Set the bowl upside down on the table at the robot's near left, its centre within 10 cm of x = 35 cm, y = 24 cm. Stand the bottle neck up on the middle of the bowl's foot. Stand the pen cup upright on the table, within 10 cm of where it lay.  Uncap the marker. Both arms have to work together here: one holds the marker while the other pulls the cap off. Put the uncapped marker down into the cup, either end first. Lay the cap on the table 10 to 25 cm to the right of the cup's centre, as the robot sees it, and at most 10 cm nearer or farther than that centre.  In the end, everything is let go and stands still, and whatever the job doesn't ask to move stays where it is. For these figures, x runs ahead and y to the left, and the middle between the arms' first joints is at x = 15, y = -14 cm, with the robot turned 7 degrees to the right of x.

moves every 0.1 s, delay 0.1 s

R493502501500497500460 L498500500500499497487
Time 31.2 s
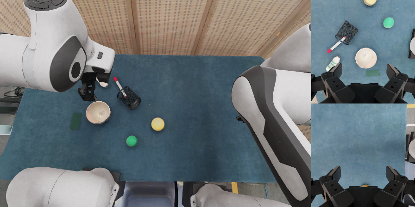C568 R571639304500600500489500401085e558557186 L449639320497600501487500401085e434557201

R486504502500494500460 L496501500501498494487
R472508504501489501460 L492502500502497489488
R460512506501484501467 L489503499502496483500
R460514506501484502483 L489504497502497484500
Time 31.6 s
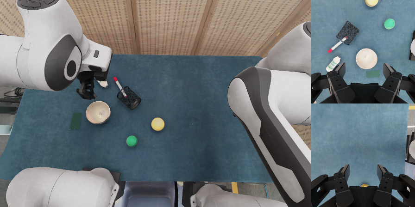C568 R567639305501600500495501400049e558557186 L448639321502600501489501401072e433557201

R457517506500483502491 L488505495503497482500
R455518506500482503500 L489506494504496481500
R457519507499482503500 L491506494504496482500
R454520508499481503500 L490506493504496481500
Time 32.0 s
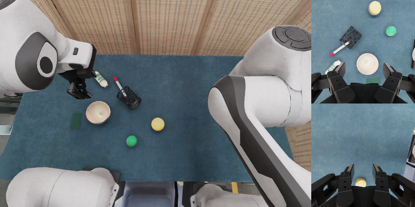C568 R556642306501600503511502401036e561556186 L443640321518598503494504400072e431558200

R452521508499481503500 L490506494504496480500
R455520508499482503500 L491505495504496481500
R453521507499481503500 L491505495504496480500
R452521508498481503500 L491505495504496480500
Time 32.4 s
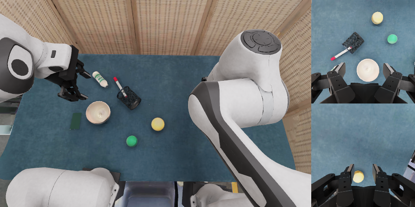C568 R543646308500600504529504404036e563554191 L439640320535593507500507400072e428559198

R455519507498482503500 L492505496504496481500
R453519508498481503500 L492505496505496481500
R451518510499481503500 L492504496505495480500
R453517510499482503500 L492504496504496481500
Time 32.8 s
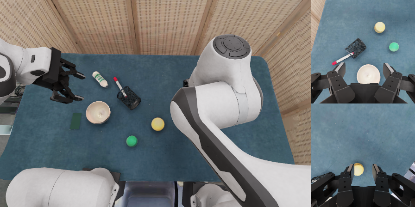C568 R531650310498600504546505411036e564552197 L435641320551585511507509401072e425560197

R451518510498481503500 L492504496504496481500
R450519509498481502500 L492504496504496480500
R453519509498482502500 L493504497503497481500
R451520509498482503500 L493505497502497480500
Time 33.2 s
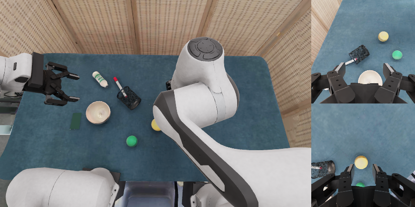C568 R518654312497600505561506421036e563550204 L431641320564574519515512402072e422561197

R450520509498481503500 L492505498502497480500
R452519509498482503500 L493506499501498481500
R451520509498481503500 L492506500501498481500
R449521509498481503500 L491505502502498480500
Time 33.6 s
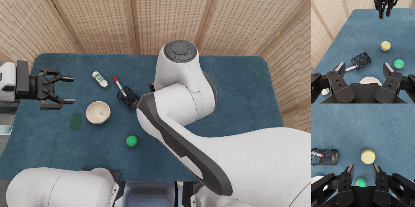C568 R506658313495600505574507433036e560549213 L428642319576560525522512403072e418562197

R452520509497482502500 L491503503502498482500
R451521509497481502500 L488503504502498482500
R450522509498481502500 L487502504502498481500
R453521509499482502500 L488502504502498482500
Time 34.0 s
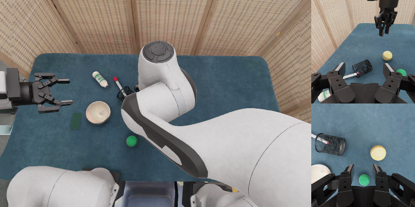C568 R493662315493600504585508448036e556548223 L424643318584545530529510405072e414562200

R453523509499481502500 L487503504502498482500
R452524510499480501500 L486504504502497482500e483490537
R456522510499481501500 L487503504502498483500e484491537
R454524511499481501500 L486504504502498484500
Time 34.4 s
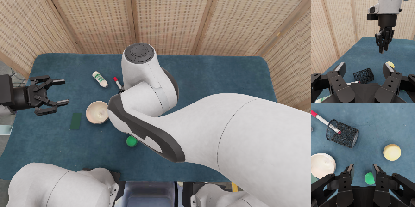C568 R480667317491600502593510464036e551550233 L421643318590527535535506406072e408562205

R453525511500480501500 L486505504502498484500
R456524511500481500500 L488504505502498485500
R455526510500481500500 L491503505501498488500
R454528510500480501500 L493501505501499491500
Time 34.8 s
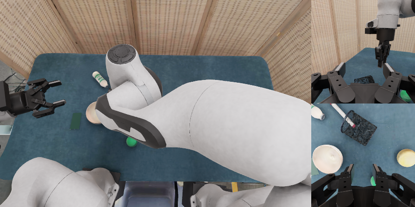C568 R468672318490599501598510481036e546553242 L417644319591511539539502408072e402562211

R456527510500481501500 L495499504502499493500
R460527509500482501500 L497498503502500495500
R466526508500485501500 L499498503502500497500
R471523507500487501500 L500497503
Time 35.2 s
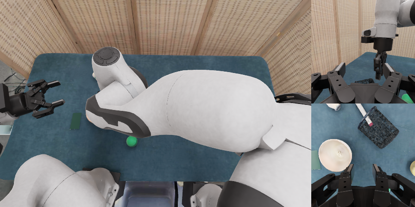C568 R457678320489599500599511498036e540557251 L415645319591506540540499408072e398563213

R476520506500489500500 L500497503
R480517505500490500500 L500497502
R483514504500492500500 L500498502
R486513504500493500500
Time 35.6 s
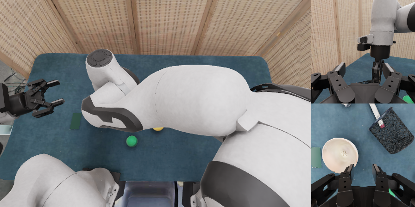C568 R451682321488599499599512507036e537560257 L415644320591504540540500409072e398563213

R487513503500493500500
R488513503500494500500
R488513503500494500500 L500502499
R488513503500494500500 L500502499
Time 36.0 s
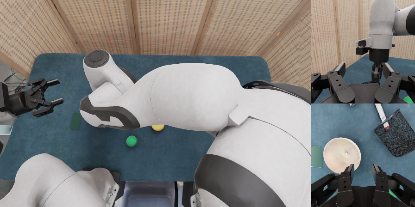C568 R449684322489599499599512512036e535562259 L415644320592503540540501408072e397563214

R490511502500495501500
R492510502500496501500
R493508502500497500500
R494507501
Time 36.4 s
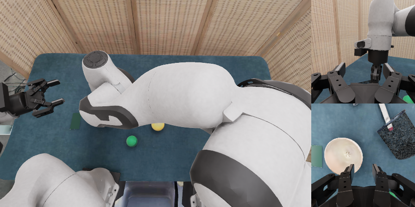C568 R448685322488599499598512514036e534563260 L415645320592504540540500408072e398563215

R495506501
R495506501
R496506501
R497505501
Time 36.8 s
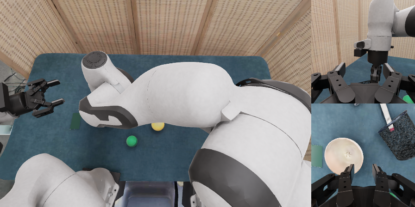C568 R447686322488599499598512515036e534564261 L415645320592504540540500408072e398563215

R498503501
hold
hold
R501498499
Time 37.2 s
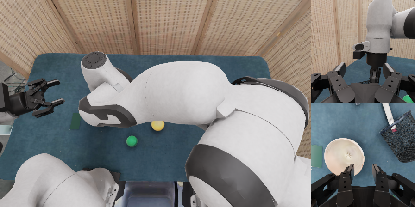C568 R446687322488599498598512516036e533565262 L415645320592504540540500408072e398563215

R501498499
R501499499
R502499499
R502499499
R502499499
R502499499
R502499499
R501506499
R500513499
R498527500
R495541500
R493547501
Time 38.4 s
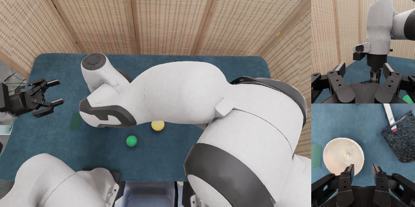C568 R446690322489599498598511517036e533566263 L415645320592504540540500408072e398563215

R493547502
R493539502
R492531504500503501500
R492521505501503501500
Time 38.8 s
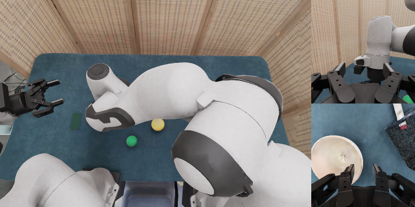C568 R445703321489599497597512519036e529571268 L415645320592504540540500408072e398563215

R493515506501503501500
R494509506501503500500
R495506505501504500500
R495504505501504500500
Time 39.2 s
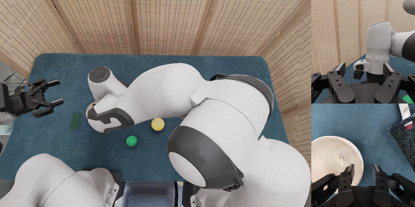C568 R445706321488599497597512519036e528573269 L415645320592504540540500408072e398563215

R496504504500504500500
R496504504500503500464
R497505504500503500464
R497505504500503500465
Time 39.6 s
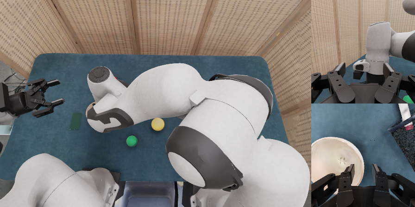C568 R444706322488599498598512518027e527573269 L415644320592504540540500408072e398563215

R497504502500502500481
R499504501500501500493
R500504500500500500493
R500504499500500500493
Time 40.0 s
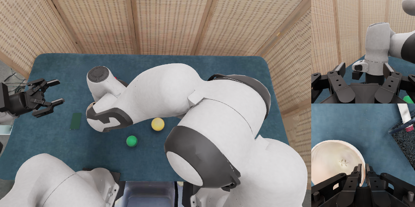C568 R443706322488599498598512516007e527574270 L415644320592504540540500408072e398563215

R500504499
R500504499
R500504499
R500504499
R500501499
R500498500
R501491500499500502493
R501485500498500503493
R500477500496500509493
R500469500493500515493
R501463500491499521493
R506460500490498525493
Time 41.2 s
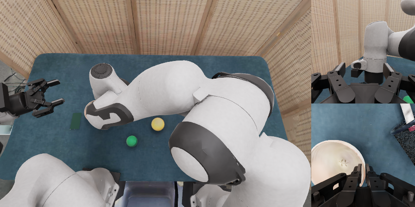C568 R442703323481598494597520514007e530573271 L415644320592504540540500408072e398563215

R509459499491498526493
R511460498491498526493
R510462497492498526493
R507464496492498527493
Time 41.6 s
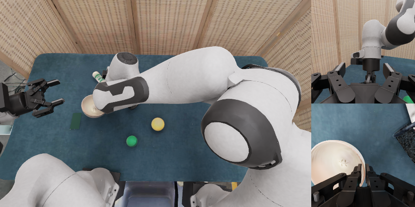C568 R443694325457589483589545509007e544572277 L415644320592504540540500408072e398563215

R505466496491498527493
R503468497491498528493
R503468498490498528493
R503467497490498529493
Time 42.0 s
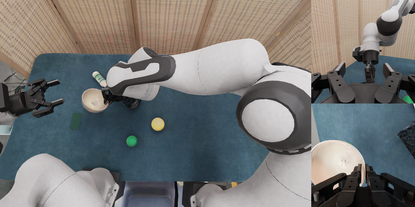C568 R445685327435572476574568503007e561576282 L415644320592504540540500408072e398563215

R503466497490497530493
R502464497490497530493
R502463498490498531493
R501460500490498532493
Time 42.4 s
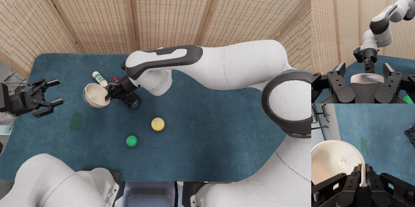C568 R447680328422554470558581495007e574583288 L415644320592504540540500408072e398563215

R501458502490499533493
R502456504490499533493
R503456506490499533493
R503457506492500531493
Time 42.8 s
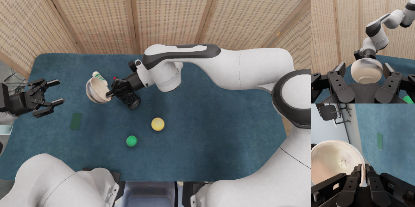C568 R449674329411529464536592485007e586595292 L415644320592504540540500408072e398563215

R502460505494500527493
R502462504495501523493
R502463502497501521493
R502463502498501519493
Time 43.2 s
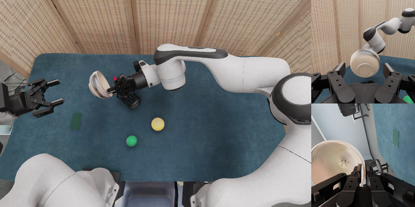C568 R451670331407508463518595476007e593607294 L415644320592504540540500408072e398563215

R503464502498500518493
R503466501499500516493
R504467502499501516493
R505467502499501516493
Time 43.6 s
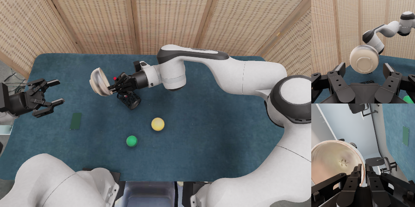C568 R451667332407498463509596472007e595613295 L415644320592504540540500408072e398563215

R505468501500501514493
R505470501501501512493
R504472500502501510493
R503472499502501509493
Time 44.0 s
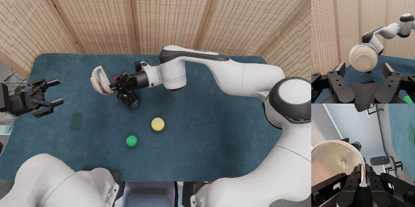C568 R451666333407491463503595470007e596616295 L415644320592504540540500408072e398563215

R503473498502501509493
R503473498503501508493
R503478498502501507493
R503486498502501504493
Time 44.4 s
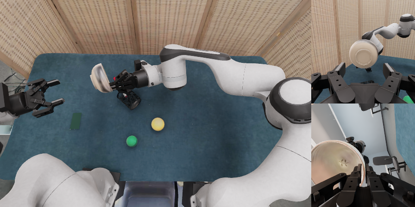C568 R451661333408487463498596471007e596617295 L415644320592504540540500408072e398563215

R503494496
R501500495
R500502496
R499502498
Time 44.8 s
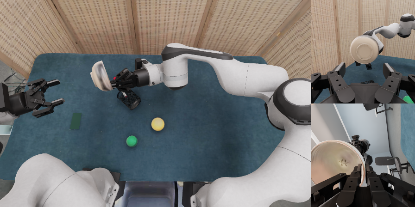C568 R452658333408484464495596472007e598616294 L415644320592504540540500408072e398563215

R499502500
R499502501
R499502501
R499502501
R499502501
R499502501
R499502501
R499502501
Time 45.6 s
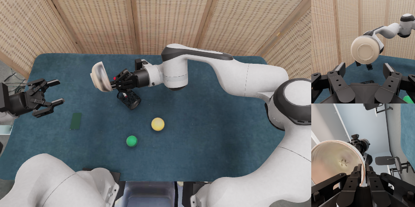C568 R452658332408484464495596472007e598616294 L415644320592504540540500408072e398563215

hold
hold
hold
L508500503
L515500505
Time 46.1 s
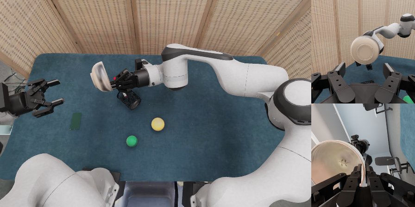C568 R452659333408485464495596472007e598616294 L415644320592504540540500408072e398563215

L528500511
L537499516
L537498517
L537498517
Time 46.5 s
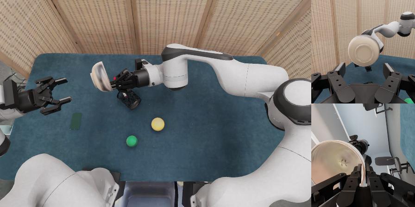C568 R452659333408485464495596472007e598616294 L423645323592505538538500408072e399562215

L533498515
L528498514502498499500
L523498512503498499500
L519498511503498499500
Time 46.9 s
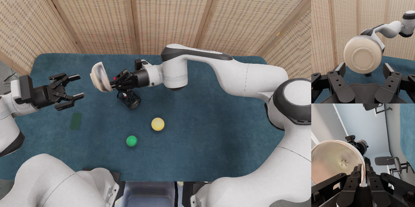C568 R452659332408485464495596472007e598616294 L434645327592506538538498408072e400561217

L516498511504498499500
L514498511504498499500
L513497510504498499500
L513497510504498498500
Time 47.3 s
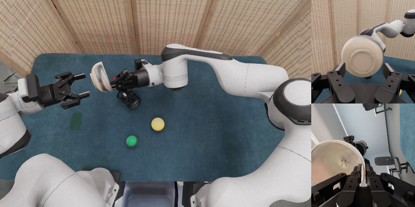C568 R452659332408485464495596472007e598616294 L437646328592507538538497408072e400560218

L511497509504498498500
L510497509504499499500
L510497509504499499500
L509496509504499499500
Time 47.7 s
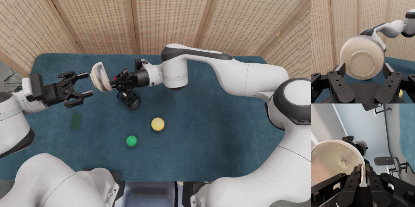C568 R452659332408485464496596472007e597616294 L440646329592506538538497408072e400560218

L507497508504498499500
L505497507504498499500
L504497506504498499500
L503496506504498498500
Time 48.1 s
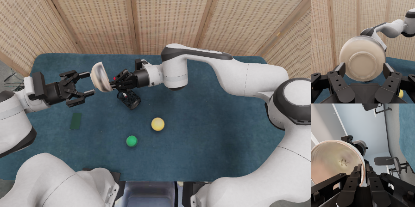C568 R452659332408485464496596472007e597616294 L441646330592507538538497408072e400560219

L503496506504498498500
L503497504503499499500
L502499503
hold
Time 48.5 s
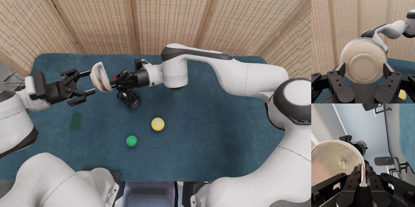C568 R452659332408485464496596472007e597616294 L442645331592505539539500408072e400560219

hold
L498500500
L498500500
hold
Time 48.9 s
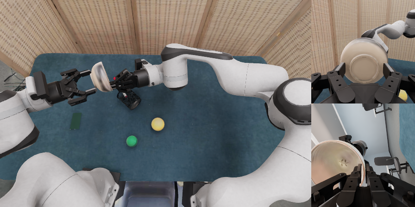C568 R452659333408485464496596472007e597616294 L442645331592504540540500408072e399561219

hold
hold
hold
L500500500500500500460
L500500500500500500460
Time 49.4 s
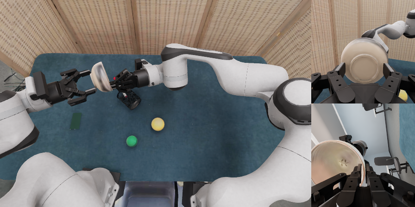C568 R452659333408485464496596472007e597616294 L442645331592504540540500408071e399561219

L500500500500500500460
L500500500500500500460
L500500500500500500460
L500500500500500500460
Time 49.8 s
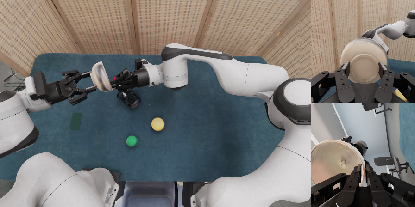C568 R452659333408485464496596472007e597616294 L442645331592504540540500408054e399561219

L500500500500500500460
hold
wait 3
R500499499500499500527
R500499499500499500527
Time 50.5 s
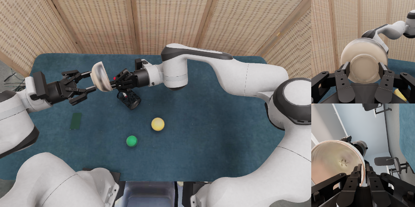C568 R452659333408485464496596472007e597616294 L442645331592504540540500408054e399561219

R500499499500499500527
R500501501500500500516
R501502502
R501503503
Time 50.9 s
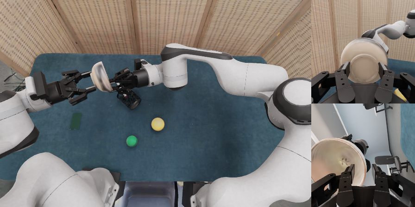C568 R452658332408484463495596472034e597616294 L442645331592504540540500408054e399561219

R501503502
R501503501
R501503501
R501503500
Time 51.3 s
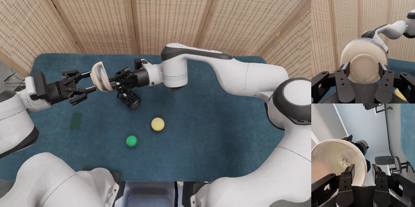C568 R452658332408485463495596472034e597616294 L442645331592504540540500408054e399561219

R500502500
hold
R502501501 L495500498
R505501502 L491500496
R511502504 L480500490500501501490
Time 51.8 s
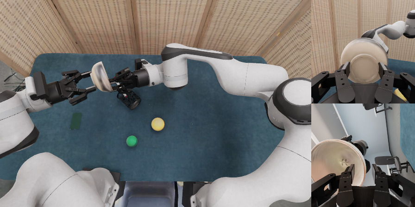C568 R452659333408485464495596472034e597616294 L442645331591504540540500408054e399561219

R517503506 L471500485500502503490
R523503507 L463503479499503508490
R527502507 L460505475497504513490
R527500508 L461510472495505519490
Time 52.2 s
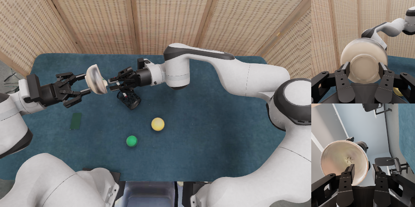C568 R455660335408485465495596471034e599616294 L435646328591508540540503408054e400561217

R525499509 L465513471492507523490
R518499511502498497500 L469516471491507525490
R511499513504497495500 L471520472489507526490
R503503515508496489500 L471524473489506527490
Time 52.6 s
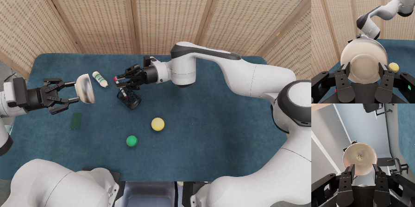C568 R461661339407485466495596472034e601616293 L425650321589528535534510406054e407559211

R498506516511496485500 L471526473489505528490
R493510516515495480500 L471526473489505528490
R489513516517495477500 L472526472490504527490
R488516517518495474500 L474526472491504527490
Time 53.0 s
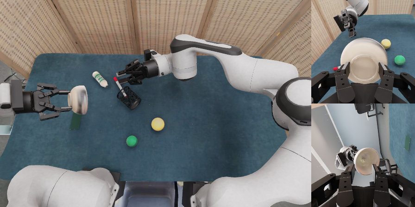C568 R461663345407501462509598482034e596610294 L416658313578557525523512403054e416557208

R488517518519496474500 L476526471491503527490
R490518518519496474500 L477525471492503527490
R491518518519496474500 L478524471492503527490
R493519518518497475500 L478524471493502527490
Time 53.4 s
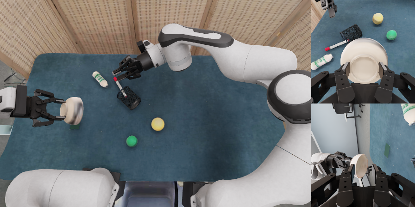C568 R457666350412526461529596498034e586601294 L409665307563575517514511402054e422556206

R493519519518497475500 L478524472493502527490
R493520519518497475500 L478525472494502527490
R493520519518497475500 L478525472494502527490
R493519519518497476500 L478526472494502528490
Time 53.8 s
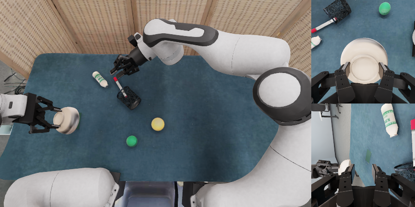C568 R454672355422552465550585515034e574593294 L402673300542590510505509401054e428556203

R494519518518497476500 L478527472494502528490
R494518518518497477500 L479528473494502527490
R495519518518497477500 L480529473494502526490
R495519518518497477500 L481530474495501521490
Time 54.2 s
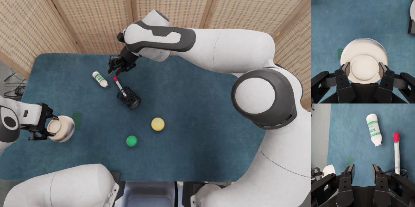C568 R451678359438574473567567530034e562588292 L396681294516599504498504400054e434556202

R495519518518498477500 L483531476497500515490e463520469
R495519518518498477500 L488532482499498508490e459515480
R496518517517498479500 L493530490501497503490
R498513513513498484500 L496521495501497501490
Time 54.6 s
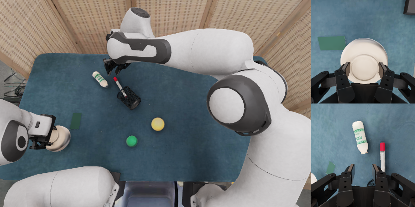C568 R448683364458590486579544542034e549586290 L390690286501600500495500400054e428559199

R500513512512498485500 L494520495500498502490
R502514513512498485500 L491521493498498503490
R503514512511498486500 L492522492497498503490
R501513509510499487500 L493520491495498503490
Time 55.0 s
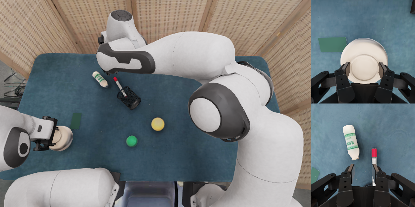C568 R447687367473596497584525548034e540586288 L390695287502600504495505400054e423559200

R500512507509499489500 L493516492495498503490
R501512507508499490500 L493513493495498504490e490492523
R502512507507499490500 L492510494496498504490e491495517
R502510506506499492500 L491507495497498503490
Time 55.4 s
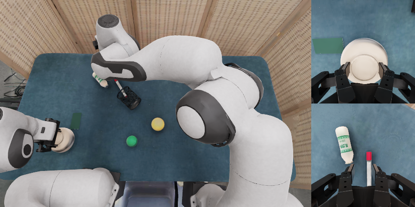C568 R446690369483598505585512551034e535587286 L391699286502600503495503400054e421556206

R502511506505499492500 L490505496498498503490
R502512505505499492500 L489503496497498504490
R502511504503499494500 L489503496497498504490
R502510503502500496500 L489503496497498504490
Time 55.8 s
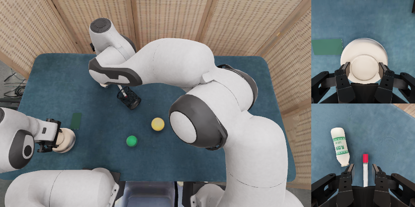C568 R446692370490599512585502552034e531588284 L391699286502600503495503400054e420557207

R502509503 L489503496497498504490
R503508504 L490503496497498503490
R503508503 L493503497498499502490
R503508503 L496502498
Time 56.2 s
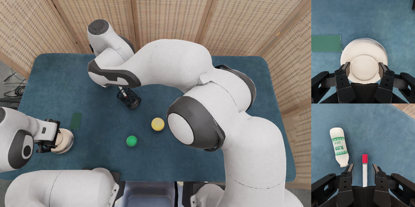C568 R446692370491599512585501552034e530588284 L389700285500600501496501400054e420556208

R502508502
R501506501
R500503500
L502499501
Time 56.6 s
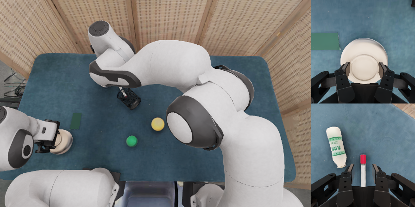C568 R446694370492599512585500552034e530589285 L388701284499600500496500400054e420555210

L502499501
R500498500 L502499501
L502499501
L502499501
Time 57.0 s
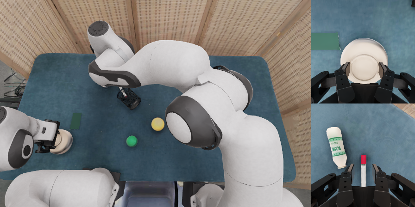C568 R446694371492599512585500552034e530590285 L388701285499600500496500400054e419555210

L502499501
L502499501
R500507500 L502501501
R500514501 L502502501
R499528502 L503506500
R496540504 L503510500
R494543506 L503512498
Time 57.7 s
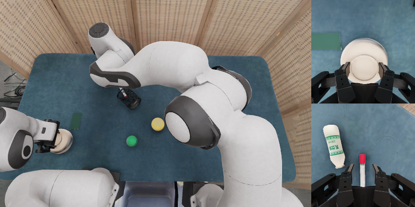C568 R447699370494599511585499552034e529592286 L388701286499600502497502400054e419555211

R492542507 L502513496
R492534508 L501511495497500501490e493495520
R492526508 L500508495497500501490e494497514
R493517507 L500505496
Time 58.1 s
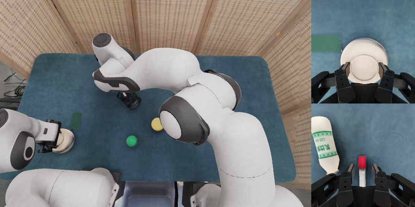C568 R447710370495599511585499552034e527598288 L389703285500600502497502400054e417555214

R493511507 L498503498
R494505506 L497502497498500501518
R494502505 L497502497498500501518
R495501505 L497502498498500501518
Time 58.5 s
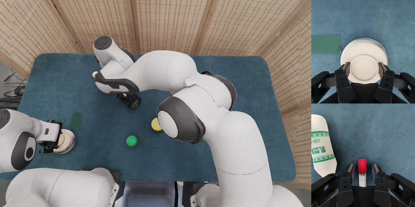C568 R446713371495599511585499552034e526601289 L390704285500600502497502400059e417555215

R495501504 L497501498498500501513
R496501504 L498501499
R497502503
R498502502
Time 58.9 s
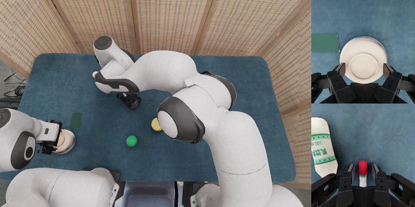C568 R446713372493599512585500552034e526601289 L389704285499600500497500400072e416554216

R499501501
hold
hold
hold
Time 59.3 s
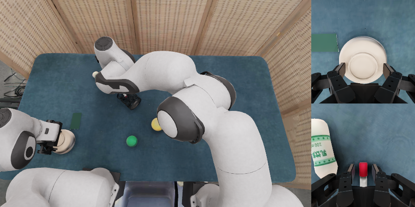C568 R445714372493599512585500552034e526602289 L389704285499600500497500400072e417554216

hold
L501494500
L501488500
L501480500e508517448
L501475500e511523435
L502473502504498498500
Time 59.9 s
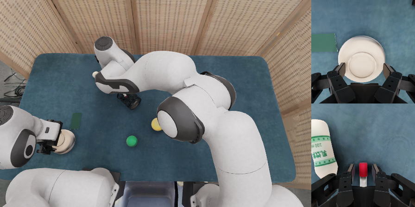C568 R445714372492599512585500552034e526602289 L389703284497600496495496400072e417555214

L503473503505498497500
L504477502505499497500
L506483501504500497500
L507486500503500497500
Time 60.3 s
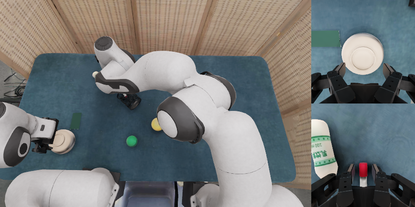C568 R445714372492599512585500552034e526602289 L387697285496600498497498400072e419559202

L508487498502501497500e508520465
L509487497502501496500e508521465
L509486498502501496500
L508488499503501496500
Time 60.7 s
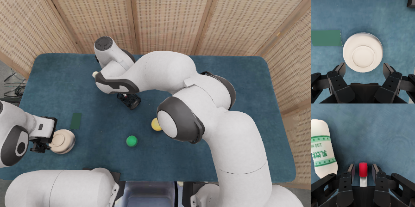C568 R445714372492599512585500552034e526602289 L387694285496600497497497400072e420562197

L507490499503501497500
L506493498503501497500
L507495497502501497500
L507496496502501497500
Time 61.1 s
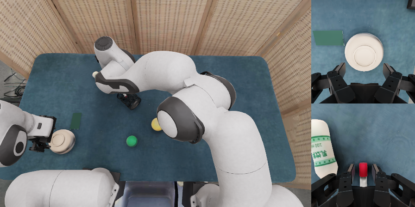C568 R445714372492599512585500552034e526602289 L387692286496600499498498400072e421564193

L507496496502501497500
L507496497502501497500
L506497498502501497500
L504498500
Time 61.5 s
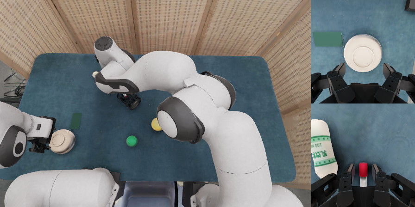C568 R445714372492599512585500552034e526602289 L388692285498600499498499400072e422565192

L503499501
hold
hold
L499502499
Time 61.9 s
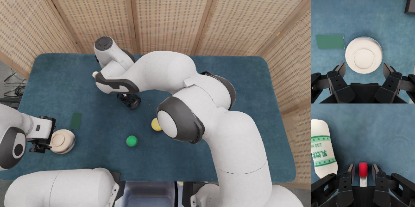C568 R445714372492599512585500552034e526602289 L390691285499600501497501400072e423566189

L498502500
L498502500
L498502500
L498502500
L498502500
L498501500
R500500499500500499466 L498501500
R500500499500500499466 L498501500
R500500500499500500467 L498501501
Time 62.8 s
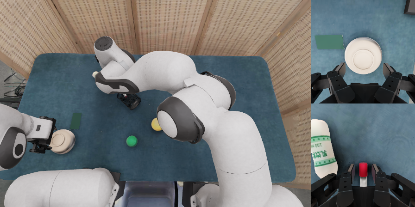C568 R445714372493599512585500552026e526602289 L390691284500600500497500400072e423566189

R501500500499500500482 L498500501
R501500500499500500485 L498499502
R501500500499500500485 L498499502
R501500500499500500485
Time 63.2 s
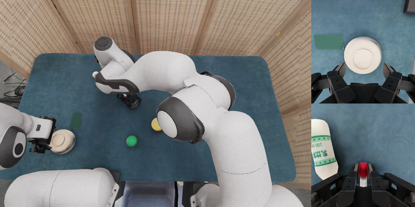C568 R445714372493599512585500552016e526602289 L389691284499600500497500400072e422566190

hold
hold
hold
hold
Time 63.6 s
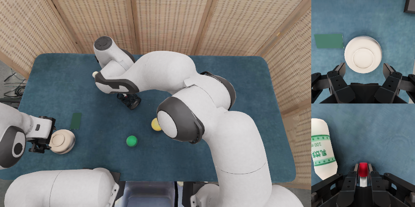C568 R446714372493599512585499552016e526602289 L389691285499600500497500400072e422566190

R498497502
R496494503
R491487508 L504499507501502501489
R486482512 L508499514501504502489
R482475515 L514497526502507503490
R479472516 L519496535501509505500e475493522
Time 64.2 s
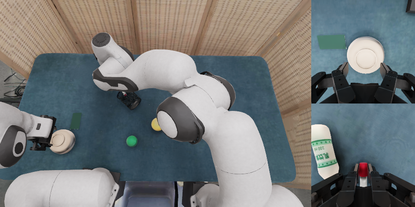C568 R445709374494599512586499551016e526602289 L390691287499600502494502400061e420566191

R479476514 L519496535501509506500e475491526
R483474510 L518496538500510507500
R488471507500497502490 L516495540501510508500
R492468505500497502490 L514495540501511509500
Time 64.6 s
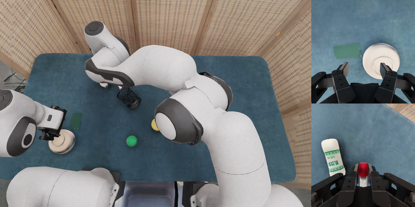C568 R441699378494599512586499551016e524601288 L398690300497600505483505402061e413563198

R502467499499498501490 L514496541501511510500
R511465494498500501490 L514497542500511510500
R518466489497501501490 L514497542500511509500
R527471484495504502490 L515498543501511509500e501481557
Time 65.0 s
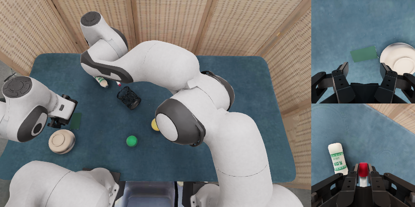C568 R441691379494599512587499550016e525598287 L404688311492599508472506404061e409559210

R534477479493506502490 L516498544501510509500
R538481477491508502490 L516498543501510508500
R541485475490511502490 L516498543501510508500
R541487474490513503490 L515499543501510508500
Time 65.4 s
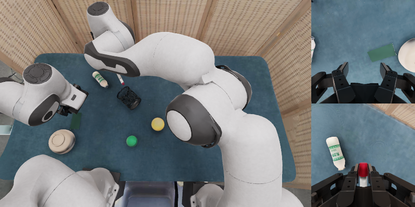C568 R449684376493600506590504544016e531590286 L410687324487598512459506409061e409555225

R540489473490515503490 L515500543502509508500
R540491472490515502490 L515502543502510508500
R541491472489516502490 L515503543501510508500
R540492473490516502490 L514504543501510508500
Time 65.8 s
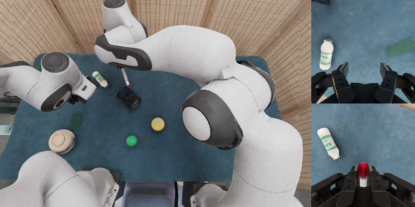C568 R461681371491600497595510531016e538582284 L417686337483597517449506414061e416551239

R540492474490516503490 L513505544501511508500
R541493474490516503490 L511506544501512508500
R540493474490516502490 L510508543501512509500
R543494473489517502490 L508512542501513509500
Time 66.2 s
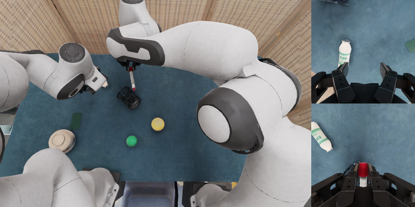C568 R474679365487598487598515513016e546576281 L424687352480596522439505421061e431551255

R544494472489518502490 L508516542501513510500
R539495475490516502490 L505518535501511509500
R540495475490516502490 L503519527500509508500
R541495474490517502490 L499519519499507506500
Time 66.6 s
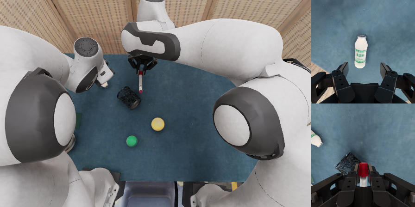C568 R484678360483596479598517498016e551571278 L429689363477594527431504428061e446553265

R537495476491516502490 L495515513499505504500
R540496476491517502490 L492509506499503502500
R541496475490518502490 L492505502
R538496477491517502490 L493502499
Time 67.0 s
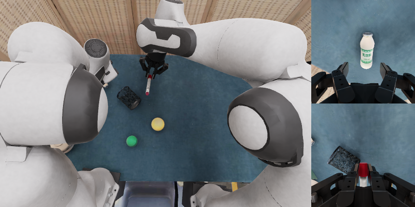C568 R495677355477593471597518482016e556567274 L429693368474592528427500432061e454557271

R540497477491517501490 L495502498
R542497477490518501490 L495502497
R538497478491517501490 L496502497
R540497478491517501490 L496501497
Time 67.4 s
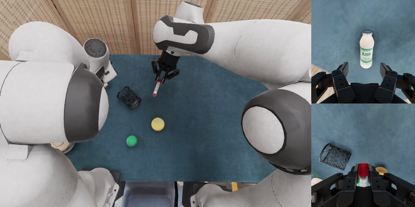C568 R507677349470589465592517465016e560564271 L429693368474592528427500432061e454557272

R542497478490518502490 L497501497
R538497479491517501490 L500500498
R540498479491518501490 L502499498
R541498478490519501490 L502499499
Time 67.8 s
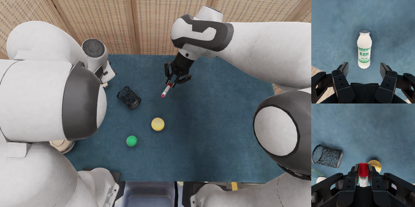C568 R518677344463584461586515450016e564562268 L427694367474593528427500432061e453557273

R536498479491517501490 L502498499
R539498479491517501490 L501498499
R539499479491518502490 L501498499
R536498480491517501490 L501498499
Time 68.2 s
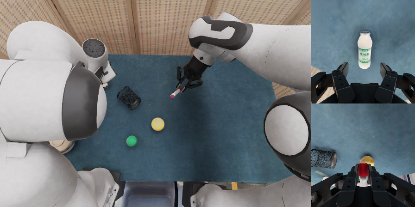C568 R530677339456579458577510437016e568561265 L428694368474593528427500432061e453557272

R533499482492516501490 L501499499
R528498484493515501490
R522498487494513501490 L500500498
R518498488495511500490 L500501498
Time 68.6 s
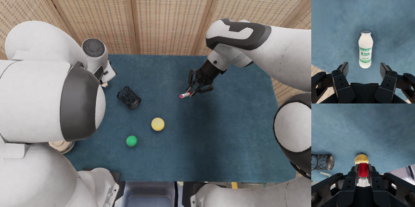C568 R541678334448574458567505426016e571560263 L428693368474593528427500432061e453557272

R515498490496510500490 L500501497
R511498492497508500490 L500501497
R509498493498507500490 L500501497
R509497493498507500490 L500501498
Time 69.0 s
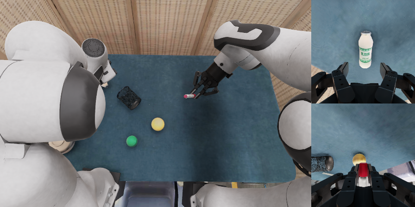C568 R544678332446573458563502423016e573560263 L428694368474593528427500432061e453557272

R509497493498507500490
R510497493498508500490
R510498494498507500490
R507498495499506500490
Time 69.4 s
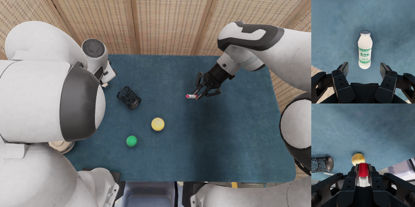C568 R546678331444571458561500421016e573560263 L428694367474593528427500432061e453557272

R504498496500505500490
R502498497500505499490
R501498497500504499490
R502498497500504499490
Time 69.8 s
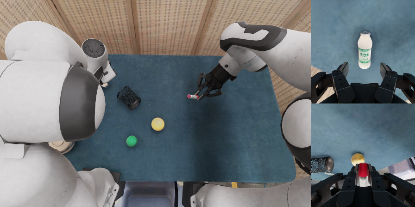C568 R548678331443571458559500420016e574560262 L428694367474593528427500432061e452557272

R502498497500504499490
R502498498501503499490
R502499499
hold
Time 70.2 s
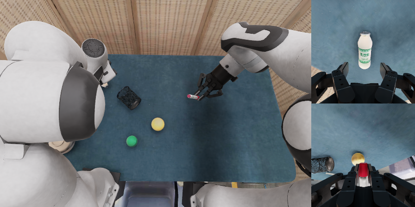C568 R548677330442571459558499418016e573559261 L428694367474593528427500432061e452557272

hold
R500503502
R500502502
R499502501
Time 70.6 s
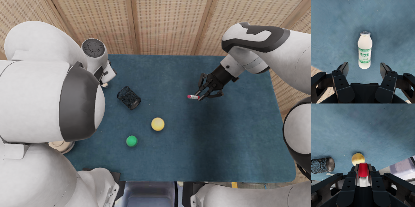C568 R548677330443572460557500418016e573558260 L428694367474593528427500432061e452557272

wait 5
L498507501
L497514501
L495528503
L492542506
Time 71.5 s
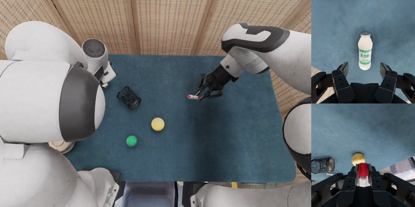C568 R548677330443572460557500418016e573558260 L429695367475593527427500432061e453558274

L490538507
L488540509
L489539512
L492535515
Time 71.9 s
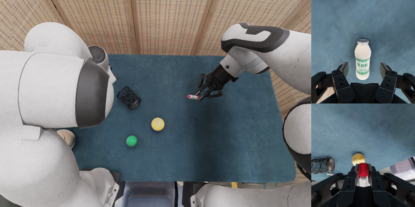C568 R548677330443572460557500418016e573558260 L427704365476593526427500432061e455562280

L492532516
L493527515
L493522513
L495517512
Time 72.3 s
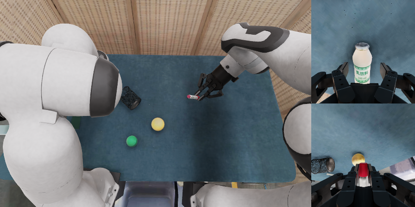C568 R548677330443572460557500418016e573558260 L427710367475593526426499432061e457566285

L496513511
L496510510
L496509510
L496509509
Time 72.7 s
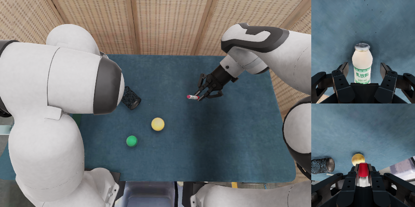C568 R548677330443572460557500418016e573559260 L426711367475593526426499432061e457567287

L496509508
L497508506501500501460
L499505504500500501460
L501502502500500500460
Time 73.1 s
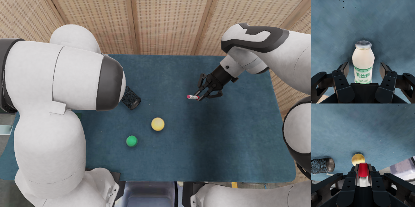C568 R548677330443572460557500418016e573559260 L425713369474593527426499432052e458569289

L502499500500500500460
L502498499500499499465
L501498499500499499465
L501498499500499499465
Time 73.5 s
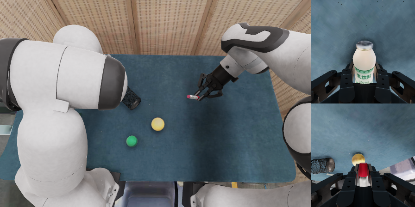C568 R548677330443572460557500418016e573559260 L425714370474593527426499433035e458570290

L501498499
L501498499
L501498498
L501498498
L501493498
L501488497
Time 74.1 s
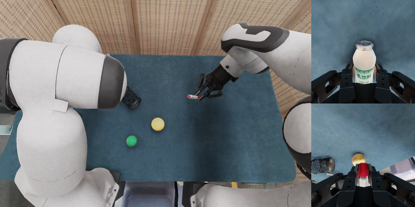C568 R548677330443572460557500418016e573559260 L425714370474593527427500432035e458570290

L498476492
L496466487498500499490
L491460476493501495490
L489457466489502491490
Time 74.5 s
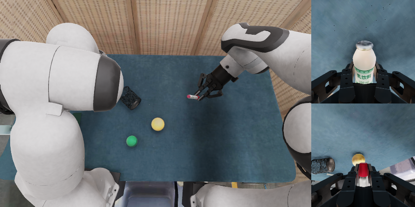C568 R548677330443572460557500418016e573559261 L425710370475593527428501431035e455567287

L487458457484503486490
L484458453482503483490
L483462451481504481490
L485468450482504481490
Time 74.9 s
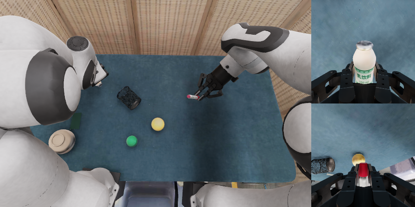C568 R548677330443572460557500418016e573559261 L420700361487599511429499430035e441557275

L487475450481504481490
L489479452481504481490
L488481455481504481490
L486481458481503481490
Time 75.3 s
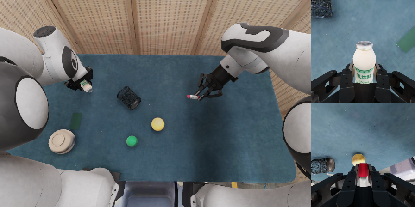C568 R548677330443572460557500418016e573559261 L415691344509599489428499430035e434553265

L483482458481503481490
L482483458481502481490
L481484458481502481490
L480487459481502480490
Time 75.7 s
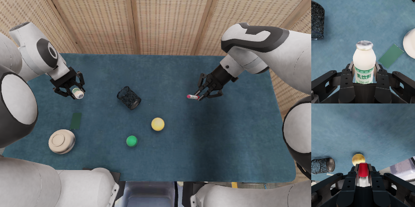C568 R548677330443572460557500418016e573559261 L411684331527591470428499431035e431553264

L479490460481502480490
L479493460480502480490
L478495461480502480490
L478496461479502480490
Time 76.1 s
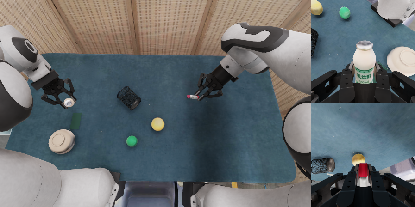C568 R548677330443572460557500418016e573559261 L407680319542579455427499431035e428554267

L478496461479501480490
L477496460479501480490
L475497459480501480490
L474498457481502481490
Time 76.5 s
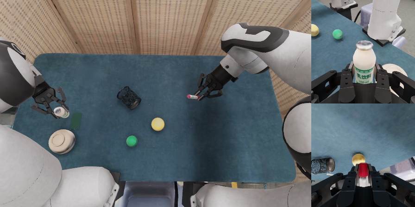C568 R548677330443572460557500418016e573559261 L402677306556559441428499431035e423560277

L472500456484503485490
L472501457488503489490
L478500467492503493490
L481502471495503496490
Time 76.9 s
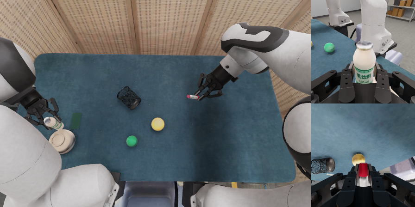C568 R548677330443572460557500418016e573559261 L396678295563542435428500430035e417566284

L484503475497503497490
L485504475498503498490
L488505478498503498490e493503500
L490508480498503498490
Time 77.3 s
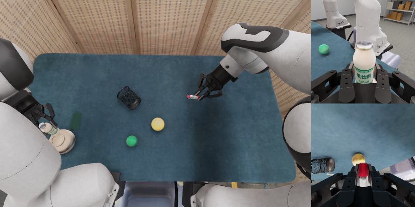C568 R548677330443572460557500418016e573559261 L392679289564539434428500431035e415567285

L492511483499503499490
L494513485499503499490
L494513486499503499490
L495512486499504499490
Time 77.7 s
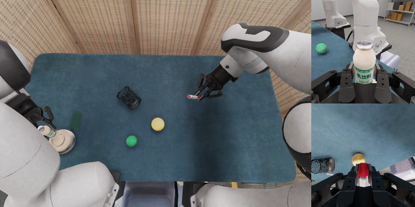C568 R548677330443572460557500418016e573559261 L391682287564538434429499430035e413568285

L495512487500504499490
L495512488500504499490
L496509489500503498490
L496506489499503498490
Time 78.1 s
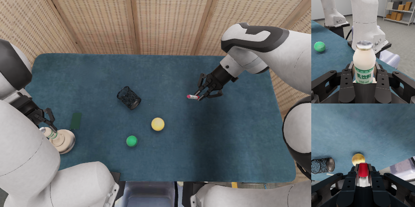C568 R548677330443572460557500418016e573559261 L391684287564539434428499430035e413569286

L496504490499503498490
L496503491500503499490
L495503491500503499490
L495503491500503499490
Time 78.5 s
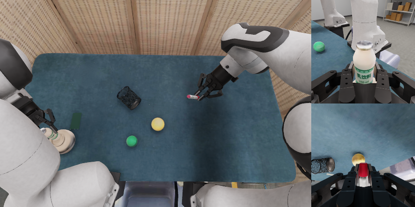C568 R548677330443572460557500418016e573559261 L391685286564538433428499431035e412570287

L496502491
L497502493
L499501496
L499500498
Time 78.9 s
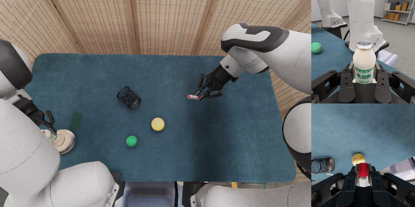C568 R548677330443572460557500418016e573559261 L390685285563537432426500432035e412570287

hold
hold
hold
hold
hold
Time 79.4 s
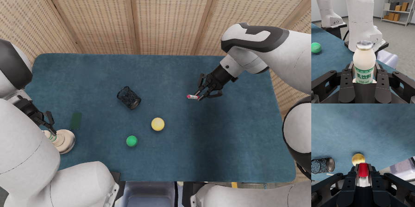C568 R548677330443572460557500418016e573559261 L390686284563538432426500432035e412570287

hold
L501501501
L501503501
L501506500
L502509499
L502510499
L503510499
L503507500
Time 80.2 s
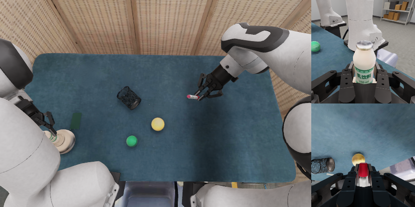C568 R548677330443572460557500418016e573559261 L390687284562538432426500433035e412571288

L503505501
L503503501
L503502502
L503502502500499500540
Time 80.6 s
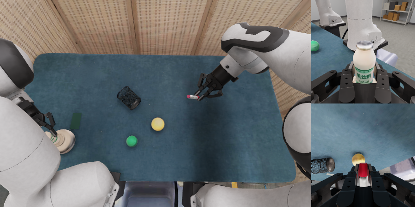C568 R548677330443572460557500418016e573559261 L390688283562538431426500433035e412571288

L503502502500499500540
L503502502500499500540
L502502502500499500531
L502502502500499500520
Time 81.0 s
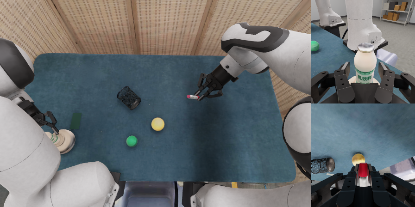C568 R548677330443572460557500418016e573559261 L390688283562538431426500433061e412571288

L502502502500499500508
L501502501
L501501501
hold
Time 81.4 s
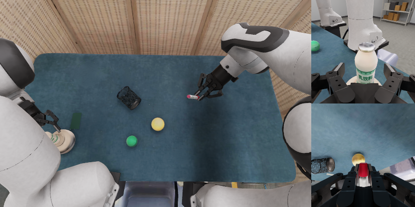C568 R548677330443572460557500418016e573559261 L390689284562537431426500433074e412571289

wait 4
L496495506499500499500
L492491511
L488481525e493504501
L485473538e492506503
L495471544499499500500
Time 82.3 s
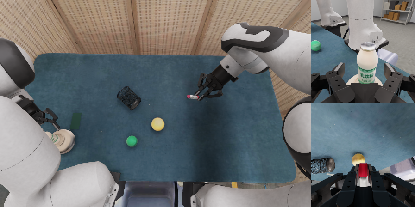C568 R548677330443572460557500418016e573559261 L389687287562538431426500433074e412572289

L505473545500498501500
L513477539
L522480534500498502500
L529482532501499504500
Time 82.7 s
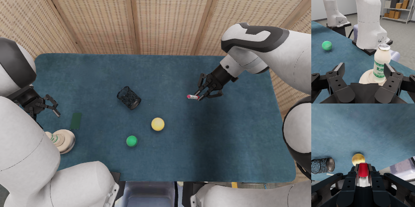C568 R548677330443572460557500418016e573559261 L391681300562540433426501433074e413572289

L533482531503499505500
L526483523502499504500
L527485521504499505500
L529488521505498506500
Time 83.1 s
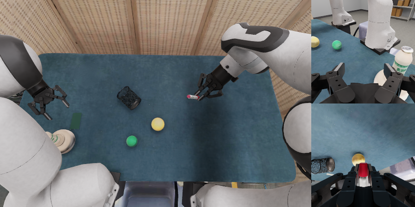C568 R548677330443572460557500418016e573559261 L400679309561543433426501433074e417570289

L534490523505497507500
L528491516504498506500
L530492516504498506510
L532493518505498506510
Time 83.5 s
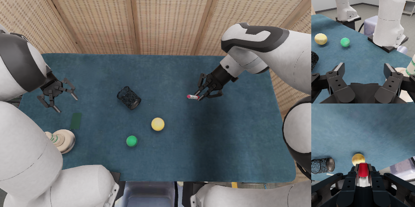C568 R548677330443572460557500418016e573559261 L409678317559549436427500432075e421567287

L536494521506497507510
L529493515505498506500
L531493515505498506500
L532494517505498506500
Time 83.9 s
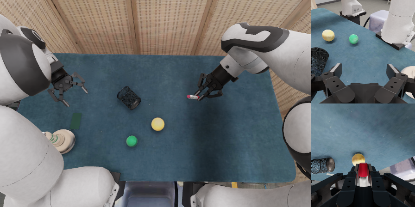C568 R548677330443572460557500418016e573559261 L418678324557555439427500432085e425565285

L536495520506497507500
L529495515504498506500
L530496515504498506500
L532497517505497506500
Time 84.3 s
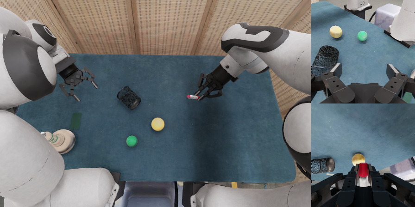C568 R548677330443572460557500418016e573559261 L428678331555561442428500431085e429563284

L535498520506497506500
L528497514505498505500
L530498514504498505500
L531500515505497506500
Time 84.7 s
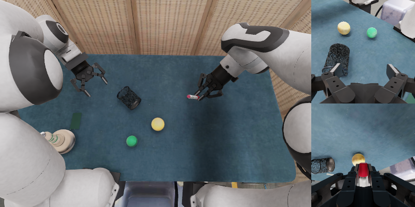C568 R548677330443572460557500418016e573559261 L438680337552566446428500430085e432562283

L535502518506497507500
L528500513505498505500
L527502510504498505500
L523503508504498504500
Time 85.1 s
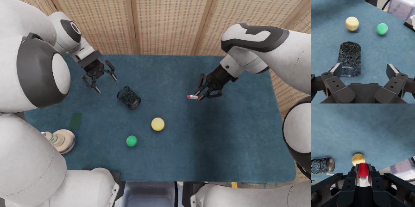C568 R548677330443572460557500418016e573559261 L448682343549571450429500430085e435562283

L520505508504497504500
L518504506503498504500
L515503505503498504500
L511501504502498503500
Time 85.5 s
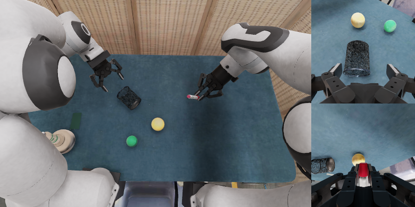C568 R548677330443572460557500418016e573559261 L455685346547574453429500429085e438562283

L509501503502498502500
L507502502501498502500
L506503502501498502500
L507503502501498502500
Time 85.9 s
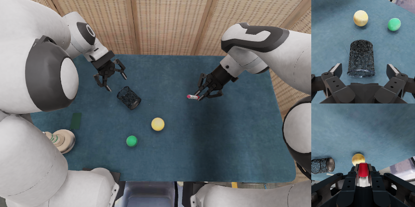C568 R548677330443572460557500418016e573559261 L458687347546576455430500429085e439562283

L507504502501498502500
L506504502
L504502501
L502501501
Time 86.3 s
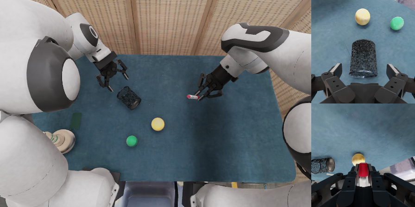C568 R548677330443572460557500418016e573559261 L459688347546577455430500429085e439562284

hold
hold
hold
hold
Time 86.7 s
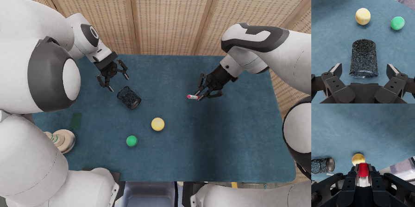C568 R548677330443572460557500418016e573559261 L460688347545577456430500428085e440562284

hold
hold
hold
hold
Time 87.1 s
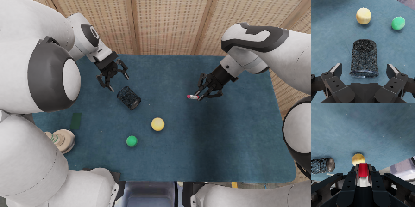C568 R548677330443572460557500418016e573559261 L460688348545577456431499428085e440562284

hold
L501506498
L503513496
L507526492
L510538489
L509536490
L508536490
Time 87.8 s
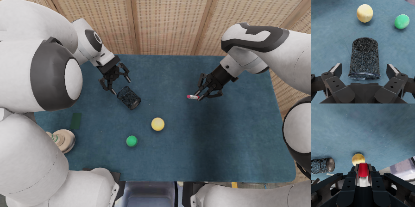C568 R548677330443572460557500418016e573559261 L462694346546578457432499426085e440563285

L507535492501503499500
L506530494502503499500
L506527495502503498500
L505520496501503498500
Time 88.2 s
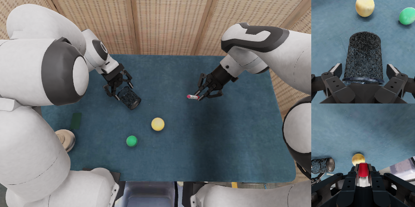C568 R548677330443572460557500418016e573559261 L464704343545578457433498426085e441566289

L503515498501503498500
L502510499501503498500
L501506501502503498500
L501504501502503498500
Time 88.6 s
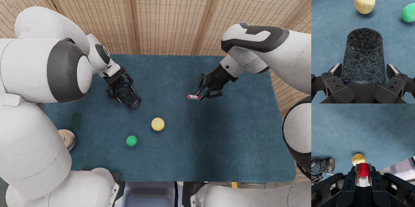C568 R548677330443572460557500418016e573559261 L465708342546578456433498426085e442568291

L500503502502503499500
L500503501502503499500
L501503501502503498500
L500503500501503499460
L500502500501502499460
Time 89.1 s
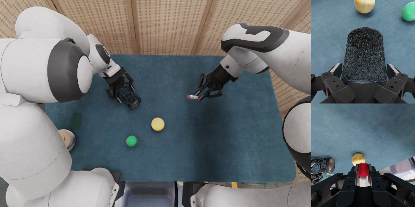C568 R548677330443572460557500418016e573559261 L465708342546578457432499427084e442568291

L499502500500501500460
L499502500500501500460
L499502500500500500460
L499502500500500500460
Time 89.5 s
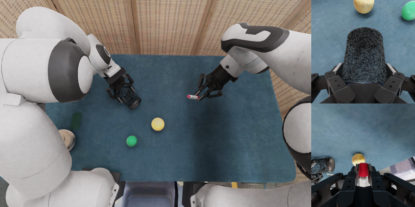C568 R548677330443572460557500418016e573559261 L466708342546578457431500428077e442568291

L499502500
L499502500
L499502500
L499502500
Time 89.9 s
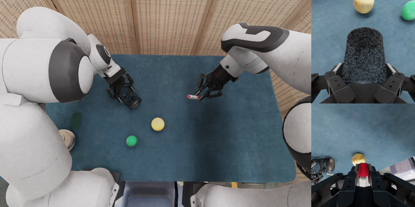C568 R548677330443572460557500418016e573559261 L466708342545578457431500428077e442568291

L499497500
L499492500
L499484500500499501490
L499475500500499502490
L499470500501496507490
L500466499502494512490
L501467496503491518490
L500470493504489522490
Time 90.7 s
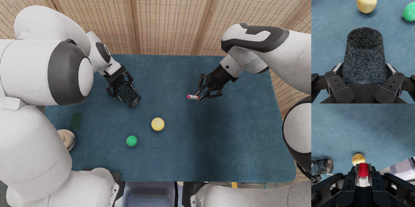C568 R548677330443572460557500418016e573559261 L465705344543581459433498425077e443566288

L500473491505488524490
L498476490506487525490
L497477490506487525490
L497478490506487525490
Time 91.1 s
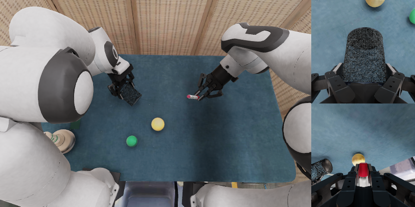C568 R548677330443572460557500418016e573559261 L466701344527591467444487418077e446560280

L496479491506486524490
L497479492507486524490
L496480493507486524490
L497480494508486524490
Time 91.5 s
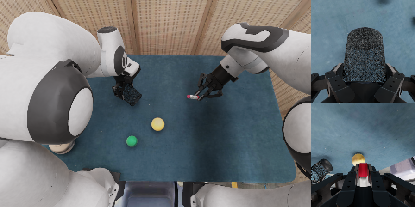C568 R548677330443572460557500418016e573559261 L465699343507596474458479412077e449557274

L497480494508486523490
L497480495508486523490
L497480495508486523490
L496480495508486524490
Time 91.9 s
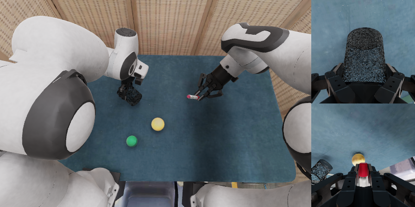C568 R548677330443572460557500418016e573559261 L466697343487597480474477406077e451556270

L495479494508486524490
L495478497508485525490
L496478499508485525490
L496478502508486526490
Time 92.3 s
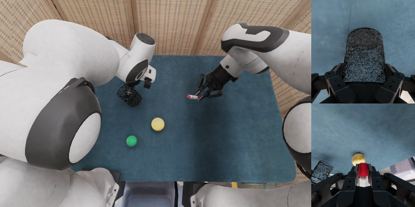C568 R548677330443572460557500418016e573559261 L466695340467593482491478403077e454556269

L497482504508486526490
L497487505509486527490
L497493506509486527490
L497496507509486527490
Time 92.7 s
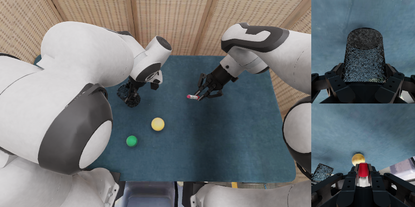C568 R548677330443572460557500418016e573559261 L466692338449584481508483402077e458557270

L497498508509487526490
L497498510509488526490
L497497511508491521490
L497496512507493517490
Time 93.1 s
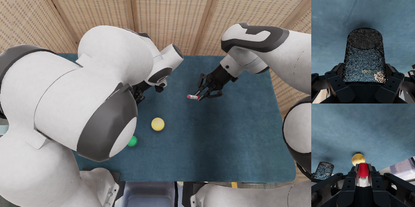C568 R548677330443572460557500418016e573559261 L466694336434572478523491403077e466563275

L496496512507495512490
L495495511506497509490
L494495510506498506490
L495494509505498505490
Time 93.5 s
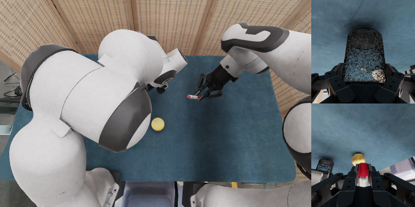C568 R548677330443572460557500418016e573559261 L466697337429567476527494404077e471567279

L496495509505499505490
L497495510505499504490
L497497510505499504490
L498498510506499504490
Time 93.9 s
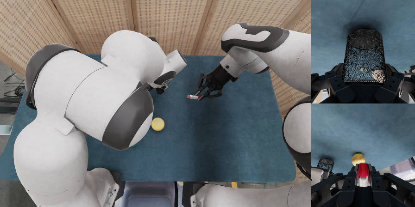C568 R548677330443572460557500418016e573559261 L466699337429566476527494404077e472569280

L498497510506499504490
L498495510506499503490
L499493511506499503490
L499491511506499503490
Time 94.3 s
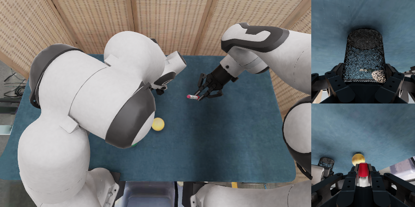C568 R548677330443572460557500418016e573559261 L465700337428565475528494404077e473569281

L499491511506499503490
L498491510506499503490
L498492508504500503490
L498493504502500502490
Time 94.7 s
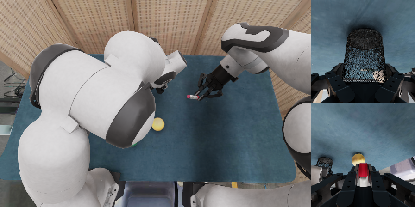C568 R548677330443572460557500418016e573559261 L465699339427565478528499404077e473569281

L498494501
L499496499
L499497498
L500498498
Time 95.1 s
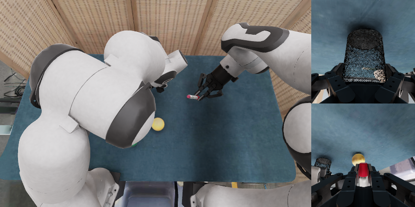C568 R548677330443572460557500418016e573559261 L465698340426564478528500404077e473569281

L500499498
hold
hold
hold
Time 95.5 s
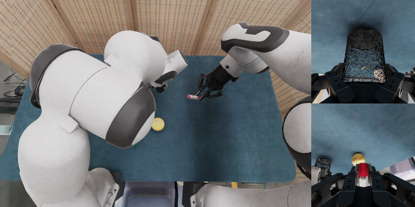C568 R548677330443572460557500418016e573559261 L465698339426564478528500404077e473569281

hold
hold
hold
hold
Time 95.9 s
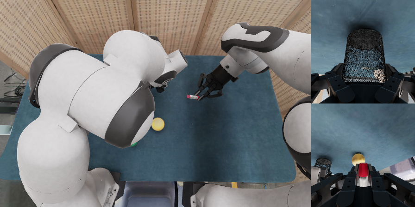C568 R548677330443572460557500418016e573559261 L465698339427564478528500404077e473569281

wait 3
L499502499
L499503499
L499507499
L499511499
L499513500
L500514501
L500514502
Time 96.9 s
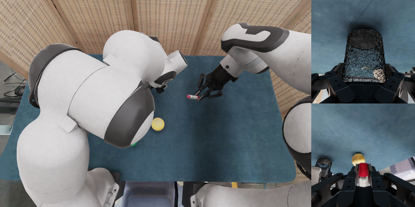C568 R548677330443572460557500418016e573559261 L465698339426564478528499404077e472569281

L501513503
L501512504
L501511504
L502510504502500499514
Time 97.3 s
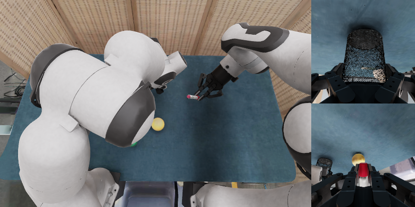C568 R548677330443572460557500418016e573559261 L465699338426564477528499404077e473570281

L502510504502500499508
L501509503501500499508
L500506502
L500504502
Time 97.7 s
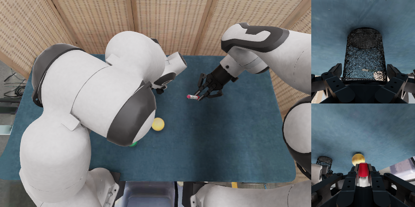C568 R548677330443572460557500418016e573559261 L465701339427565478528499404085e473570282

L500501502
hold
L501499502
L501499502
L501499502
hold
L504495500
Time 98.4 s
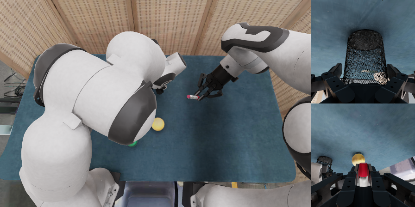C568 R548677330443572460557500418016e573559261 L465702339427565478528500404085e473571282

L507491500499499501500
L516482500
L524474499497498502500
L531466500497499501500
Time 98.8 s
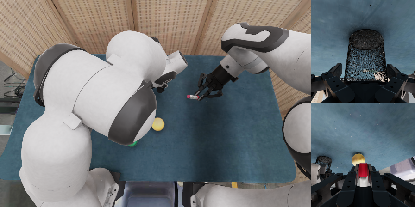C568 R548677330443572460557500418016e573559261 L466700341427565479528500404085e473571282

L536461500
L533456497499500497500
L528451493499500494500
L522448488501500487460
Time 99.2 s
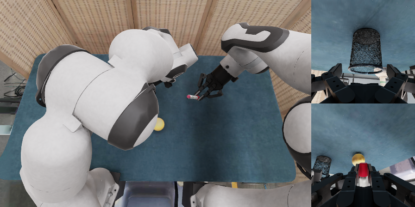C568 R548677330443572460557500418016e573559261 L475691344426564480528503404085e474569280

L517445483502501482460
L509458482501501485460
L507460476502502481469
L507463473502502477484
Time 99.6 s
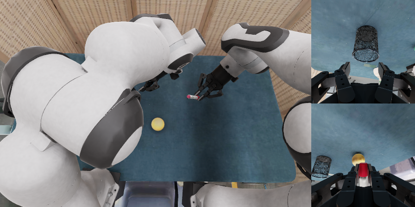C568 R548677330443572460557500418016e573559261 L481676345434574484528505404049e467562272

L505475475501502481495
L504470474502502479500
L505466473503502476500
L505474475501502480500
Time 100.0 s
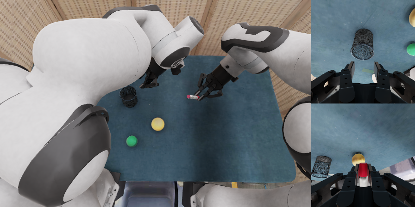C568 R548677330443572460557500418016e573559261 L484667342448585489528505404038e457554262

R494499500499501502490 L505469473502503478500
R487499500498502503490 L506466472503503476500
R487499501498502503490 L505475476502503481500
R473498502497505506490 L505471474503503480500
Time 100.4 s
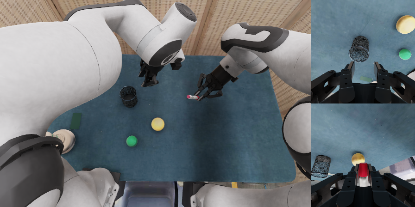C568 R547677329443571459557499418016e573559261 L487657339465593494529505404038e447550251

R459498503495508509490 L507469473504504478500
R461498502495508508490 L507476476503504480500
R457500501494509509490 L506474475504504479500
R454499500493510510490 L506472473504503478500
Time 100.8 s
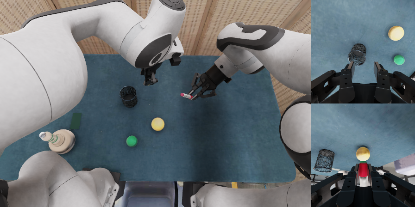C568 R539676330437566460555501416016e572559262 L490648335481598500528506404038e437548241

R458499501493510509490 L506476475503503480500
R458499500493509508490 L507475474504504480500
R461499501494509508490 L508476474504504480500
R464499502494509507490 L508479475503504481500
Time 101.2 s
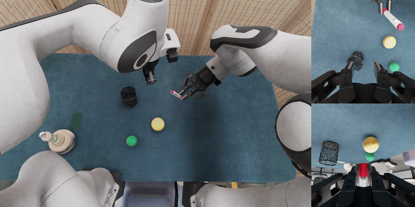C568 R526675329428557460549501413016e571560264 L493638332500600507529507405038e427549230

R471500502495508506490 L506484477502504484500
R477500502496507504490 L508489478502504485500
R482501503497506503490 L511494480502504485500
R484501503497506503490 L512497480502504486500
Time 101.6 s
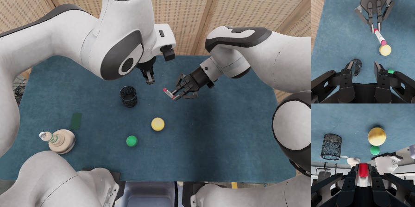C568 R520675329425553461547501412016e571561265 L494633329511599511530507405038e421551224

R486501503497506502490 L511498480502505487500
R486502503497506502490 L511498480501505488500
R489502503497506501490 L509499482500505490500
R491502503498505501490 L509502483500504490500
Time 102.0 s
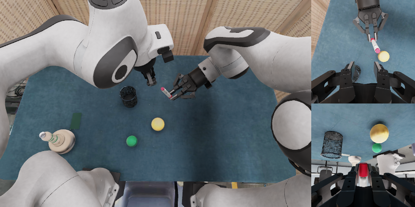C568 R517674329423551461546501411016e571561265 L497631327521597514530508405038e417553220

R493503503498505501490 L510504484501504489500
R493503503498505501490 L511506484501505490500
R493503503498505501490 L508505484500505492500
R494502503498505500490 L506504484499504493500
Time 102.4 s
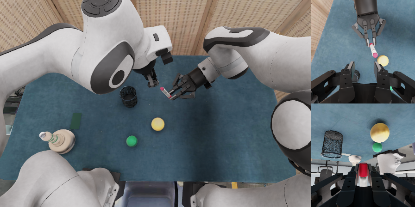C568 R517674329423550461545501411016e571561265 L498631327525595516530508405038e415554219

R495503503499504500490 L505502486499504494500
R497502502 L504502487499504495500
R499501501 L504502487499504495500
L504502487499504495500
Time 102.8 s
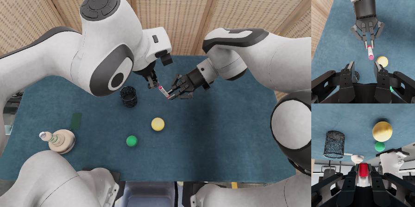C568 R515675330421550463542500409016e571561266 L499632326527595516530508405038e414554218

L503502488499504496500
L501501492499503497500
L500500495
hold
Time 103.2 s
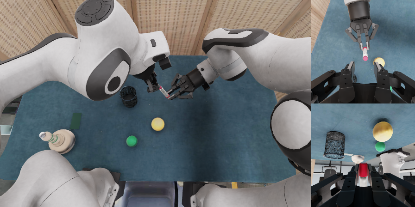C568 R515675330421550464542500409016e571561266 L500632323531594514526505404038e412555218

hold
L501500502
L501500502
L501500502
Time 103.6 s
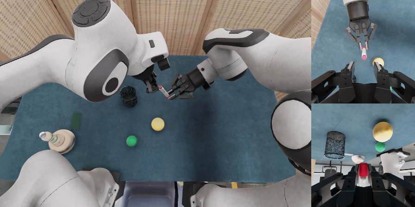C568 R515675330421550464541500409016e571561266 L499632323532594514526505404038e411555217

L501500502
L501500502
L501500502
L501500502
L501500502
L504507503
L506513504
L510524505
L511530505
L510529503
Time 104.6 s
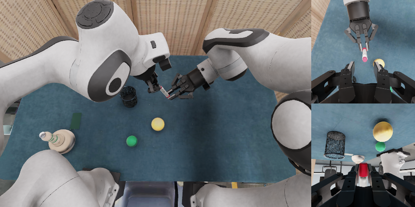C568 R515675330421550464541500409016e571561266 L501635324532594514526505404038e413555219

L508527502
L507522502
L506518501
L505515500
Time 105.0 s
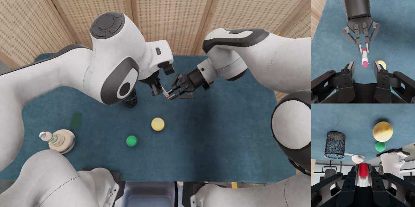C568 R515675330421550464541500409016e571561266 L503642325531594513526505404038e416552223

L504514500
L504513500
L504513500
L503510499
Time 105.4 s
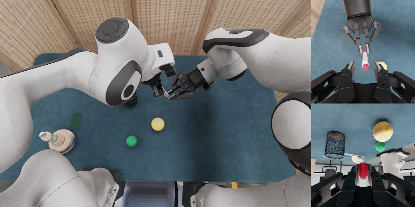C568 R515675330421550464541500409016e571561266 L505645325531594513527505404038e418552225

L503510499
L503510499
L502508499
L501507498
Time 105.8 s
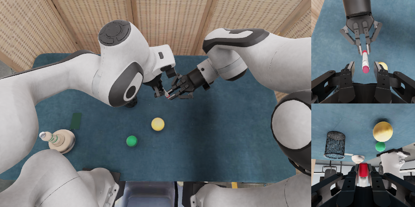C568 R515675330421550464541500409016e571561266 L505647326531594513527505404038e419551226

L501505498
L501504498
L501503498
L501503498
L501503498
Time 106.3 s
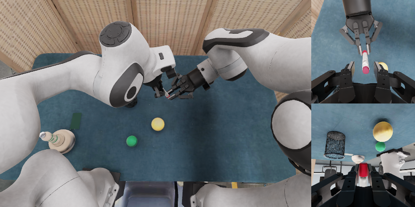C568 R515675330421550464541500409016e571561266 L505648326531594513526505404038e420551227

L500502498
hold
hold
hold
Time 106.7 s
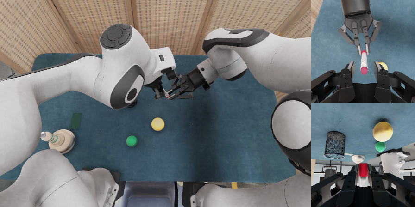C568 R515675330421550464541500409016e571561266 L506649325531594514526505404038e420551227

hold
L500499501501500500462
L500499501501500500462
L499500500501500500463
L499500500500500500478
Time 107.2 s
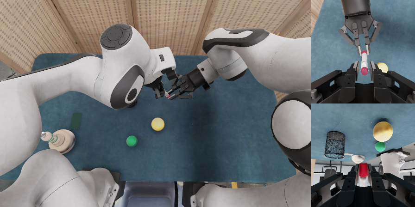C568 R515675330421550464541500409016e571561266 L506649325531594514526506404017e420551227

L498500500500499500487
L498500500500499500487
L498500500500499500487
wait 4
R500501500
R500502500
R501505500
R502508501
R504514502
R506519502
R506519503
R508523504
R509525505 L499499501
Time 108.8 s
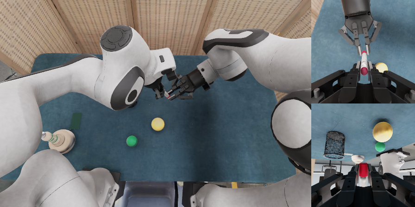C568 R515676330421549464542500409016e571561266 L506649325531594514526506404013e420551227

R510526506 L499498502
R511528507 L499497502
R512528507 L499496503
R513530508 L499495503
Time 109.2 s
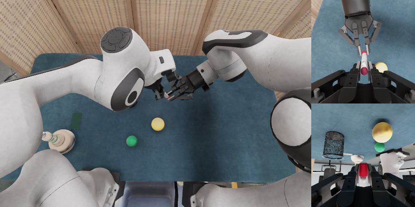C568 R515677329421548463542500409016e571562267 L506650324531594514527505404013e420551227

R514532509 L500494504
R514532509 L500494504
R514531510 L500493504
R515530510 L500492505
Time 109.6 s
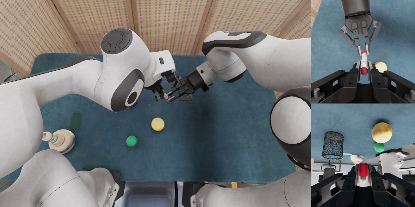C568 R515678329421548463542500409016e572563268 L505650324531594514527505404013e420551226

R512525509 L500493504
R508519506 L501496503
R504514506 L502499501
R501511507 L504501498
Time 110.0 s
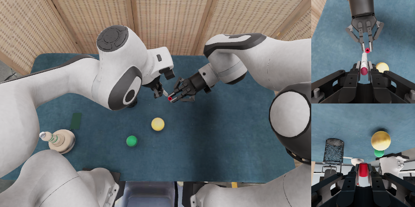C568 R519683330421549464542500409016e573564270 L504648326532593516529506404013e420551225

R499507507 L505501496
R498504505 L505502497
R498502503 L505501498
L504501499
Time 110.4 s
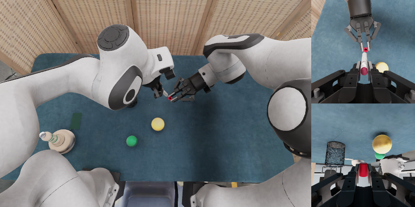C568 R519685331421549464541500409016e574566272 L505648325532594515528506404013e420551225

R498499499 L503502500
R498498498 L502502501
R499499498 L501502502
R500499499 L500502502
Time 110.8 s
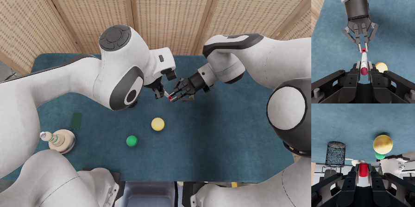C568 R518685332421549464542500409016e574567272 L506648325532594514527506404013e420551226

L500501502
R500499498
R500499498
R500499498
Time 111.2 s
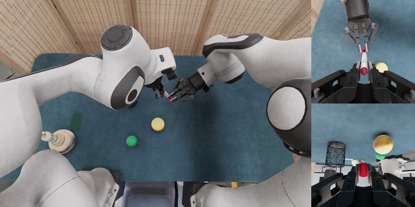C568 R518685332421549464542500409016e574566272 L506649325531594514527506404013e420551226

R500499498
R500499498
R500500499501499497490 L492496501
R499502500503498496490 L486492502
R497503501506496493490 L472489504499501501490
R496504502509494491490 L460485504499501502490
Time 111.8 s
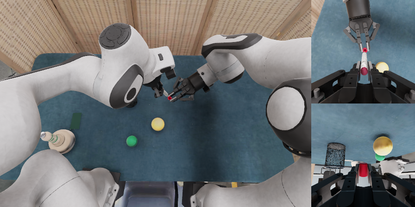C568 R518686332423553464543501410016e573566272 L504648327531594514527505404013e419551226

R495504502509493491490 L455484504
R495503501510493491490 L450485503500500502490
R496504501510492491490 L449489502
R498506501511492490490 L447492501500500502490
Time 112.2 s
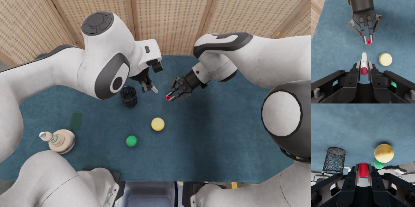C568 R517688334430562464549505413016e570565271 L493646329528595512526505404013e417552223

R499504499508494493490 L460494499
R499504499508494493490 L461498498
R499505499509494493490 L460501499500501501490
R499506500510493491490 L454503500499501502490
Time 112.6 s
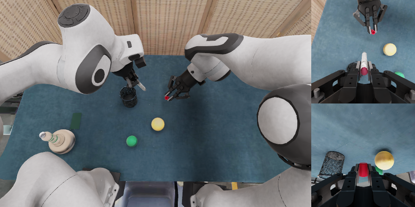C568 R516690335439571465555508417016e567564270 L480645332526596512527505404013e416553220

R499504499508494494490 L462502498
R498504499508493493490 L462506499
R499505499509493492490 L463510500500500501490
R499507500510492491490 L459514501
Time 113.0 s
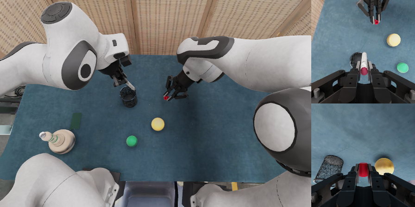C568 R515692336447578468561510422016e564563268 L469647334525596511526504404013e416554219

R498508500511491490490 L463526502e499500501
R498508500512491489490 L468536503
R498507499511492490490 L478538503500500501490
R498507499511493489490 L492543503
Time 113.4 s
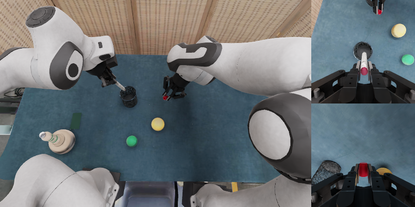C568 R514695338458587474570513429016e561562267 L458653335524596510527503404013e415554220

R499507499511492489490 L502547504
R500506498510493490490 L507541503
R501508498510493489490 L511544503
R502509499511492488490 L514545503
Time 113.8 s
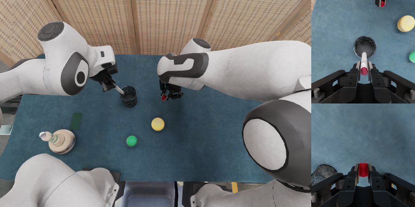C568 R512698339470593482577513437016e558561266 L456665337522597510526504404013e418551227

R503508499509494490490 L512537502
R502509499511493489490 L511537502
R503510500512492488490 L511536502
R504512500514490486490 L510532502
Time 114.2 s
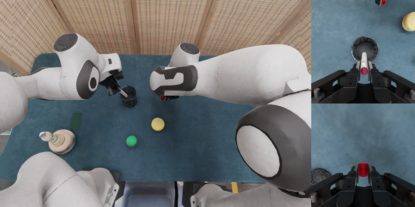C568 R511701340482598491583511446016e554561265 L459676338522597510526504403013e423550238

R503513498515490485490 L508530500
R503514498515490485490 L506523499
R503515498514490485490 L504516499
R504516498511492488490 L503509499
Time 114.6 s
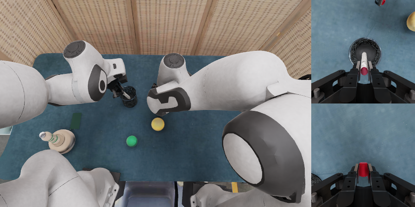C568 R510705340499600509591504460016e549561264 L461684339522597509525503403013e428549246

R504517499509494491490 L502505499
R505516500505497494490 L502502499
R507517502502499496490 L502501499
R507518503 L502501499
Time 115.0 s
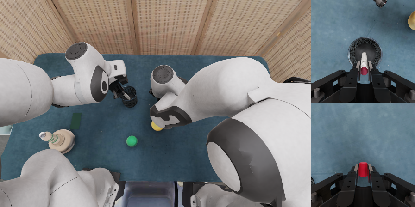C568 R510707339506598517594501465016e544562263 L461685339522597509525504403013e429549247

R507519504 L503501499
R506517504 L502501498
R505517504 L502502497
R504516504 L501502497
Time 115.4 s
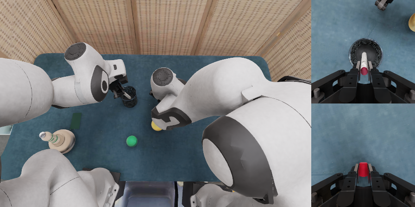C568 R511710339506598517594500466016e543563264 L462685339523597510526504404013e429549247

R504513504 L501502497
R503512505 L500501498
R504510505
R504509506
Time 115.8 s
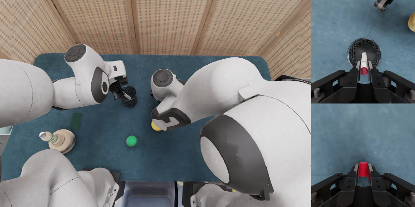C568 R511711339506598517594500466016e542563265 L462685339523597510526504404013e429549247

R504509506
R504509506
R503509505
R501507504
R500504502
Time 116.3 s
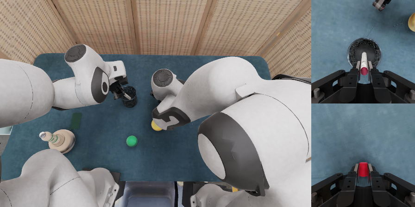C568 R512712340507598517594499465016e542564266 L462685339523597510526504404013e429549247

hold
hold
R500497500
R500497499
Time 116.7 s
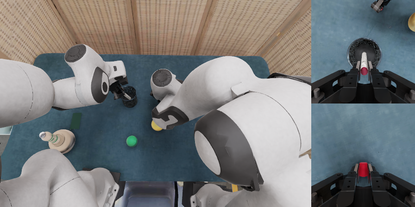C568 R511714340508598517594499465016e541565267 L462685339523597510526504404013e429549247

R501498499
R501498499
R501498499
R501498499
R501498499
R501498499
R501498499501500500517 L500499500501500500525
R501498499501500500517 L500499500501500500525
R501498498500500500517 L500499500500500500525
R500498497500500500509 L500500499500500500516
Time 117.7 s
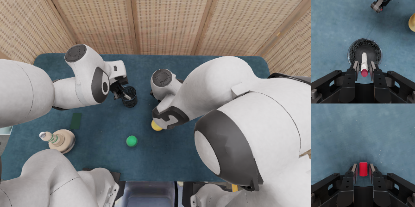C568 R511713341508598518594499465028e541565267 L462685339523597511526505404028e429549247

R500498497
R500499497
R500499497
R501499498
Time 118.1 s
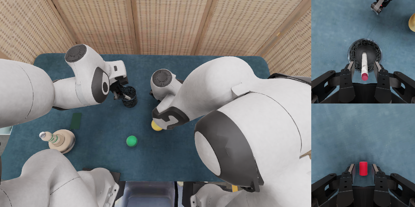C568 R511713341507598518594499465032e541565267 L462685339523597511526505404038e430549247

hold
hold
hold
hold
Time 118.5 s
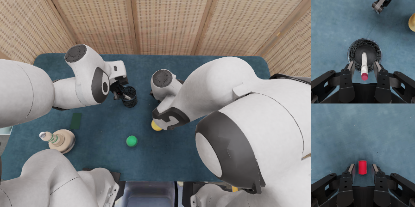C568 R512713340507598518594499465032e541565266 L462685339523597511526505404038e429549247

R499495500 L498491499
R499489500 L496483498
R499475500 L492466496
R500463499 L489451493
R501454497 L490450492
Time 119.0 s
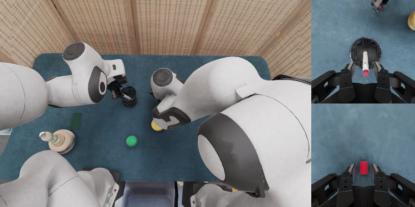C568 R511710341507598519594500465032e542563264 L460681339522597511525505403038e427549243

R502449496 L491453493
R503460495 L495469495
R504473495497498500500 L497484497
R504485495497498500500 L499496498498499502500
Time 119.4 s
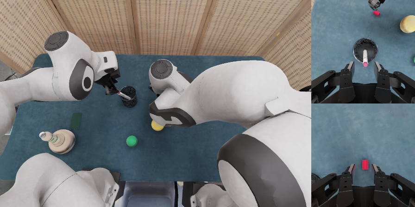C568 R510696341508598520593500463032e546557256 L458669337525596513525506403038e420551230

R504493495496498500500 L499502498497499502500
R503498496496498500500 L499503498497499503500
R502499497497498500500 L499503498497498502500
R502500498497498500500 L499503499498499502500
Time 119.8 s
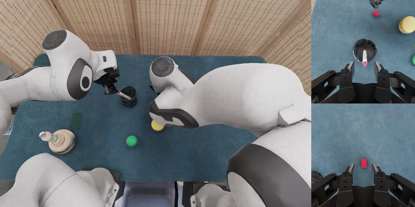C568 R511693341508598520593500464032e548556253 L458668337525596512525506403038e419551229

R502500498497498500500 L499502501
R502499498497498500500 L500501502
R502499498497498500500 L500501502
R502499499 L500501503
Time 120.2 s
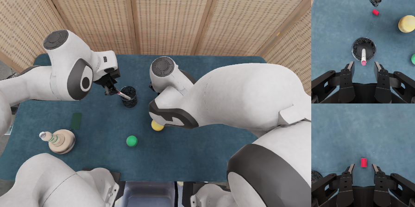C568 R511693340508598519593500464032e548556253 L458668336524597511526505404038e419551229

L500500503
L501500503
L501500502
hold
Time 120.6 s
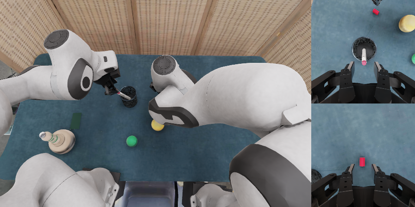C568 R512693340507598518594499465032e549556253 L458668337523597511526505404038e419551229

hold
hold
hold
hold
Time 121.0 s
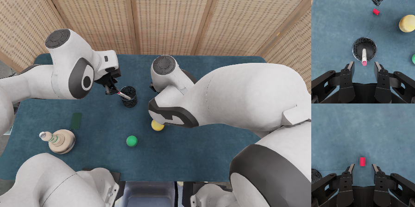C568 R512693340507598517594499465032e549556253 L458668337523597511526505403038e419551230

hold
hold
hold
hold
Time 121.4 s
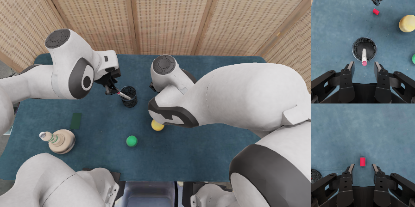C568 R512693340507598518594499465032e549556253 L458668337523597511526505403038e419551230

hold
hold
hold
hold
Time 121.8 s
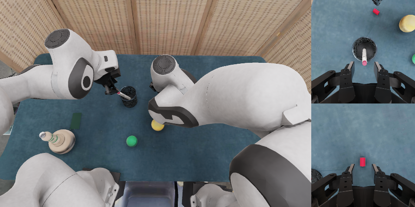C568 R512693340507598518594499465032e549556253 L458668337523597511526505404038e419551230

hold
hold
hold
hold
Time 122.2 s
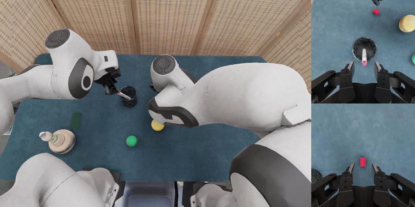C568 R512693340507598518594499465032e549556253 L458668337523597511526505403038e419551230

done
